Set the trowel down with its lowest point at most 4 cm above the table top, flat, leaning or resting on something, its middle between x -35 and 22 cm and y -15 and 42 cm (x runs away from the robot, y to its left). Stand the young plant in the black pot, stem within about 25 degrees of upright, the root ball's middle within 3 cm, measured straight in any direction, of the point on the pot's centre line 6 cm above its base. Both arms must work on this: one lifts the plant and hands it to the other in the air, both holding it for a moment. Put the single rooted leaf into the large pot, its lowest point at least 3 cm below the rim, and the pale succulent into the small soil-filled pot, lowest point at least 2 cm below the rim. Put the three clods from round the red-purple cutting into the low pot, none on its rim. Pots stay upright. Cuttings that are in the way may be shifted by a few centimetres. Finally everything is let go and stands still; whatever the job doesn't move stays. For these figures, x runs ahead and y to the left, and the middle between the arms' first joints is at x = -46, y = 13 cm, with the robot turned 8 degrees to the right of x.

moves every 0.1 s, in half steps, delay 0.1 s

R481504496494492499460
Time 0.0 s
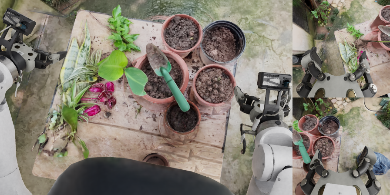C578 R575708305506557582600500493121e561703184 L437706338536559572589500455121e423699221

R461508491489486498460
R440506489485480495460
R429508488482476494460
R452502495489482496462
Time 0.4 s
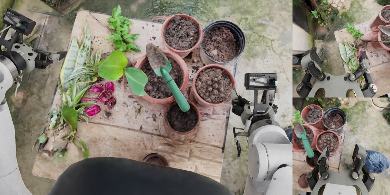C578 R566710302499565576600498503071e562703185 L437706338536559572589500455121e423699221

R451504493489482496476
R438508490483478496491e529496526
R449504493487482499500e534494521
R454504495489482496500
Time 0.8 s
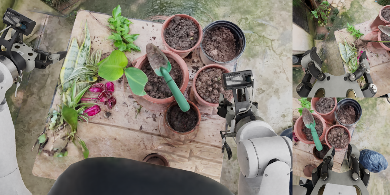C578 R555711299490572568598498517040e565702190 L437706338536559572589500455121e423699221

R441512487482478494500
R449506492487482497500
R447504494489482496500e553484535
R440510489485478495500e608458550
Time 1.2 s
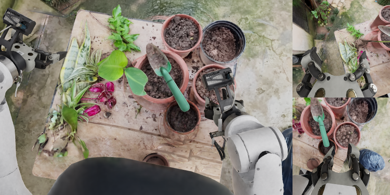C578 R545713297483579559595498530040e569701196 L437706338536559572589500455121e423699221

R461510491488480493500
R476508495489484490500
R463508492489486496500e561458549
R472504496490486494500
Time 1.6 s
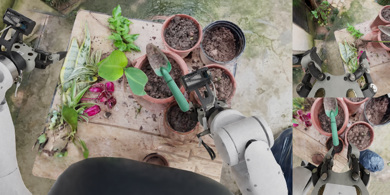C578 R534715294477585548591500542040e584695204 L437706338536559572589500455121e423699221

R481504496492490494500
R485502497495494497500
R492508500
R494512501498498499500e528476514
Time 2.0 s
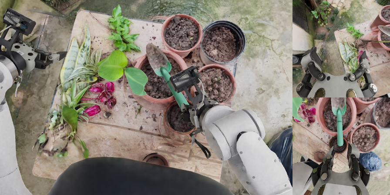C578 R530716293477587543588500548040e590690211 L437706338536559572589500455121e423699221

R492514502e533470519
R503512503499496496500
R499514502
R496514501
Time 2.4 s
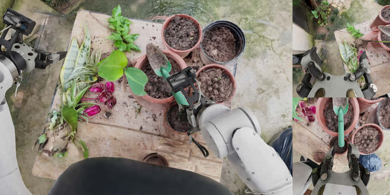C578 R529718293476588541587501549040e593686213 L437706338536559572589500455121e423699221

R496508501e519480512
R496504499e519480512
R507500503
hold
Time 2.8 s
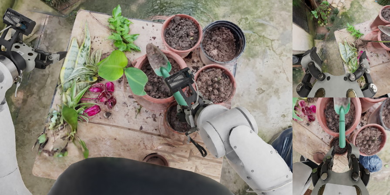C578 R528719293476588541587501550040e595684214 L437706338536559572589500455121e423699221

hold
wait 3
R497516507
R493532516
R488542517
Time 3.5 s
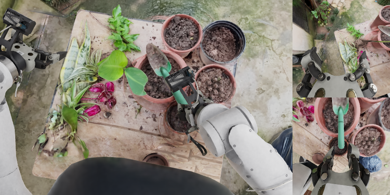C578 R528721295476588542587500549040e595684215 L437706338536559572589500455121e423699221

R485544516e498494517
R487542513e500492518
R493538516
R496522509
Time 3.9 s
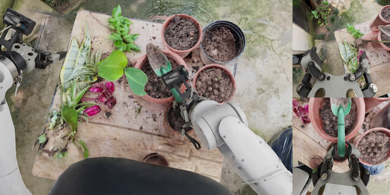C578 R526730298476588541587500549040e594684217 L437706338536559572589500455121e423699221

R494506501
R496500499500500500460
R496500499500500500460
R496500499498500500473
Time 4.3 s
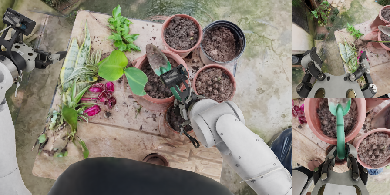C578 R526732299477588541587500549026e593685217 L437706338536559572589500455121e423699221

R498500500498500500474
R500500500500500500474
R500500500500500500474
R500476500
R500454500
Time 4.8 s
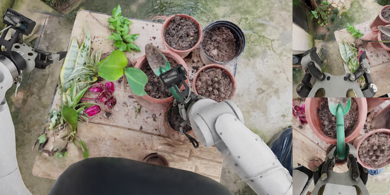C578 R526731299477589540587501549026e593684218 L437706338536559572589500455121e423699221

R499438504
R501438506e522466526
R501460506e521472520
R508484506
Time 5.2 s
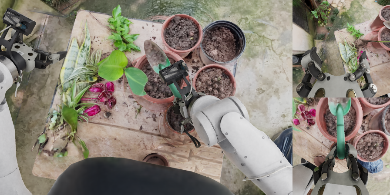C578 R525721299476588540587502549026e595681221 L437706338536559572589500455121e423699221

hold
hold
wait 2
R499504471500494500490
R496510441500490500490
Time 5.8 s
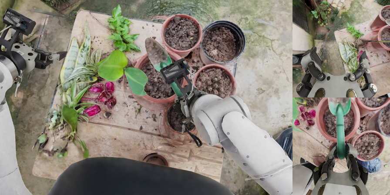C578 R526720298476588541587501550026e597680221 L437706338536559572589500455121e423699221

R496516423500488500490
R498518422498488500490e539482456
R499518424498488499490e538476460
R503512450500494498490
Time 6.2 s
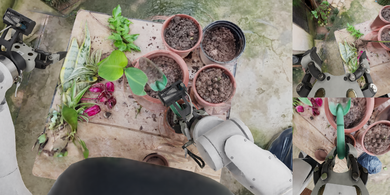C578 R525722284472588539582501557026e602678213 L437706338536559572589500455121e423699221

R500510449500492500490
R499514436500490500490
R498518422498488499490
R500514447498492499490
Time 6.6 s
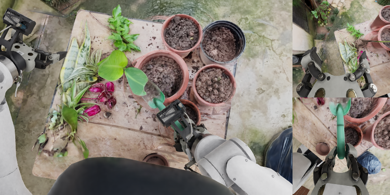C578 R524724273470588537579501562026e607675206 L437706338536559572589500455121e423699221

R507524453500484500490
R512538448500474500490
R516540447495478497490
R520546462498476499490
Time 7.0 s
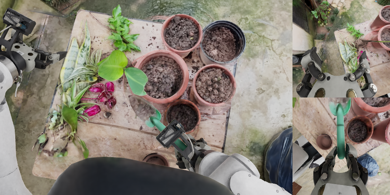C578 R526729263465588533569500572026e611671199 L437706338536559572589500455121e423699221

R520556473500468500490
R527572477497476497490
R521570483497484497490
R509544488498492499490
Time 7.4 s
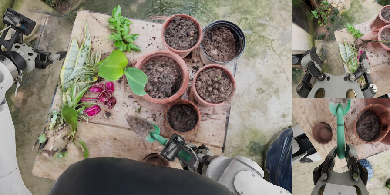C578 R530740258460588526554500584026e614668195 L437706338536559572589500455121e423699221

R504538493
R500538498
R499542496
R497530497
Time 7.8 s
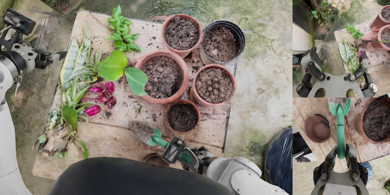C578 R531748257460588525553500585026e613669194 L437706338536559572589500455121e423699221

R497524497
R498522499
R498520499
R497516497
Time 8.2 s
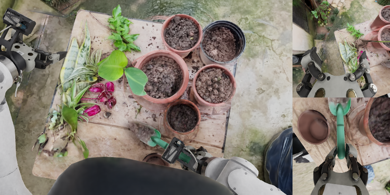C578 R531753257460588525553500585026e612671195 L437706338536559572589500455121e423699221

R497516497
R497518497
R498516499
R498508499
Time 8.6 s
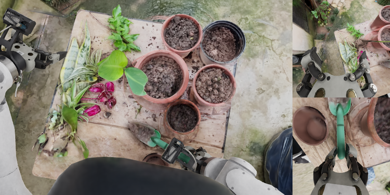C578 R531756257460588525553500585026e611672195 L437706338536559572589500455121e423699221

R498504499
hold
hold
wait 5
R500500500500498500514 L512508497506508501460
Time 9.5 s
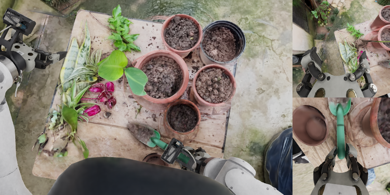C578 R531757257460588524553501585026e611673195 L437706338536559572589500455121e423699221

R500500500500498500512 L521518495511516502460
R500500502500500500510 L532534488513524503460
L538540489517530504460e455492465
R500470502 L540544486517530504462e439486469
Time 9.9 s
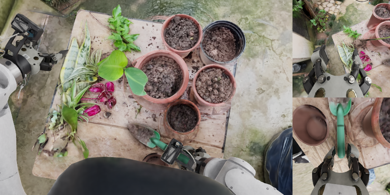C578 R530757256460588524552501585037e611672195 L442709337546552572582507443071e421698218

R500440500 L539548483518532508477
R501422512505498505500 L538542485515530505491
R503424522506496509500 L532536488513524503500e446482496
R505434521506496509500 L525530492511520504500e434478499
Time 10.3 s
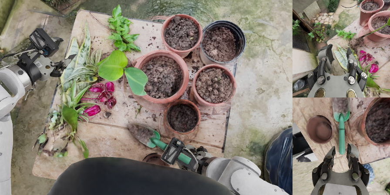C578 R530746257457587524551502586037e613669194 L450716335559543568568518429041e412696214

R504440534512494516500 L529538485512524505500
R500442545514490523500 L534536488515526505500
R508458541510494516500 L526530490511520504500e446474517
R511460545512494518500 L525528492511520504500e440470526
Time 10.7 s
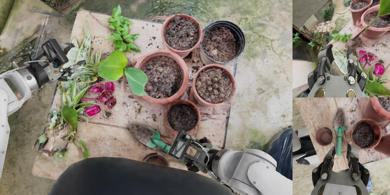C578 R529734263444579527546502589037e616663194 L456721333569537562556528422040e402692216

R503452549514490523500 L532534486514526507500
R510464543510496516500 L526530490510520506500
R509462545508496519513 L525524494511520504500
R505454548510490524513 L529526493515524503500e475480543
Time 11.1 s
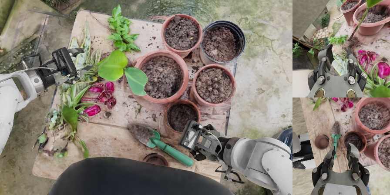C578 R529726271432567529540502591039e617662195 L462727331577534554542537417040e395688221

R508458550511494520508 L525526492513520503500e478480538
R508460552508494519500e490520517 L525528492512520505500
R507454554507490523500e485524524 L529528493513520503500
R507456556507494523500 L526524496511518504500
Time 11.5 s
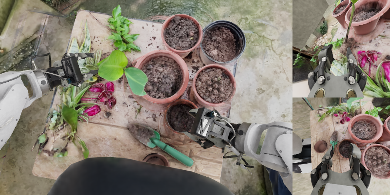C578 R530718280420554527533502594049e615664198 L467731329584530546529546416040e392686228

R507458556507494523500 L522528499505512503500
R507452558508492525500 L522528507504506501500
R509456557507494523500 L522528507
R507454558509492522500 L513516503
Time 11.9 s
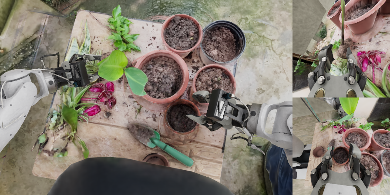C578 R531709290411538524527503596049e612667205 L471737329586529541522551417040e394686234

R508452560509490522500e499466572 L504504501
R507454558507492521500e509432582
R514464550506492515500
R511468545505492513500
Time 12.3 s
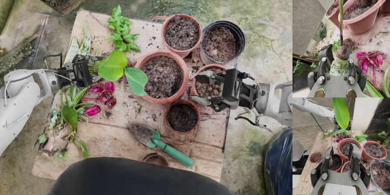C578 R532700301404520520521502598049e611662218 L472738329587529541522551417040e395687234

R507474537505494511500
R505480530504494507500
R503486522503496505500
R502488518503496503500
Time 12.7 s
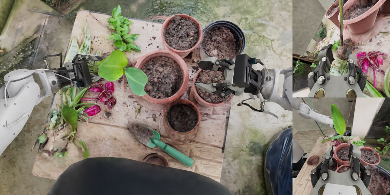C578 R533695308402510517517501599049e609653229 L473738330587529541522551417040e395687235

R501488514501496506500
R501492512501498504500
R501492512501498504500
R500492510501498504500
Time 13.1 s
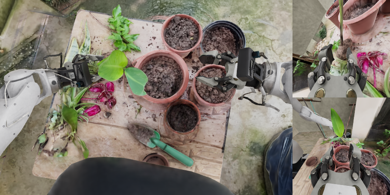C578 R533692311401506515515500599049e607650234 L473738330587529541522551417040e395687235

R501492512503498503500
R500492510
R501498504e491486514
Re495486512
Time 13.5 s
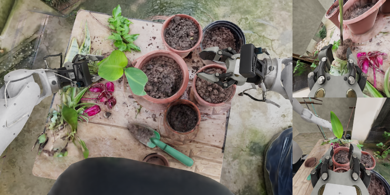C578 R534691313401503514514499599049e605649237 L473738330587529541522551417040e395687235

hold
hold
hold
hold
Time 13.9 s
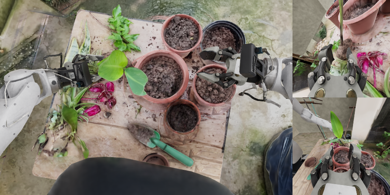C578 R534691313401504514514499599049e604648238 L473738330587529541522551417040e396687235

hold
L520506506
L537510510500498500500
L532508507
L524506507
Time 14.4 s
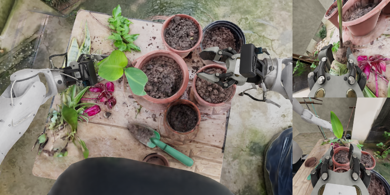C578 R534691313401504514514499599049e604648238 L477739331586529541523551417040e398688236

L521510511
L525508511
L516506508
L512504507
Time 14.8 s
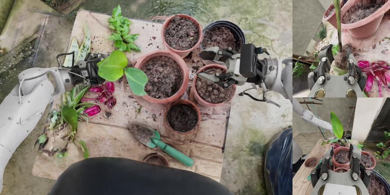C578 R534691313401504514514499599049e604648238 L482741332586529541523551417040e402689238

L510504508
L512504505
L512506505
L512506505
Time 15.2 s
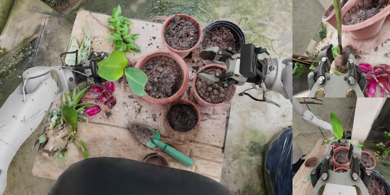C578 R534691313401504514514499599049e604648238 L484742333586529541523551417040e404690239

L512504505
L505502505500498500460
L500502502500498500460
L498502500500500500473
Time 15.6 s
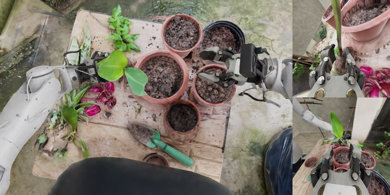C578 R534691313401504514514499599049e604648238 L486742334586529542523551417018e405690240

L498502500500500500491
L498502500500500500493
L498502500500500502494
L498502500500500502494
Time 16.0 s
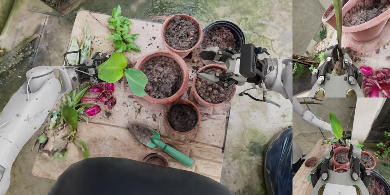C578 R534691313401504514514499599049e604648238 L486742334586529542523551417006e405690240

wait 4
L493480504
L487462505
L481436508
Re491482514 L480424511
Re490476517 L484438510
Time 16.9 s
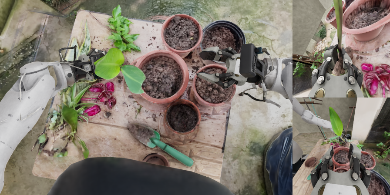C578 R534691313401503514514499599049e604647238 L483735335586531541522551417006e402689239

L489438507493506496495
L494430501484512493495
L493428512490510494495
Re489480515 L500434508488514495495e476464547
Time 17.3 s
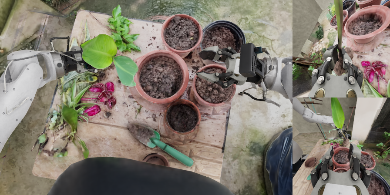C578 R534691313401504514514499599049e604645240 L480724335588532535518544412006e398686242

Re488476517 L504440501480520494495e477456561
L510444498476524495495
L516446498476524493495
R481494505 L534454488476524493495
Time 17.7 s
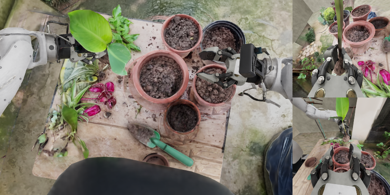C578 R534691313401504514514499599049e603642241 L481713334593533516507529404006e395678252

R460490505e484478520 L542466480477524497495
R451488501e483476523 L558482468481520498495
R457492500 L562490467485514499495
R464492502 L564494464487512497495
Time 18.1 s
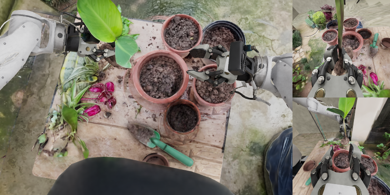C578 R526689313401503514514499599049e601639243 L489708329595532498494513401006e393665265

R466492502 L566490464488514495495
R468492503 L557490470491512496495e523486527
R472492503 L546492477491508496495
R478494503 L537492481493506497495
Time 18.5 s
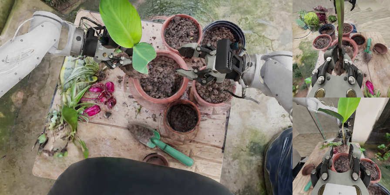C578 R519688314401504514514499599049e599638245 L500708322595530489486506401006e397663270

R484496502e485482516 L529492485495506497495
R486496503e483482516 L526490488495506495495e511480520
R488498501 L522490491495504495495e509476520
R490498502 L519494492
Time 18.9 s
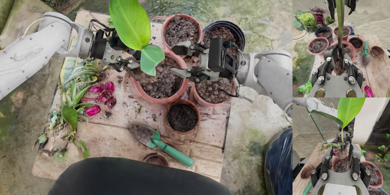C578 R516687314401503514514499599049e597636247 L505707319594529484483502401006e400661273

R490500502 L517492492498502499495
R490500502 L518492490497504497495
R490500502 L520490489497504495495e510480516
R494498501 L517490492e508474519
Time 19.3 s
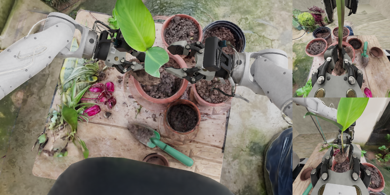C578 R513686314401504514514499599049e597635248 L508708318594528483482500402006e401660274

R499498502e488488509 L507494496
R501500504e490488509 L504492499
R502504501 L506490499
R505502503 L506490499
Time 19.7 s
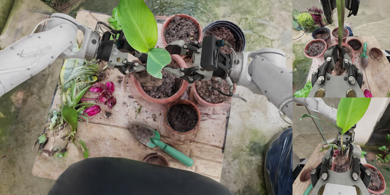C578 R512686314401503513513499599049e596634249 L509708317594528482481500402006e402657276

R505502503 L504492499
L504494499
L504496499
L502498500
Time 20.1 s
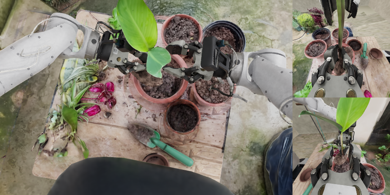C578 R512686315401504514514499599049e595634249 L509707317594528482481500402006e402657276

L502498500
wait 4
R486500501
R470500505
R475502500
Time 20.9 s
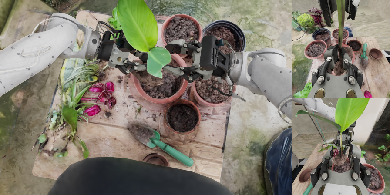C578 R511686315401504515515499599049e595634249 L509707317594527482481500402006e402657276

R475500500
R476502502
R473502500
R484502500
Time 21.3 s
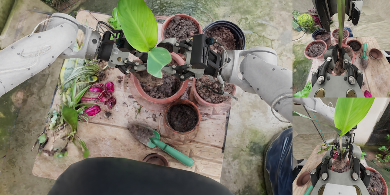C578 R506686316401504514514499599049e593634251 L509707317594527482481500402006e402657276

R485502499
R484502502
R482502500
R484502500
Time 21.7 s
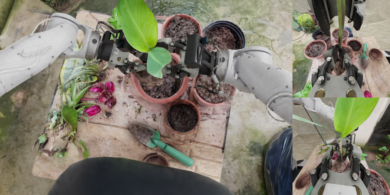C578 R503687316401504514514499599049e591634252 L509707317594527482481500402006e402657276

R487500499
R492500500498498500460
R496500499498498500460e491498506
R498500499500500502462
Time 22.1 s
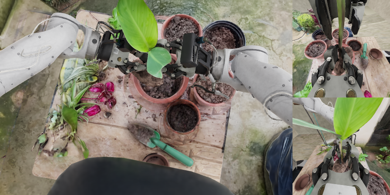C578 R502686316401504514514499599028e590634252 L509707317594527482481500402006e402657276

R500502498500500500481
R500502498500498500492
R500502498500498500493
R498502499500500500493
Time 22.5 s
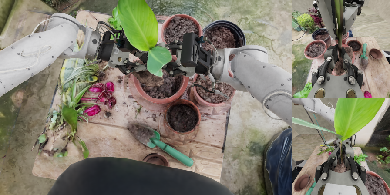C578 R502686317401503514514499599007e589634253 L510707317594527482481500402006e402657276

hold
hold
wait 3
L500500500498500500535
L500500500498500500535
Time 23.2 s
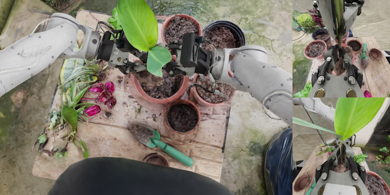C578 R501687317401503514514499599007e589634253 L509707317594527482481500402010e402657276

L498502500500502502526
R503498503 L498504499500502502508
hold
hold
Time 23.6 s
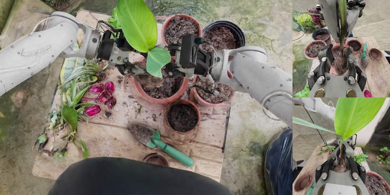C578 R501687316401503514513499599007e589634253 L509706317594527481480500402039e402657276

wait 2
L474494504
L447486510
L427488511499494502507
L427490505499490504507
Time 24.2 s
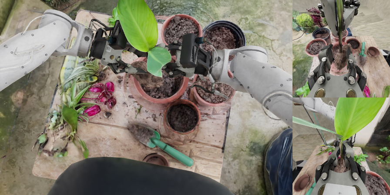C578 R501687316401503514514499599007e589634253 L503705318594527481480499402041e399655275

L440494498499492504505e456462486
L446506482496488509500e447458477
L443518466493482516500
L446520463493484514500
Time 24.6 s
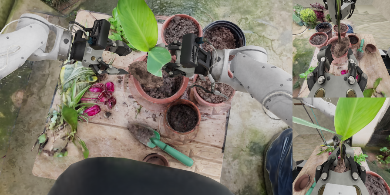C578 R501687316401503514514499599007e589634253 L491705317594532489490496401046e388648270

L449522459493484514500
L448524455493480516500
Re493490504 L453522458493482514500
R518496508502506500494e505486497 L454522460493482512500
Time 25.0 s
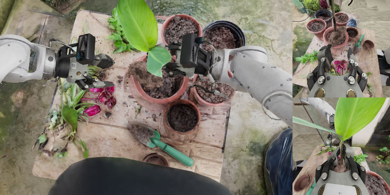C578 R502687316401503514514499599007e590634253 L481709310591542500504492400046e377642260

R533494517503512497494 L451524456491480514500
R537494516503514497494 L454522460491482514500
R550492519505518497494 L455520459493484514500
R561490525506522499494 L451522458493482514500
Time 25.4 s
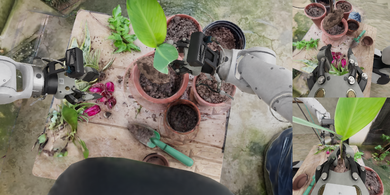C578 R507686319402505521521496598007e592631251 L472714303586551510519488402046e370637251

R564490528506522499494 L454522460493482512500
R564494526505522497494 L455520459493482512500
R568496527507524496494e537504467 L451522458491480514500
R566496528508524498494e535508467 L452522460493480514500
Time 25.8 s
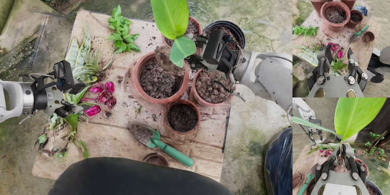C578 R519685325407506536536490593007e599630246 L462718296578559519533486407046e365632242

R566496528508524500494 L453522458493482514500
R566500528506524499494 L450524454491480514500
R562500527506522499494 L454522460493482514500
R564500526505522497494 L455522457493482514500
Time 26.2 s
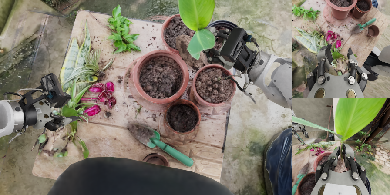C578 R531684331414505552550485585007e604631241 L452722289568568527548486413046e363626233

R568500527507524496494 L453522456491480514500
R566500526508522498494e523516474 L453522458491482512500
R561506523506522499494e519520477 L453522458493480514500
R564510526506524499494 L446524455492478516500
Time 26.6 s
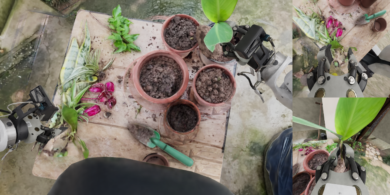C578 R544684337424504564562479575007e608632237 L443727282557575533561488421046e362621227

R552510521506518499494 L457520457491482512500
R536522514504512499494 L455520459493482512500
R527534510502510500494 L450522454491480514500
R518536508502508500494 L455520459493482514500
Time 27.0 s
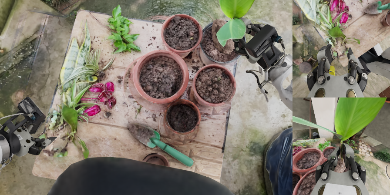C578 R553688341432502573570475567007e609635235 L433731275544582536572491432046e362616223

R505540503 L455520459493482514500e504480499
R500546500 L451524456491480514500e505480503
R498542499 L455520459493482512500
R498540500e491534504 L466518467494484510500
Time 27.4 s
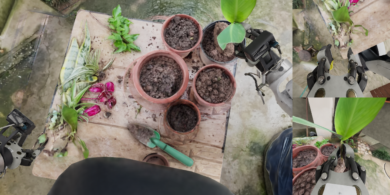C578 R555695342434502575572475564007e607640237 L423736267530588537582496443046e363613222

R496538501e491534504 L468520470494486510500
R498536499 L473518473496490507500
R495530497 L480514478495492505500
R496516499 L487510487497494505500
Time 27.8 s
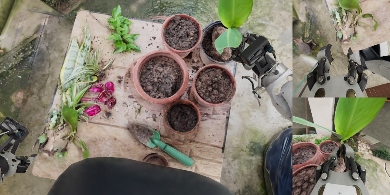C578 R555702342434502575572475564007e605645238 L417740262521590537587500451046e363612222

R496514501 L495512497
R496514501 L500516498
R496516499 L500516500
R496514499 L500516500
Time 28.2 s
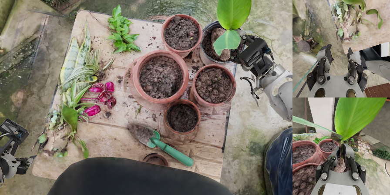C578 R555705342434502575572475564007e604647239 L416742262519591537588501452046e362614223

R498512499 L500516500
R498512499 L498516500
R496512499 L498512500
R496508499 L498506500
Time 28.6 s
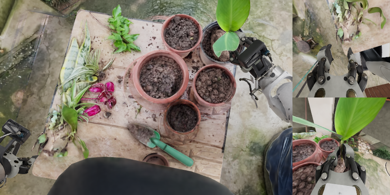C578 R555708342434502575572475564007e603649239 L416745262519591536588501452046e362617225

R496502499
hold
hold
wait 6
R500508500
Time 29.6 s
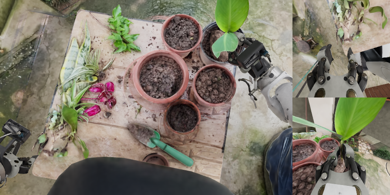C578 R555708342434502575572475565007e602650240 L416746262519591537588501452046e362617226

R500514500
R500514500
R500512500
R500514500
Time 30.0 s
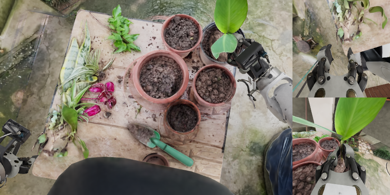C578 R555710342434502575572475565007e601651240 L416746262519591537588501452046e362617226

R500512500
R500514500
R500500500
R500500500500500500494
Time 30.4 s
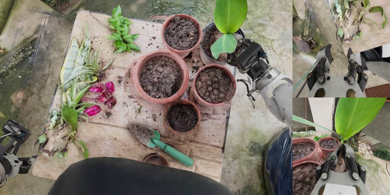C578 R555711342434501575572474564007e600652241 L416746262519591536588501452046e362617226

hold
hold
hold
hold
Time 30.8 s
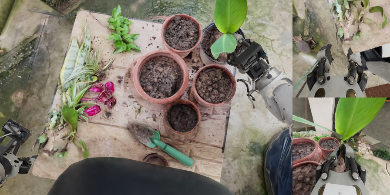C578 R555711342434501575572474564007e600652241 L416746262519591536588501452046e362618226

L503514505
L504528509
L507534513
L508534515500498500500
L508534517
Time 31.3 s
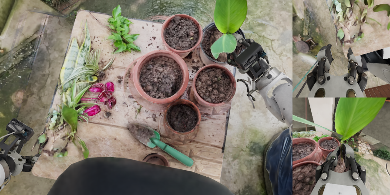C578 R555711342434501575572474564007e600652241 L416751263519591536588501453046e362623230

L508532515
L508530515
L507530513
L507522511
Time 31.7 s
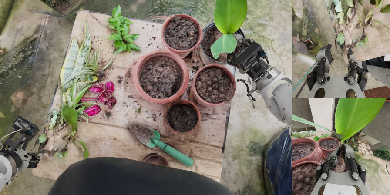C578 R555711342434501575572474564007e600652241 L418758266519591536588501453046e363629234

L504514507
L501508504
L500506502
L500504500500500500460
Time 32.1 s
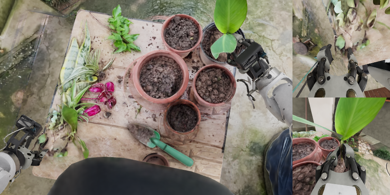C578 R555711342434501575572474564007e600652241 L418761267519591537588501453046e364632237

L500500500500500500460
L498500500500500500466
L498500500500500500472
L498500500500500500472
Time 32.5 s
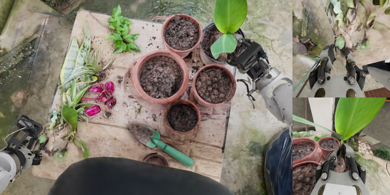C578 R555711342434501575572474564007e600652241 L419761267519591537588500453029e364632237

L498500500500500500472
L495492489
L495484477
L498486474
L502492481
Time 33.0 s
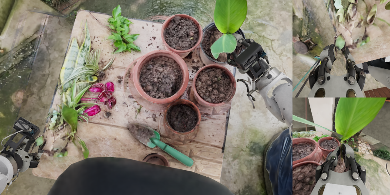C578 R555711342434501575572474564007e600652241 L417759265518591537588501453029e363630235

L503494487
L503492487
L503492487
L502496489
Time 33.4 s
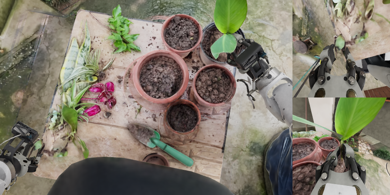C578 R555711342434501575572474564007e600652241 L417758262518591537588501453029e363629234

L505498495
L504498499
L506498501
L506498501
L506498501
L504498501
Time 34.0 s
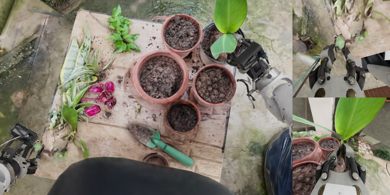C578 R555711342434501575572474564007e600652241 L417758261519591536588501453029e363628234

hold
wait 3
R500500500500500500540 L496472493
R500500500500500500540 L492444483
R500500500500500500535 L497432488
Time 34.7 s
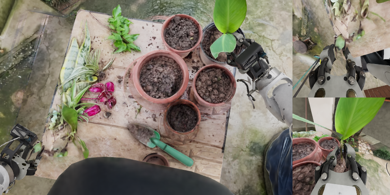C578 R555711342434501575572474564024e600652241 L417754259519591536588500453029e362625232

R500500500500500500515 L510430498
L515434503
R511500487 L533456519500502502490
R521500477 L551474533
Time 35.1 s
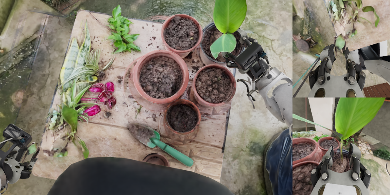C578 R555711342433501575572475565048e601652240 L419742258518592536588501453029e362615224

R530498470 L568480544501504498490
R522498480 L544486529
R526498478500502500521 L544488529
R530496468498502500521 L551488535500502500490
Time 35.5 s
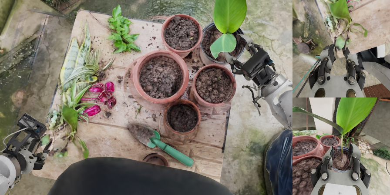C578 R559712337433501575572475565052e604651237 L428738265519592536587501452029e362619227

R538498462498502499513 L570482543501506498490
R529496475 L544486531
R530494470494504499500 L544488529
R534492461487506499500 L551488533500502500490
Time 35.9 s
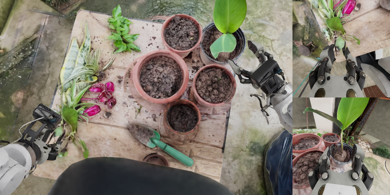C578 R564711331434503575572476565069e609648232 L438736271520591535586501450029e363626234

R543492455485508499500 L567484542
R530490470492506500500e528486454 L542488531
R526492471489506498500e527484450 L542490531502504500490
R531490464484510500500 L549492536
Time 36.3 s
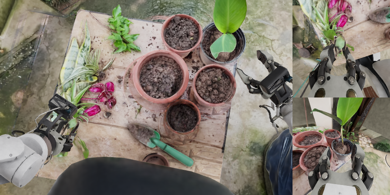C578 R570711323437510577575481564069e615643223 L448733277521591535586501448029e365634242

R535486459481510498500 L566486544501504498490
R525486474490508500500 L542490529
R525486474490508500500 L540492532e521536528
R527492465483508498500 L549494536499502502490e531546538
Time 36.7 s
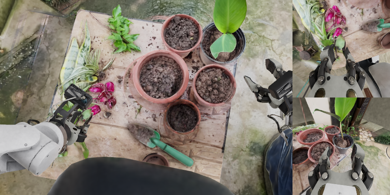C578 R574709317441520579578487561069e620639213 L458731283522591535584501446029e370640250

R534486461481510498500 L565490542
R523486476488508501500 L542492529
R523486476490508500500 L542492531502502500490
R525490467485508499500 L550494538500504500490
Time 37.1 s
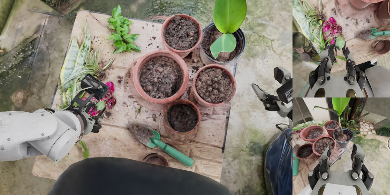C578 R579708310446530579581492559069e622636203 L468730289522592534584501445029e377648258

R530488462484510500500 L564490545
R521488477490508500500 L542494531e532526523
R515488484494506499500 L542496529502502500490e536528520
R512492483492504500500 L551498533
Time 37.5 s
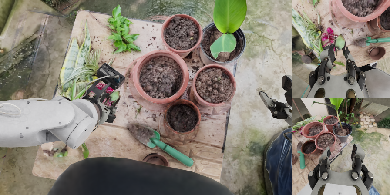C578 R583707304450538578584497555069e623635193 L478729296523591534582501443029e385652265

R514490482492506500500 L564496538500502500490
R512490491496504501500 L542494531
R504490499 L540494532500502500490
R502496501 L550498538e548524520
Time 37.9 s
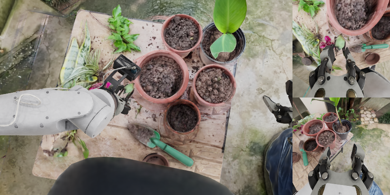C578 R585706301452542577585500553069e623635188 L488729302523591534581501442029e394656271

R502496501 L563494543500504500490e559528523
R502496501 L543498525
L541498525
L551498535500502500490
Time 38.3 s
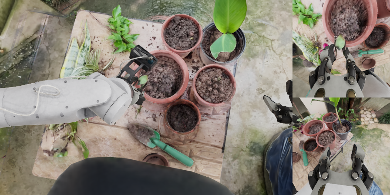C578 R585706301452542577585500553069e623635188 L498728308524591533580501440029e403660275

L563496543
L539496528
L537510526500500500490e540520503
L542524529500502500490e547526499
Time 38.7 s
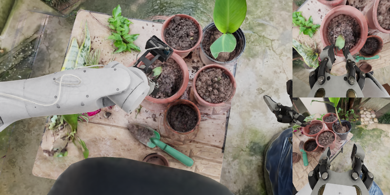C578 R585706301452542577585500553069e623635188 L508728315524591533579501439029e413661279

L533522517
L512528509
L503538505
L502540500
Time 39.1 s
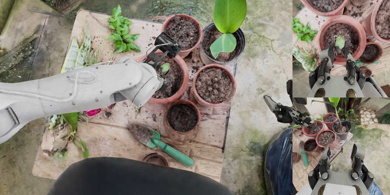C578 R585706301452542577585500553069e623635188 L513733318525591533579501438029e419665278

L501532498
L500526500
L498522500
L498520499
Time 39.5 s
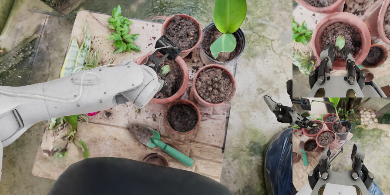C578 R585706301452542577585500553069e623635188 L514738318525591533579501438029e420667277

L498518499
L498518499
L500518498
L500518498
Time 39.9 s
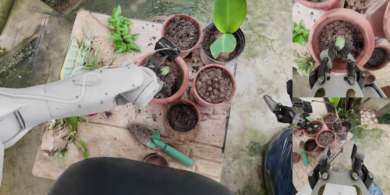C578 R585706301452542577585500553069e623635188 L514741319525591533579501438029e420668276

L500512498
L498506499
hold
hold
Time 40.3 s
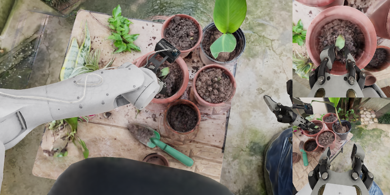C578 R585706301452542577585500553069e623635188 L514743318525591533579501438029e421669276

hold
hold
L498502499500500500514
L500502500500500500514
L500500500500500500512
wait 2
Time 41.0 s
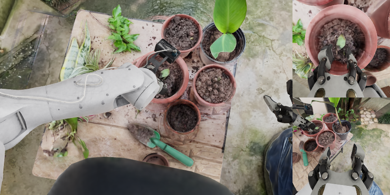C578 R585706301452542577585500553069e623635188 L514743318525591533579501438041e421669276

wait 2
L500474500
L500450500
L497424505500502500484
L493412506500506500484
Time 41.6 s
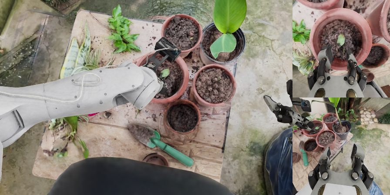C578 R585706301452542577585500553069e623635188 L513737317524592532578501438039e419666277

L471430509501518498489
L449456510501528498500e437480492
L431480512500530500500e430486484
L434490507500532500500
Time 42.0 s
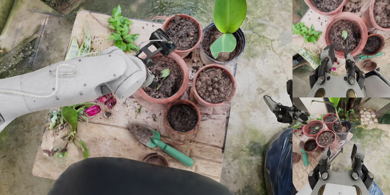C578 R585706301452542577585500553069e623635188 L506725318530591528567501426025e410661278

L434504507500530500500
L434510507500530500500
L434526507500530500500
L434536509500530502500
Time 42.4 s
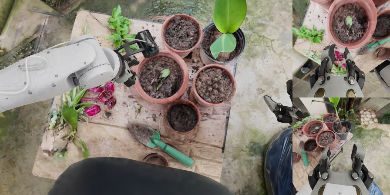C578 R585706301452542577585500553069e623635188 L493726319536591520546501411025e399657274

L454530505499518502500
L458534506499516502500
L456542504500524500500
L452542505499516502500
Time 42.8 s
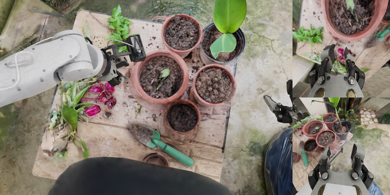C578 R585706301452542577585500553069e623635188 L484733319539591513529501404025e394656272

L462536505499512502500e493512487
L474532504500514500500e498514490
L478530503500510500500
L482524502500508500500
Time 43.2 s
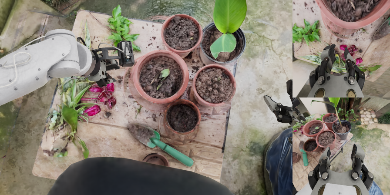C578 R585706301452542577585500553069e623635188 L477740320539592508518501402025e392657270

L488516501
L496514501
L500514502
L502518500
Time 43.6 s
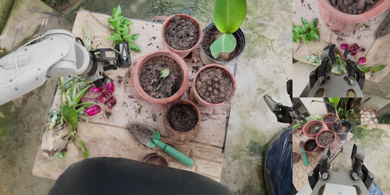C578 R585706301452542577585500553069e623635188 L475743320539592508516501401025e393658269

L502516500
L503516497
L502516500
L502512500
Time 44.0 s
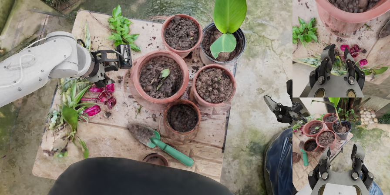C578 R585706301452542577585500553069e623635188 L475746320539592507516501401025e394659270

L500506500
hold
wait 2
L506518499
L512534499
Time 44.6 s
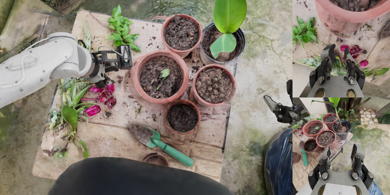C578 R585706301452542577585500553069e623635188 L476748320539592508516501401025e395660270

L516542498
L516542500
L515540501
L515538501
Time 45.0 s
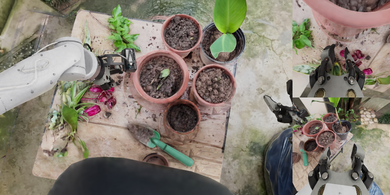C578 R585706301452542577585500553069e623635188 L479755321540592507516501401025e399663270

L509528502
L506516501
L502510500
L502510500
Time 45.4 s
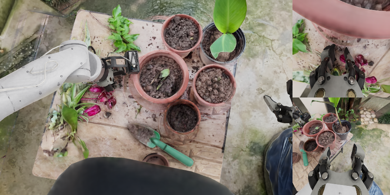C578 R585706301452542577585500553069e623635188 L481760321539592507516501401025e402666271

L500506500500502500475
L498506499498502500475
L499506494498500500487
L499504496498500500490
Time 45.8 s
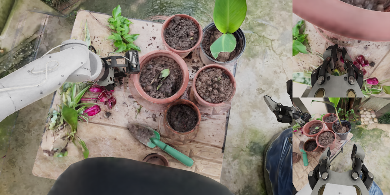C578 R585706301452542577585500553069e623635188 L481760321540591507515501401011e403666271

L499504496499500502490
L497504495499500502490
L488482495
L478460493
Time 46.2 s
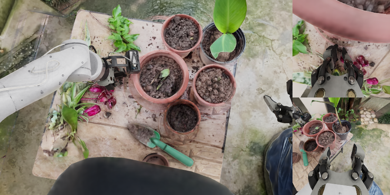C578 R585706301452542577585500553069e623635188 L481760321539592507515501401011e402665271

L475444500
L476436504e459482485
L486460503e476492487
L497486503
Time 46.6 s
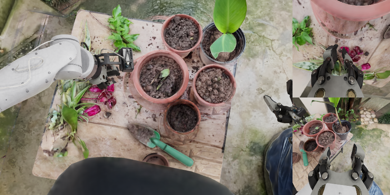C578 R585706301452542577585500553069e623635188 L476751320539592506515501401011e396662270

hold
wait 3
L506474490
L510450483
L521454466
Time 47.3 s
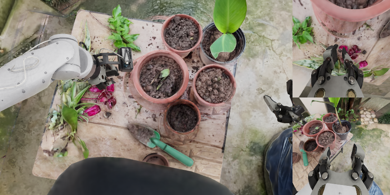C578 R585706301452542577585500553069e623635188 L476747318539592506515500401011e395661269

L530474452502498501490
L531488441
L530498437499502502490
L530504435499500504490
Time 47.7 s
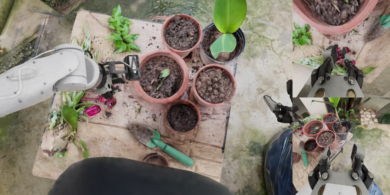C578 R585706301452542577585500553069e623635188 L482742309538592507516501401011e392661267

L534506434
L535506432499500502490e509528488
L533506433e513532487
L538504434499500502490
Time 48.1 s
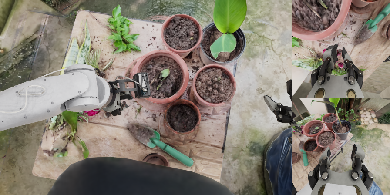C578 R585706301452542577585500553069e623635188 L488743297535593507518501402011e394664266

L536502436
L535504432499500502490
L533506433
L535506432499502502490
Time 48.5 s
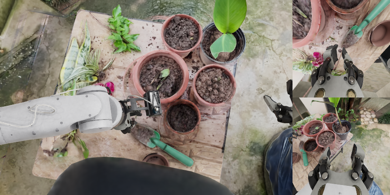C578 R585706301452542577585500553069e623635188 L495744284533594507519501402011e397669265

L535504432499500504490
L535504432
L535504432499502502490
L533506431499500504490
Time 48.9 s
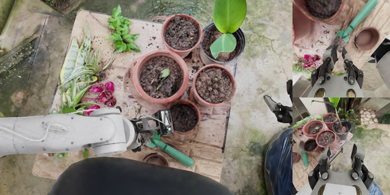C578 R585706301452542577585500553069e623635188 L501745271531595507520501402011e403674264

L535504432
L535506432497502503490
L534506434
L531506441499500502490
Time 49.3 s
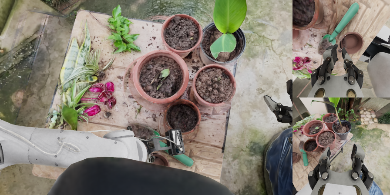C578 R585706301452542577585500553069e623635188 L508745258529596507520501402011e410679263

L519520459e532506507
L513530476e523500509
L504532491
L504522493
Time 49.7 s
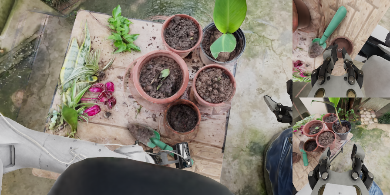C578 R585706301452542577585500553069e623635188 L512749251528596506520500402011e416681263

L501518496
L501518498e508496508
L500518500e509494510
L499514502
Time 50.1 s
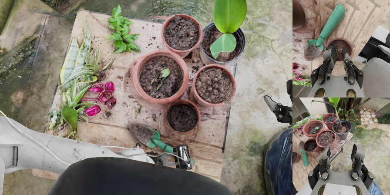C578 R585706301452542577585500553069e623635188 L512753250528596506520500402011e417681263

L499514502
L500516502
L500514500
L500506500
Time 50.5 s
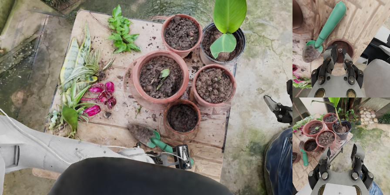C578 R585706301452542577585500553069e623635188 L512756250528596506520500402011e417681263

hold
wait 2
L500502500500500502514
L500502500500500502512
L500500502500500502509
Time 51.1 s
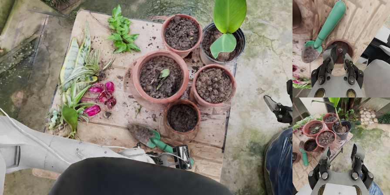C578 R585706301452542577585500553069e623635188 L512756250527596506520500402016e418681263

hold
hold
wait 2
L500474500
L498448500
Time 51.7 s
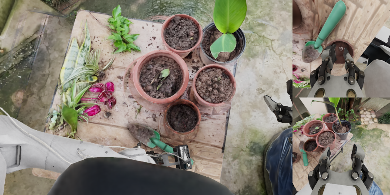C578 R585706301452542577585500553069e623635188 L512756250526596506520501402021e417681264

L475438508503490495508
L448442516504480493508
L430466516505478495505
L430486516503478495500e423470487
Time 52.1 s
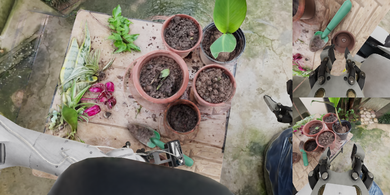C578 R585706301452542577585500553069e623635188 L506745252528595511529502404028e410677264

L431496512503478495500e428470482
L429498513503478497500
L429498511503478495500
L431498512503478495500
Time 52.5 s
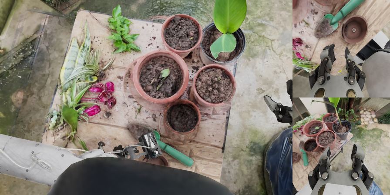C578 R585706301452542577585500553069e623635188 L492744256529594518545504411028e395672260

L429496515503478497500
L428494515503476495500
L429496515503476495500e435466443
L429498513503478497500e441464442
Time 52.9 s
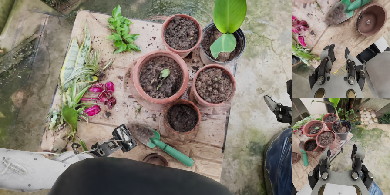C578 R585706301452542577585500553069e623635188 L478743260529592526559504420028e382664252

L429496513503476495500
L429498513503476497500
L427498513503478497500
L429496513503478495500
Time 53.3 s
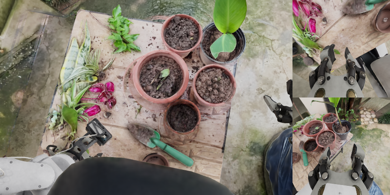C578 R585706301452542577585500553069e623635188 L465742264527590534572504431028e371655243

L428496515503476497500
L427496513503476497500
L427496513503476497500
L427498513503478497500
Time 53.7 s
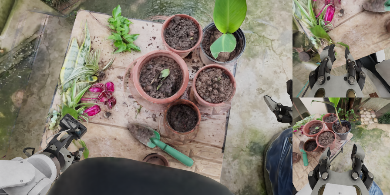C578 R585706301452542577585500553069e623635188 L451742267524588540583503444028e365642238

L429496515503478497500
L426498515503478497500
L428498517505478497500
L433502514504480499500
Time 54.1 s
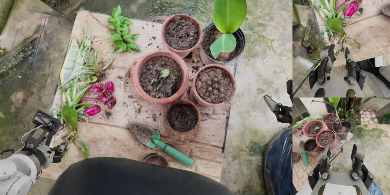C578 R585706301452542577585500553069e623635188 L438740271520586547591501459028e363631235

L447506508502484500500
L457506508501488498500
L464504506500490498500
L474502504500492500500
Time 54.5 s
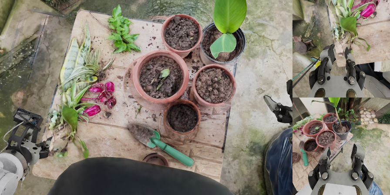C578 R585706301452542577585500553069e623635188 L428741274516585550595500469028e363625235

L488508503
L497514503
L501516504
L503514503
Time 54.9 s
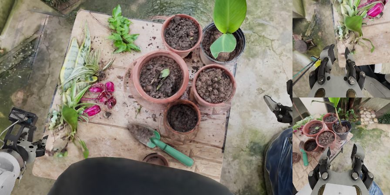C578 R585706301452542577585500553069e623635188 L425743275515585551596500472028e363625235

L500514502
L501514504
L500512502
L502506500
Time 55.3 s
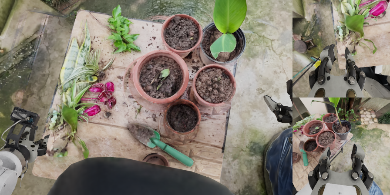C578 R585706301452542577585500553069e623635188 L425746276515585551596500472028e363628235

hold
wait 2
L502514508
L503526514
L505530519
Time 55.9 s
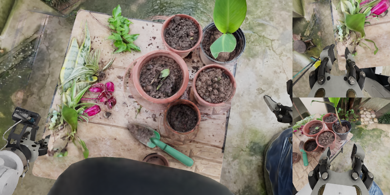C578 R585706301452542577585500553069e623635188 L425748276515585551596500471028e363630235

L505530523
L505530523
L504530524
L503528522
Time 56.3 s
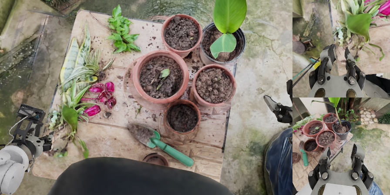C578 R585706301452542577585500553069e623635188 L426755280515585550596500471028e364637236

L503526522
L504518518
L503512514
L502506508
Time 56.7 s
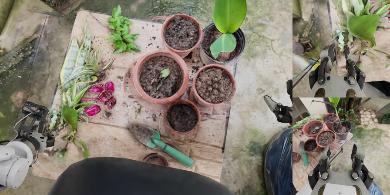C578 R585706301452542577585500553069e623635188 L427759283515585551596500471028e365642237

L501504504
L500504502500498500471
L500504502500498500471
L503504497500500498483
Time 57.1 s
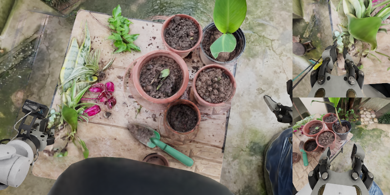C578 R585706301452542577585500553069e623635188 L426760284514584552596501472015e365643237

L505502497500500498488
L503502495498500500488
L501504496498500500488
L499502486
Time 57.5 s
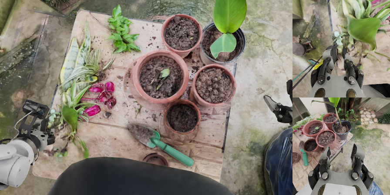C578 R585706301452542577585500553069e623635188 L427760285514584552596501472013e365643237

L496502476
L494502473
L493502479
L494500483
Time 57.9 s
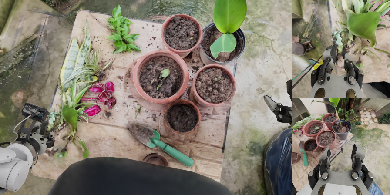C578 R585706301452542577585500553069e623635188 L426760282515584552596501471013e365642236

L496500482
L496500482
L494500483
L494500483
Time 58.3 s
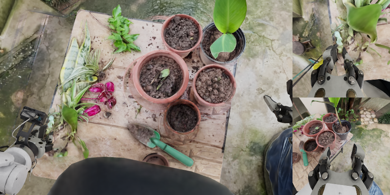C578 R585706301452542577585500553069e623635188 L425760279515584552596501472012e365641236

L497500488
L499500494
hold
hold
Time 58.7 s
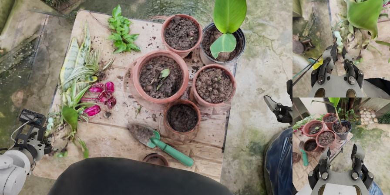C578 R585706301452542577585500553069e623635188 L425760277515585551596501472012e364640236

L497472488
L493444481
L500418473500502500490
L509402469500506500490
L539432483501514498490
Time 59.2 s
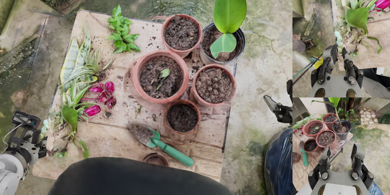C578 R585706301452542577585500553069e623635188 L425747273515585551596501471012e363631235

L562470502503520497490
L577484511503520495490
L552488510503512495490
L550490513503514495490
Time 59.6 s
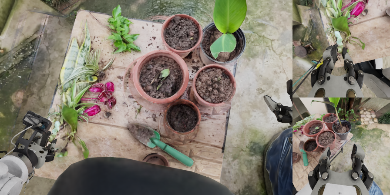C578 R585706301452542577585500553069e623635188 L436741272523584550591500459012e363629235

L563494514503518497490
L578492519505520495490
L552492512503514495490
L550492513503514497490
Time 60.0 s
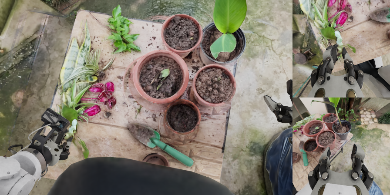C578 R585706301452542577585500553069e623635188 L448740273531583547586498448012e364636236

L561494514503518497490
L578490517503520495490
L549494515503512497490
L553492514505514495490
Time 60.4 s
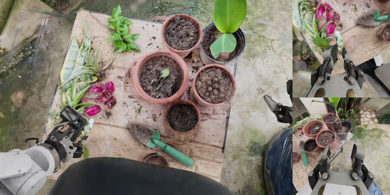C578 R585706301452542577585500553069e623635188 L459739275537582544579497438012e366643238

L561494514503518497490
L576492517503520497490e523558509
L549494515503512497490e515542503
L548494513503512495490
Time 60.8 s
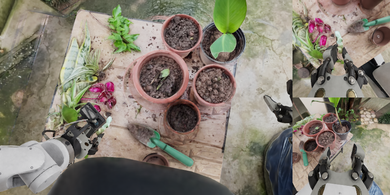C578 R585706301452542577585500553069e623635188 L471738277544580541570497429012e369652241

L560496511503518497490
L576490517505520495490
L548494511501514498490
L548496511501514498490
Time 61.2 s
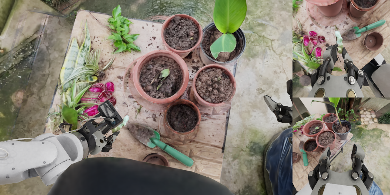C578 R585706301452542577585500553069e623635188 L483737278551578536561497421012e374660244

L562496512503518497490
L575492515505520497490
L548494513503512497490
L548494513501514498490e532530513
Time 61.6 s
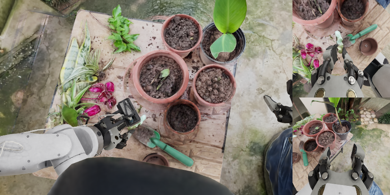C578 R585706301452542577585500553069e623635188 L494736280556577531551497414012e381667249

L560496512501518498490e541536517
L576490517505518495490
L548494513503512497490
L548494511501514498490
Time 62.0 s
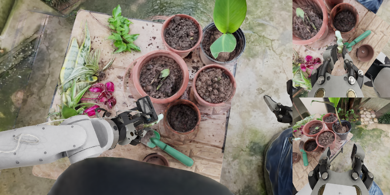C578 R585706301452542577585500553069e623635188 L506735281561575525541498409012e389673253

L560496512501518498490
L575492515503520497490
L548496511503512497490
L548494511503512497490
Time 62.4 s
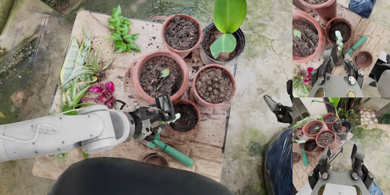C578 R585706301452542577585500553069e623635188 L517735283565574518529498404012e398676258

L560496511501518498490
L571490512503520497490
L544496512504512499490e539514509
L531510509502508500490e531514501
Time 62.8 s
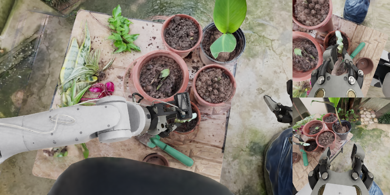C578 R585706301452542577585500553069e623635188 L528734284568573512517500401011e407678262

L529520510500506498490
L529520510500506498490
L521514510
L512514507
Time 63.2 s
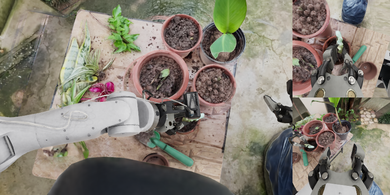C578 R585706301452542577585500553069e623635188 L534737285569572508513499401011e412680263

L505516505
L503516503
L502516501
L502514500
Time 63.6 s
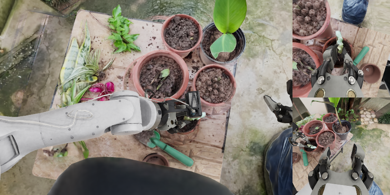C578 R585706301452542577585500553069e623635188 L535740286569572509513500401011e414680263

L502514500
L502514501
L502510500
L502504500
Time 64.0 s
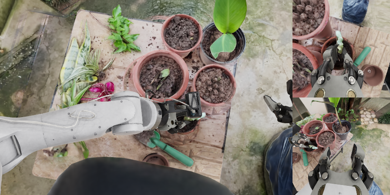C578 R585706301452542577585500553069e623635188 L535743287569572509513500401011e415681263

hold
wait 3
L500500500502502500519
L500500500502502500519
L500500500500500500515
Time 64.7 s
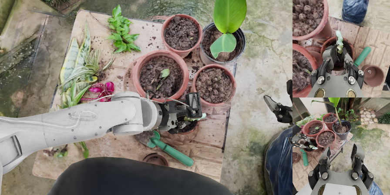C578 R585706301452542577585500553069e623635188 L536743286569572508512500401020e415681263

hold
hold
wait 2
L493472497
L486442493500498500500
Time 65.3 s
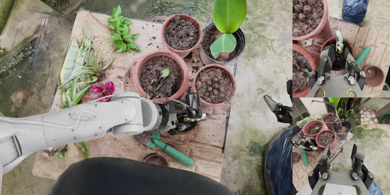C578 R585706301452542577585500553069e623635188 L535742286569572508512500401029e415681263

L471438501499482502500
L456452506497470505500
L448472504493466506500
L448480504493464504500
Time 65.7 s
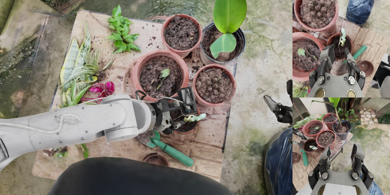C578 R585706301452542577585500553069e623635188 L528733287564574518528499404029e409680261

L448486504493464506500e472510468
L448488506495464505500e479512470
L450490506495464505500
L448496506493464506500
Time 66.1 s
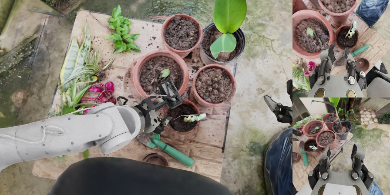C578 R585706301452542577585500553069e623635188 L518730290554578531553497415029e403681256

L450500506493464506500
L448504508495464505500
L448510506495466505500
L448516506494464508500
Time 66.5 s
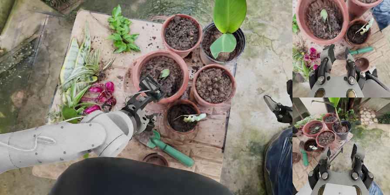C578 R585706301452542577585500553069e623635188 L507731292541582541574496433029e401682253

L448522508494464508500e502520467
L450524508493464506500e504526458
L449530504493462504500
L448530506493464506500
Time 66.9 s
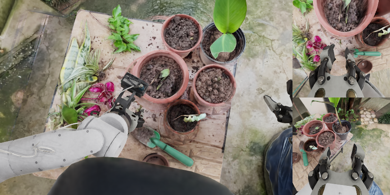C578 R585706301452542577585500553069e623635188 L496735295525585546590498456029e401685247

L470520503495480505500
L477516505497484503500e515526459
L475520506497480503500e519532448
L473526500494478501500
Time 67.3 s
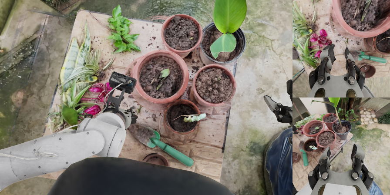C578 R585706301452542577585500553069e623635188 L489739297514587547596500472029e402688243

L484514500499488502500
L493514504e516518465
L499518502500498500500e522524456
L498520499496496499500
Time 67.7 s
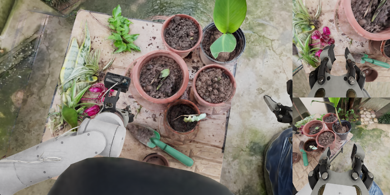C578 R585706301452542577585500553069e623635188 L486743298509588547598501478029e405691237

L499516502
L499512504e522516464
L499514502500498500500e526520455
L498516499
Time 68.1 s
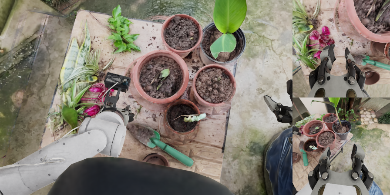C578 R585706301452542577585500553069e623635188 L486746299509588547598501479029e408694231

L498510500
Le512506481
Le512506483
hold
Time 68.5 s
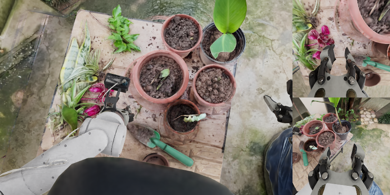C578 R585706301452542577585500553069e623635188 L485747299509588546598501480029e410695227

hold
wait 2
L500516508
L502532516
L503540520
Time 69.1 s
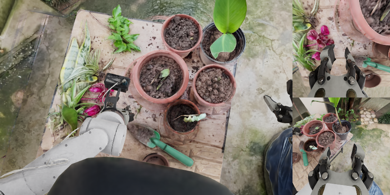C578 R585706301452542577585500553069e623635188 L485750300509588546598501480029e412696226

L505538519e532510480
L503536522e534510480
L504536516
L501526512
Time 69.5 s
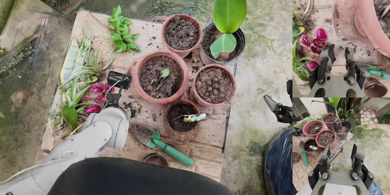C578 R585706301452542577585500553069e623635188 L486757304509588546598501480029e417697224

L502514508
L503508505
L503508503
L500508500500500500471
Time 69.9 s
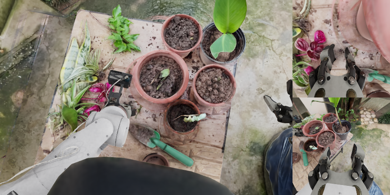C578 R585706301452542577585500553069e623635188 L486760305509588547598501480029e418698224

L499508496498500500471e506502490
L501508494498500500483
L501506494498500499490
L501506494498500500491
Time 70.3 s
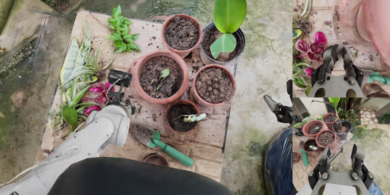C578 R585706301452542577585500553069e623635188 L486760306509588548598501481010e419698223

L500506492498500500491
L497484480
L495462468
L497444470
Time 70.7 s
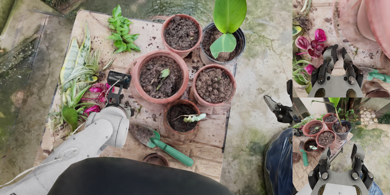C578 R585706301452542577585500553069e623635188 L486758304508588546598501481010e418698223

L497440472
L500464484
L501488494e505502486
Le507502488
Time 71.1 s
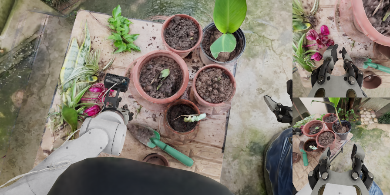C578 R585706301452542577585500553069e623635188 L485750299508588547598501481010e415697221

hold
hold
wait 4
L506474492
L510448483500502500491
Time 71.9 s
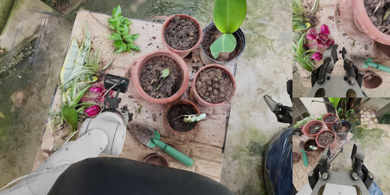C578 R585706301452542577585500553069e623635188 L485749299508588546598501481010e416697220

L529456464498516500491
L537478448495526503491e504502491
L527492457497522503491e505502486
L528500454496522501491
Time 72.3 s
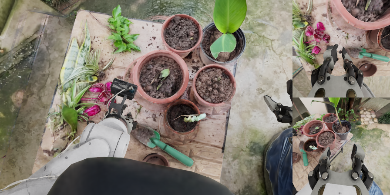C578 R585706301452542577585500553069e623635188 L490742291512590543595502470010e416697220

L534506445495528505491
L526506455495522503491
L527504457495522503491
L533506447495528505491
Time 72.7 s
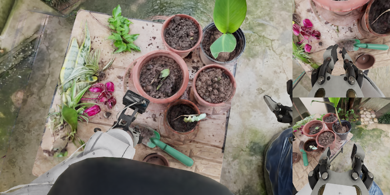C578 R585706301452542577585500553069e623635188 L495743281516591537589502455010e416697219

L527504457497522503491
L527504457497522503491
L534504445493530504491
L527504457495522503491e513504493
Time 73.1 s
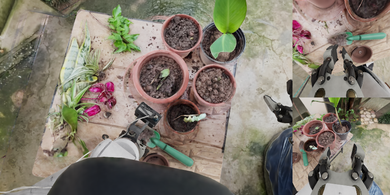C578 R585706301452542577585500553069e623635188 L501744271520593531580503440010e416697219

L528504461497522503491e517504492
L532508443493528506491
L526508453495522503491
L526508453495522503491
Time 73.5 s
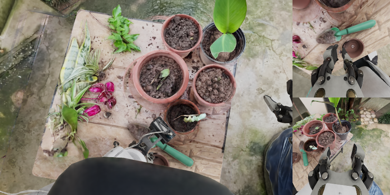C578 R585706301452542577585500553069e623635188 L506745261523594524568502426010e419698218

L515506470497514503491
L508504484497504503491e513502478
L500502498
Le496500507
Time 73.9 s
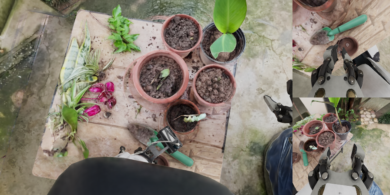C578 R585706301452542577585500553069e623635188 L509745257524595522561503421010e422698213

L500504492496496499491e472500548
L498504499e457502572
Le464502564
Le465502562
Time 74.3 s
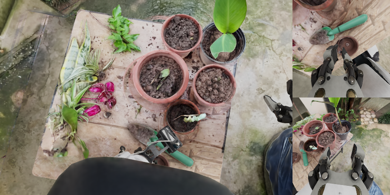C578 R585706301452542577585500553069e623635188 L509745256523595520562502421010e426698207

Le464502564
Le460502567
Le459502569
Le459504571
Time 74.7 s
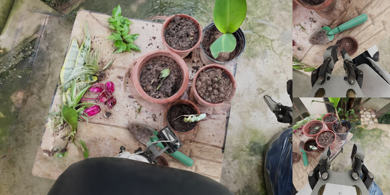C578 R585706301452542577585500553069e623635188 L509746256523595520562502421010e427698205

Le457504572
Le457504572
L502500500500510500491e508498490
L502502500500518500491e504498493
L502504500500524498491
L500506500500532498491
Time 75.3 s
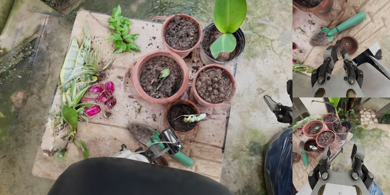C578 R585706301452542577585500553069e623635188 L509746256525595518554502416010e427698205

L497506505500534498491
L497506507501534498491
L500508500502534500491
L504510489500534502491
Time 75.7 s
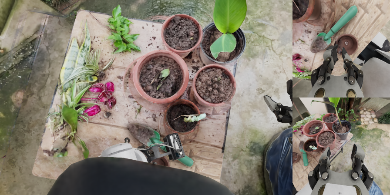C578 R585706301452542577585500553069e623635188 L509747255530595510531501405010e424698210

L509514475499526504491
L510516471499516506491
L510516471499512504491
L510512479499510502491
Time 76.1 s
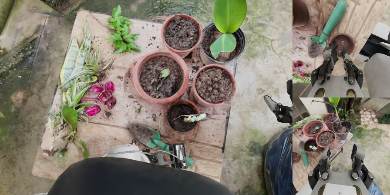C578 R585706301452542577585500553069e623635188 L509750250528596505515501401010e423699213

L506512490
L503512497e493500516
L501514498e490500519
L500514498
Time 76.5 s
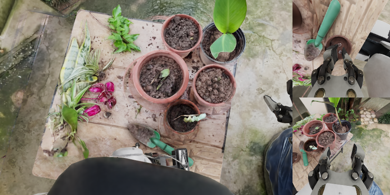C578 R585706301452542577585500553069e623635188 L510753248528596503512500401010e423699214

L501514498
L502514500
L500508500
hold
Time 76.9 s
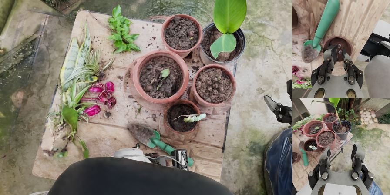C578 R585706301452542577585500553069e623635188 L510756248528596503512500401010e422699215

hold
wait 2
L500500500500502500514
L500500500500502502512
L500500500500500500509
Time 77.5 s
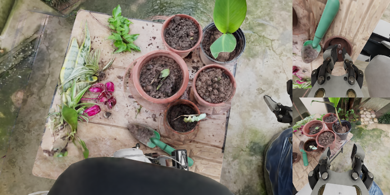C578 R585706301452542577585500553069e623635188 L510756248527596503512500401015e422699215

hold
hold
hold
hold
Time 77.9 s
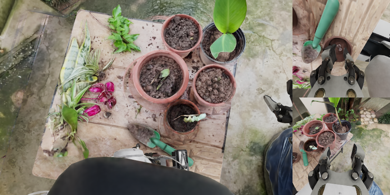C578 R585706301452542577585500553069e623635188 L510756248528596503511500401020e422699215

R472508494496502499467
R444518491493504497467
R425520485493502497478 L499482502
R422524483491500498494 L497464503
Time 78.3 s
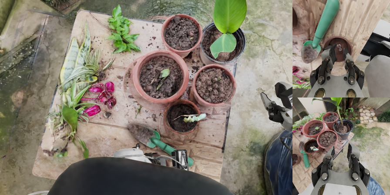C578 R579707301455545578586499550039e623635189 L510755248527596503512500401020e421698217

R422524483492500500500 L499456504
R422524483493502497500 L487456513501498498500e453488587
R422526481491502498500 L467458526507498496500e440480578
R419524480491500498500 L462456530507496496500
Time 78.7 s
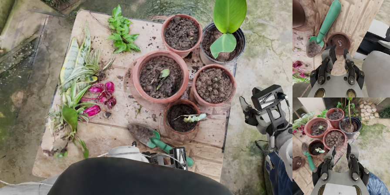C578 R566712299459549577588500548036e623635194 L508747249528596503514499401020e416697225

R445518486494498499500 L479472515
R445518486494498499500e496512528 L470480521505494495500
R440522488493502497500e495516538 L453480527504490491500
R420522482492502500500 L440478533504488491500e420462509
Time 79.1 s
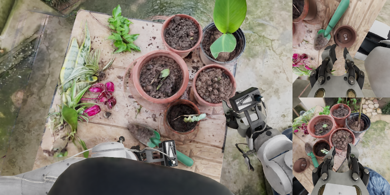C578 R555715297461553575589500546036e622636200 L501741254532594508518502402020e407693230

R443516487 L461486519503492495500e445468521
R444514489496498499500 L460486524503494495540
R438518490495502497500 L453478527504492491540
R418520484494500499500 L438478535506488492537
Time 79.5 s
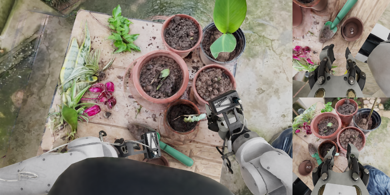C578 R544719295464556574590500543036e621638209 L492738259537592511524502403042e394687231

R441514487494498499500 L461486519503492495518
R443514487494498499500 L462488521503492495507e454458505
R438518488493502497500e476536545 L453480527502490491500e441442502
R418520484494500499500e467546553 L436480534505488495500
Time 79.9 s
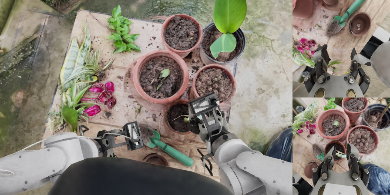C578 R533722293466560572591500542036e617642220 L484734264541590516531503405069e383678230

R441514487 L460486522503492497500
R443514487494500499500 L461486519503494495500
R440518489493504497500 L453480527504490491500
R418520484494500499500 L436480534505488495500
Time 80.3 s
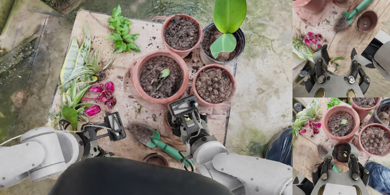C578 R522725291469563571592501540036e611648228 L475730270544587521537504407069e373666229

R444514489 L459488518501492498500
R444514489496500499500 L459488520503492495500
R440518489493504497500 L453482526504490491500
R423522485492500500500e453642449 L434482532505490495500
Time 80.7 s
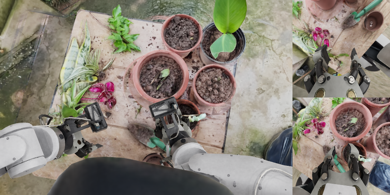C578 R511729288471566569592501538036e603656235 L466726275547584527545503411069e366650229

R451512491e471640422 L459492516
R482514492496508499500e481612426 L478502503e500462516
R474526488491510498500e457602440 L472492513499494496500
R445528484489508498500 L451482528502490491500
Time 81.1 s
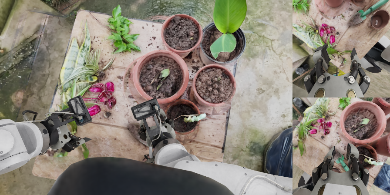C578 R502730288472568568592500539036e596673229 L460724279549582530549503413069e364629236

R421526480490506500500 L423486532506490499500e545356551
R443514487494502501500 L446492523504492501500
R445514484494502501500 L454488523502492500500
R440518489494504499500e428546484 L450480530503490493500
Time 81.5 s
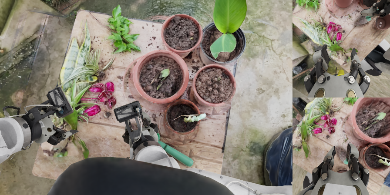C578 R491735285475572565593500536036e584687225 L451721283551579535554502416069e370606245

R422522481490504500500 L433480538505488495500
R447514486494502501500 L454488523503492497500
R455510492496500501500 L460488522503492497500
R458516496496502499500e445526476 L460486524503490493500
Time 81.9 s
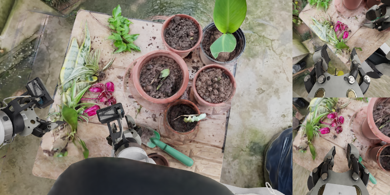C578 R480738283477575563594500534036e571694223 L442717289552576539559502419069e373597244

R455514494e439530469 L455488527503490495500
R460516489494504501500 L462488521503492497500
R473512492 L471490515503494497500
R484512500e468516470 L476494512
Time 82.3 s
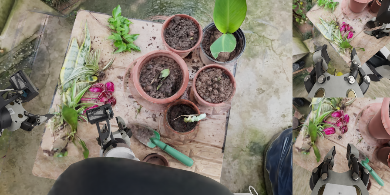C578 R473741282479576561595500532036e562698219 L435714293552573544563501423069e374594243

R490516502e471520457 L480496511501496498500
R493520497 L482494510
R494514501 L485494508
R497512503e478512468 L486494510502496500500
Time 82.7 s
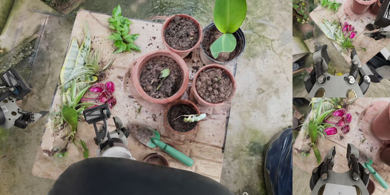C578 R471744283479576561595500532036e558700214 L432713295553572545565500424069e375593242

R497514503e474514459 L486496510
R495518497 L485496508501496498500
R496510501 L489498507
Re490502492 L493500504
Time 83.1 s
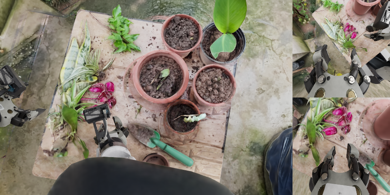C578 R471746283479576561595500532036e555702209 L430712296553571547566500425069e375592242

Re492502492
hold
hold
hold
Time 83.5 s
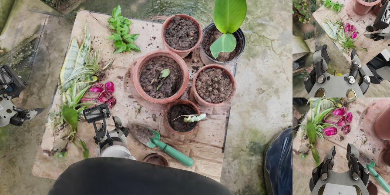C578 R471746283479576561595501532036e554702208 L429712296553571547567500425069e375592242

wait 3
R496514509
R492526520
R491534525
R492534527e465502490
R492532527e465502490
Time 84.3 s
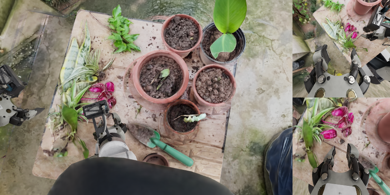C578 R469751288479576561595500533036e551702209 L429712297553571547567500425069e375592242

R491534523
R493522516
R496512511
R497506507
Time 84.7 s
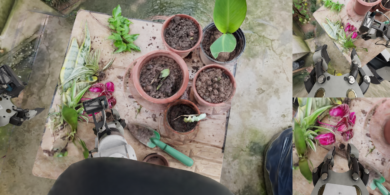C578 R468757291479576561595500532036e546702208 L429712297553571547567500425069e375592242

R501508504
R502508500498500499464
R502508500498500499464
R501506498498500499477
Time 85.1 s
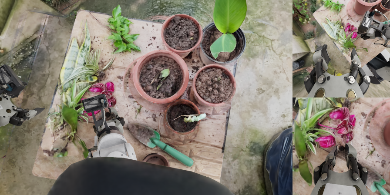C578 R468757293479576562595500532019e545702209 L429712297553571547567500425069e375592242

R501506496498500500486
R503506495498500500486e496502493
R503506495498500500486
R507484478
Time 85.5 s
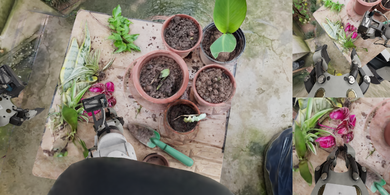C578 R467757293479576561595501532015e545702208 L429712297553571547567500425069e375592242

R513462460
R514444456
R514438456
R509460475e510504473
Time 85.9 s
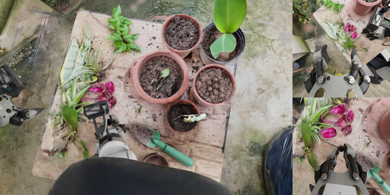C578 R470750285479577560595501531014e549703205 L429712297553571547567500425069e375592242

R501484494e495504481
hold
R499494502
R499494504
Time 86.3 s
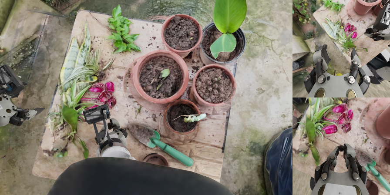C578 R471747282479577560595501532007e550703202 L429712297553571547567500426069e375592242

R499494504
R499496504
R500500500
R500500500
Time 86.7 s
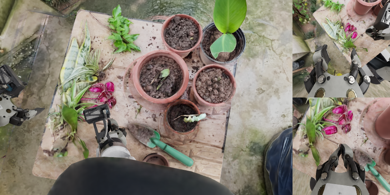C578 R471747283479577561595501532000e550703202 L429712297553571547567500426069e375592242

hold
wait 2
R502500500497492497540
R502500500493482496540
R504500501490474492530
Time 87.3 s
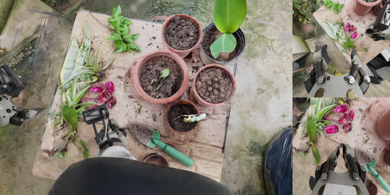C578 R470747282477578558593501536018e551703203 L429712297553571547567500426069e375592242

R509498502489470490511
R509498504489468490500
R511498504491468490500
R511498504491468490500
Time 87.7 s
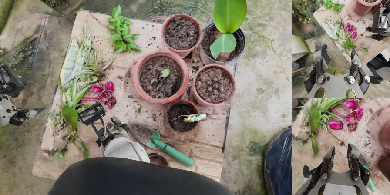C578 R471747280470584545582499557039e555702210 L429712297553571547567500426069e375592242

R511500502489468490500
R510500506489470490500
R510500506489470490500
R507498504492476494500
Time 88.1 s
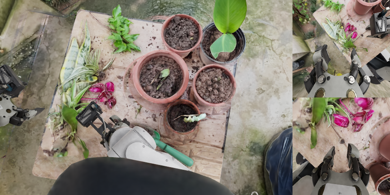C578 R473747279466589530566500575039e558699217 L429712297553571547567500426069e375592242

R505496505495484495500
R503498503497492497500
R501498504e506492515
Re505494511
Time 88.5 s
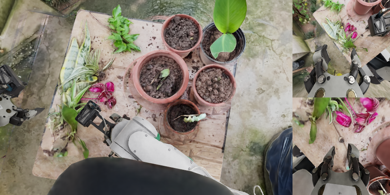C578 R474746279466591523558501581039e558697221 L429712297553571547567500426069e375592242

R502502501
hold
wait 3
R497516503
R493528506
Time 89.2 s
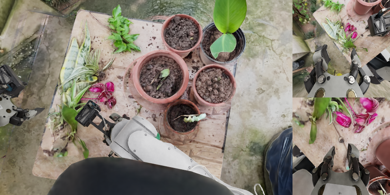C578 R474747280466591523558500581039e558697222 L429712297553571547567500426069e375592242

R489536507
R487534505
R486534503
R486532503
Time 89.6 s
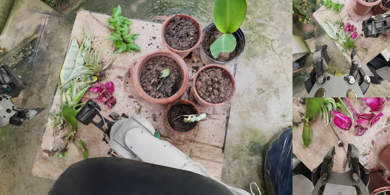C578 R473754281467591524558500581039e557697223 L429712297553571547567500426069e375592242

R490524502e494496510
R492516500e496496511
R497508503
R498508500
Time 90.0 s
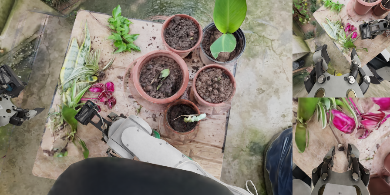C578 R471758282467591523558500581039e555696224 L429712297553571547567500426069e375592242

R498504499498500500460
R500504498498500499460
R499504496498500499473
R499504496500500500481
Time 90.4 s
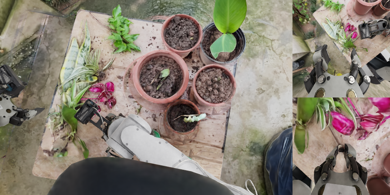C578 R471758283466591524558500581020e555696224 L429712297553571547567500426069e375592242

R501504496500500500481
R501504494498500500481
R510482489
R517458484
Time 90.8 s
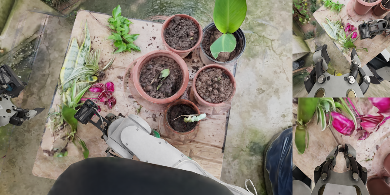C578 R471758282467591523558501581020e556696224 L429712297553571547567500426069e375592242

R518440490
R518438490
R512462497
R505484505
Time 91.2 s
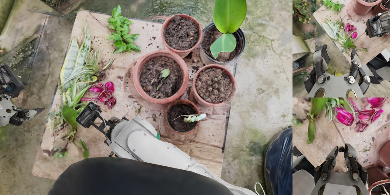C578 R475749278467592522558501582020e560696223 L429712297553571547567500426069e375592242

R503494505
R501494504
R499494504
R499496504
R501496504
hold
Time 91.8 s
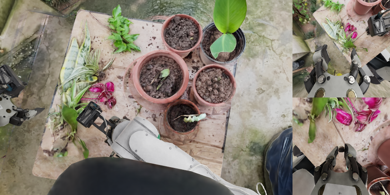C578 R475748279466591522558501581020e560696223 L429712297553571547567500426069e375592242

hold
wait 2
R508474492
R515448486
R530460470500496498490
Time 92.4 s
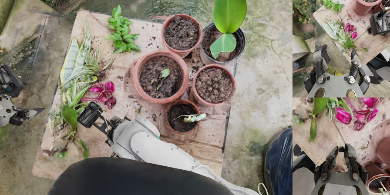C578 R476744278467592522558501581020e562696223 L429712297553571547567500426069e375592242

R545486456499494494490e557490497
R555502446496494493490e567486495
R558506449496492493490
R557510447496492493490
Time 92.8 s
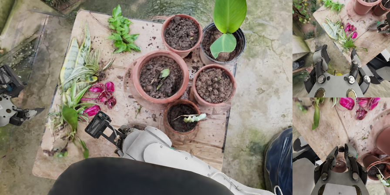C578 R485740270468593520556501583020e572694222 L429712297553571547567500426069e375592242

R555512444496492493490
R534510461497494495490e546480502
R534510461495496495490e549472507
R548508460498494492490
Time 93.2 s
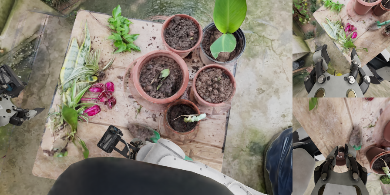C578 R494742260471594516552501585020e581692218 L429712297553571547567500426069e375592242

R554510450496492493490
R535508465497494497490
R526518471497496497490e533478500
R522524472e530476505
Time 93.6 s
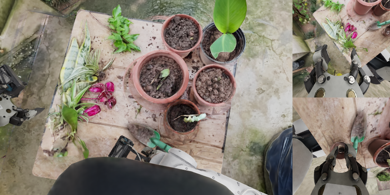C578 R502743254474595514549501587020e589688216 L429712297553571547567500426069e375592242

R527524477499496496490
R520518481
R507518488
R500520492e503492512
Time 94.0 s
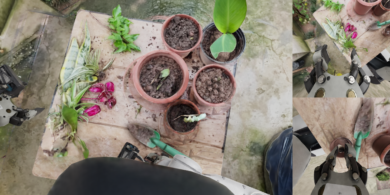C578 R506747250475596513548500588020e594685216 L429712297553571547567500426069e375592242

R501520494e502490516
R504518499
R503518497
R501518496
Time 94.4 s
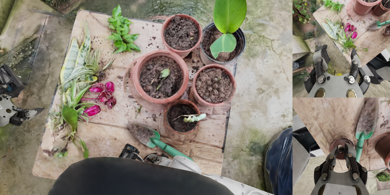C578 R506750250475596513548500588020e595684217 L429712297553571547567500426069e375592242

R499516496
R499510496e498496511
R499504494e499494513
hold
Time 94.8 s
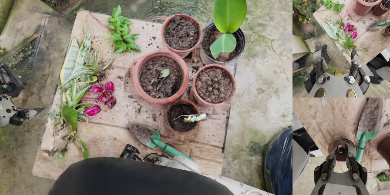C578 R506752250475596513548501588020e595683217 L429712297553571547567500426069e375592242

hold
hold
hold
R500502498498500499514
R500500498498500499512
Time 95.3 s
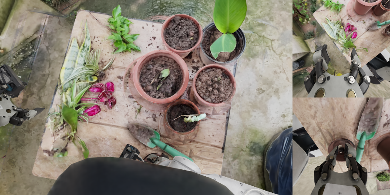C578 R506752249475596513548501588020e595683218 L429712297553571547567500426069e375592242

R498500500500500500510
hold
hold
hold
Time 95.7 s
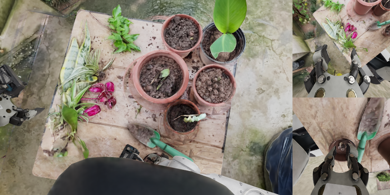C578 R506752249475596512548501588030e595683218 L429712297553571547567500426069e375592242

hold
R500478500
R500456500
R509432510503500505500
R520422516506500509500
R540420523511500514539
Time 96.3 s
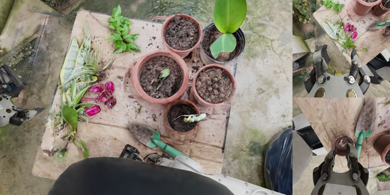C578 R507743249473596512547502588030e598680218 L429712297553571547567500426069e375592242

R553422526513502520539e578432455
R562428529513504520526e577424443
R562432529514502517508
R548448522511502514500
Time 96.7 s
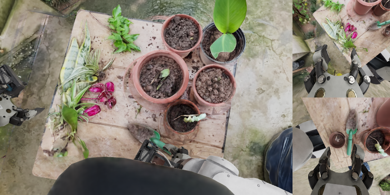C578 R515728253459589520547502588068e610669210 L429712297553571547567500426069e375592242

R539462518506502509500
R523480509
R512492507
hold
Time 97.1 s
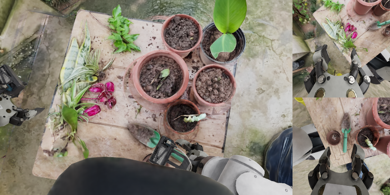C578 R521722256455586523547501588069e616661203 L429712297553571547567500426069e375592242

hold
hold
hold
hold
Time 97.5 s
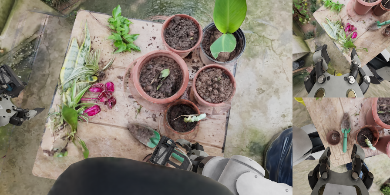C578 R521721256455586523547501588069e616661203 L429712297553571547567500426069e375592242

hold
hold
hold
hold
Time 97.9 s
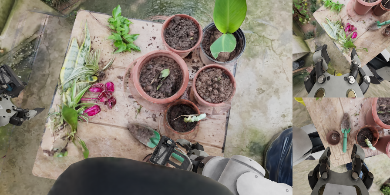C578 R521721256455586523547501588069e616661203 L429712297553571547567500426069e375592242

hold
hold
hold
hold
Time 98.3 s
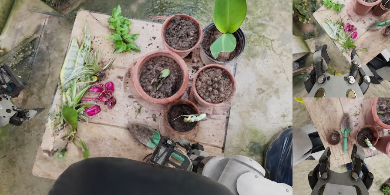C578 R521721256455586523547501588069e616661203 L429712297553571547567500426069e375592242

done
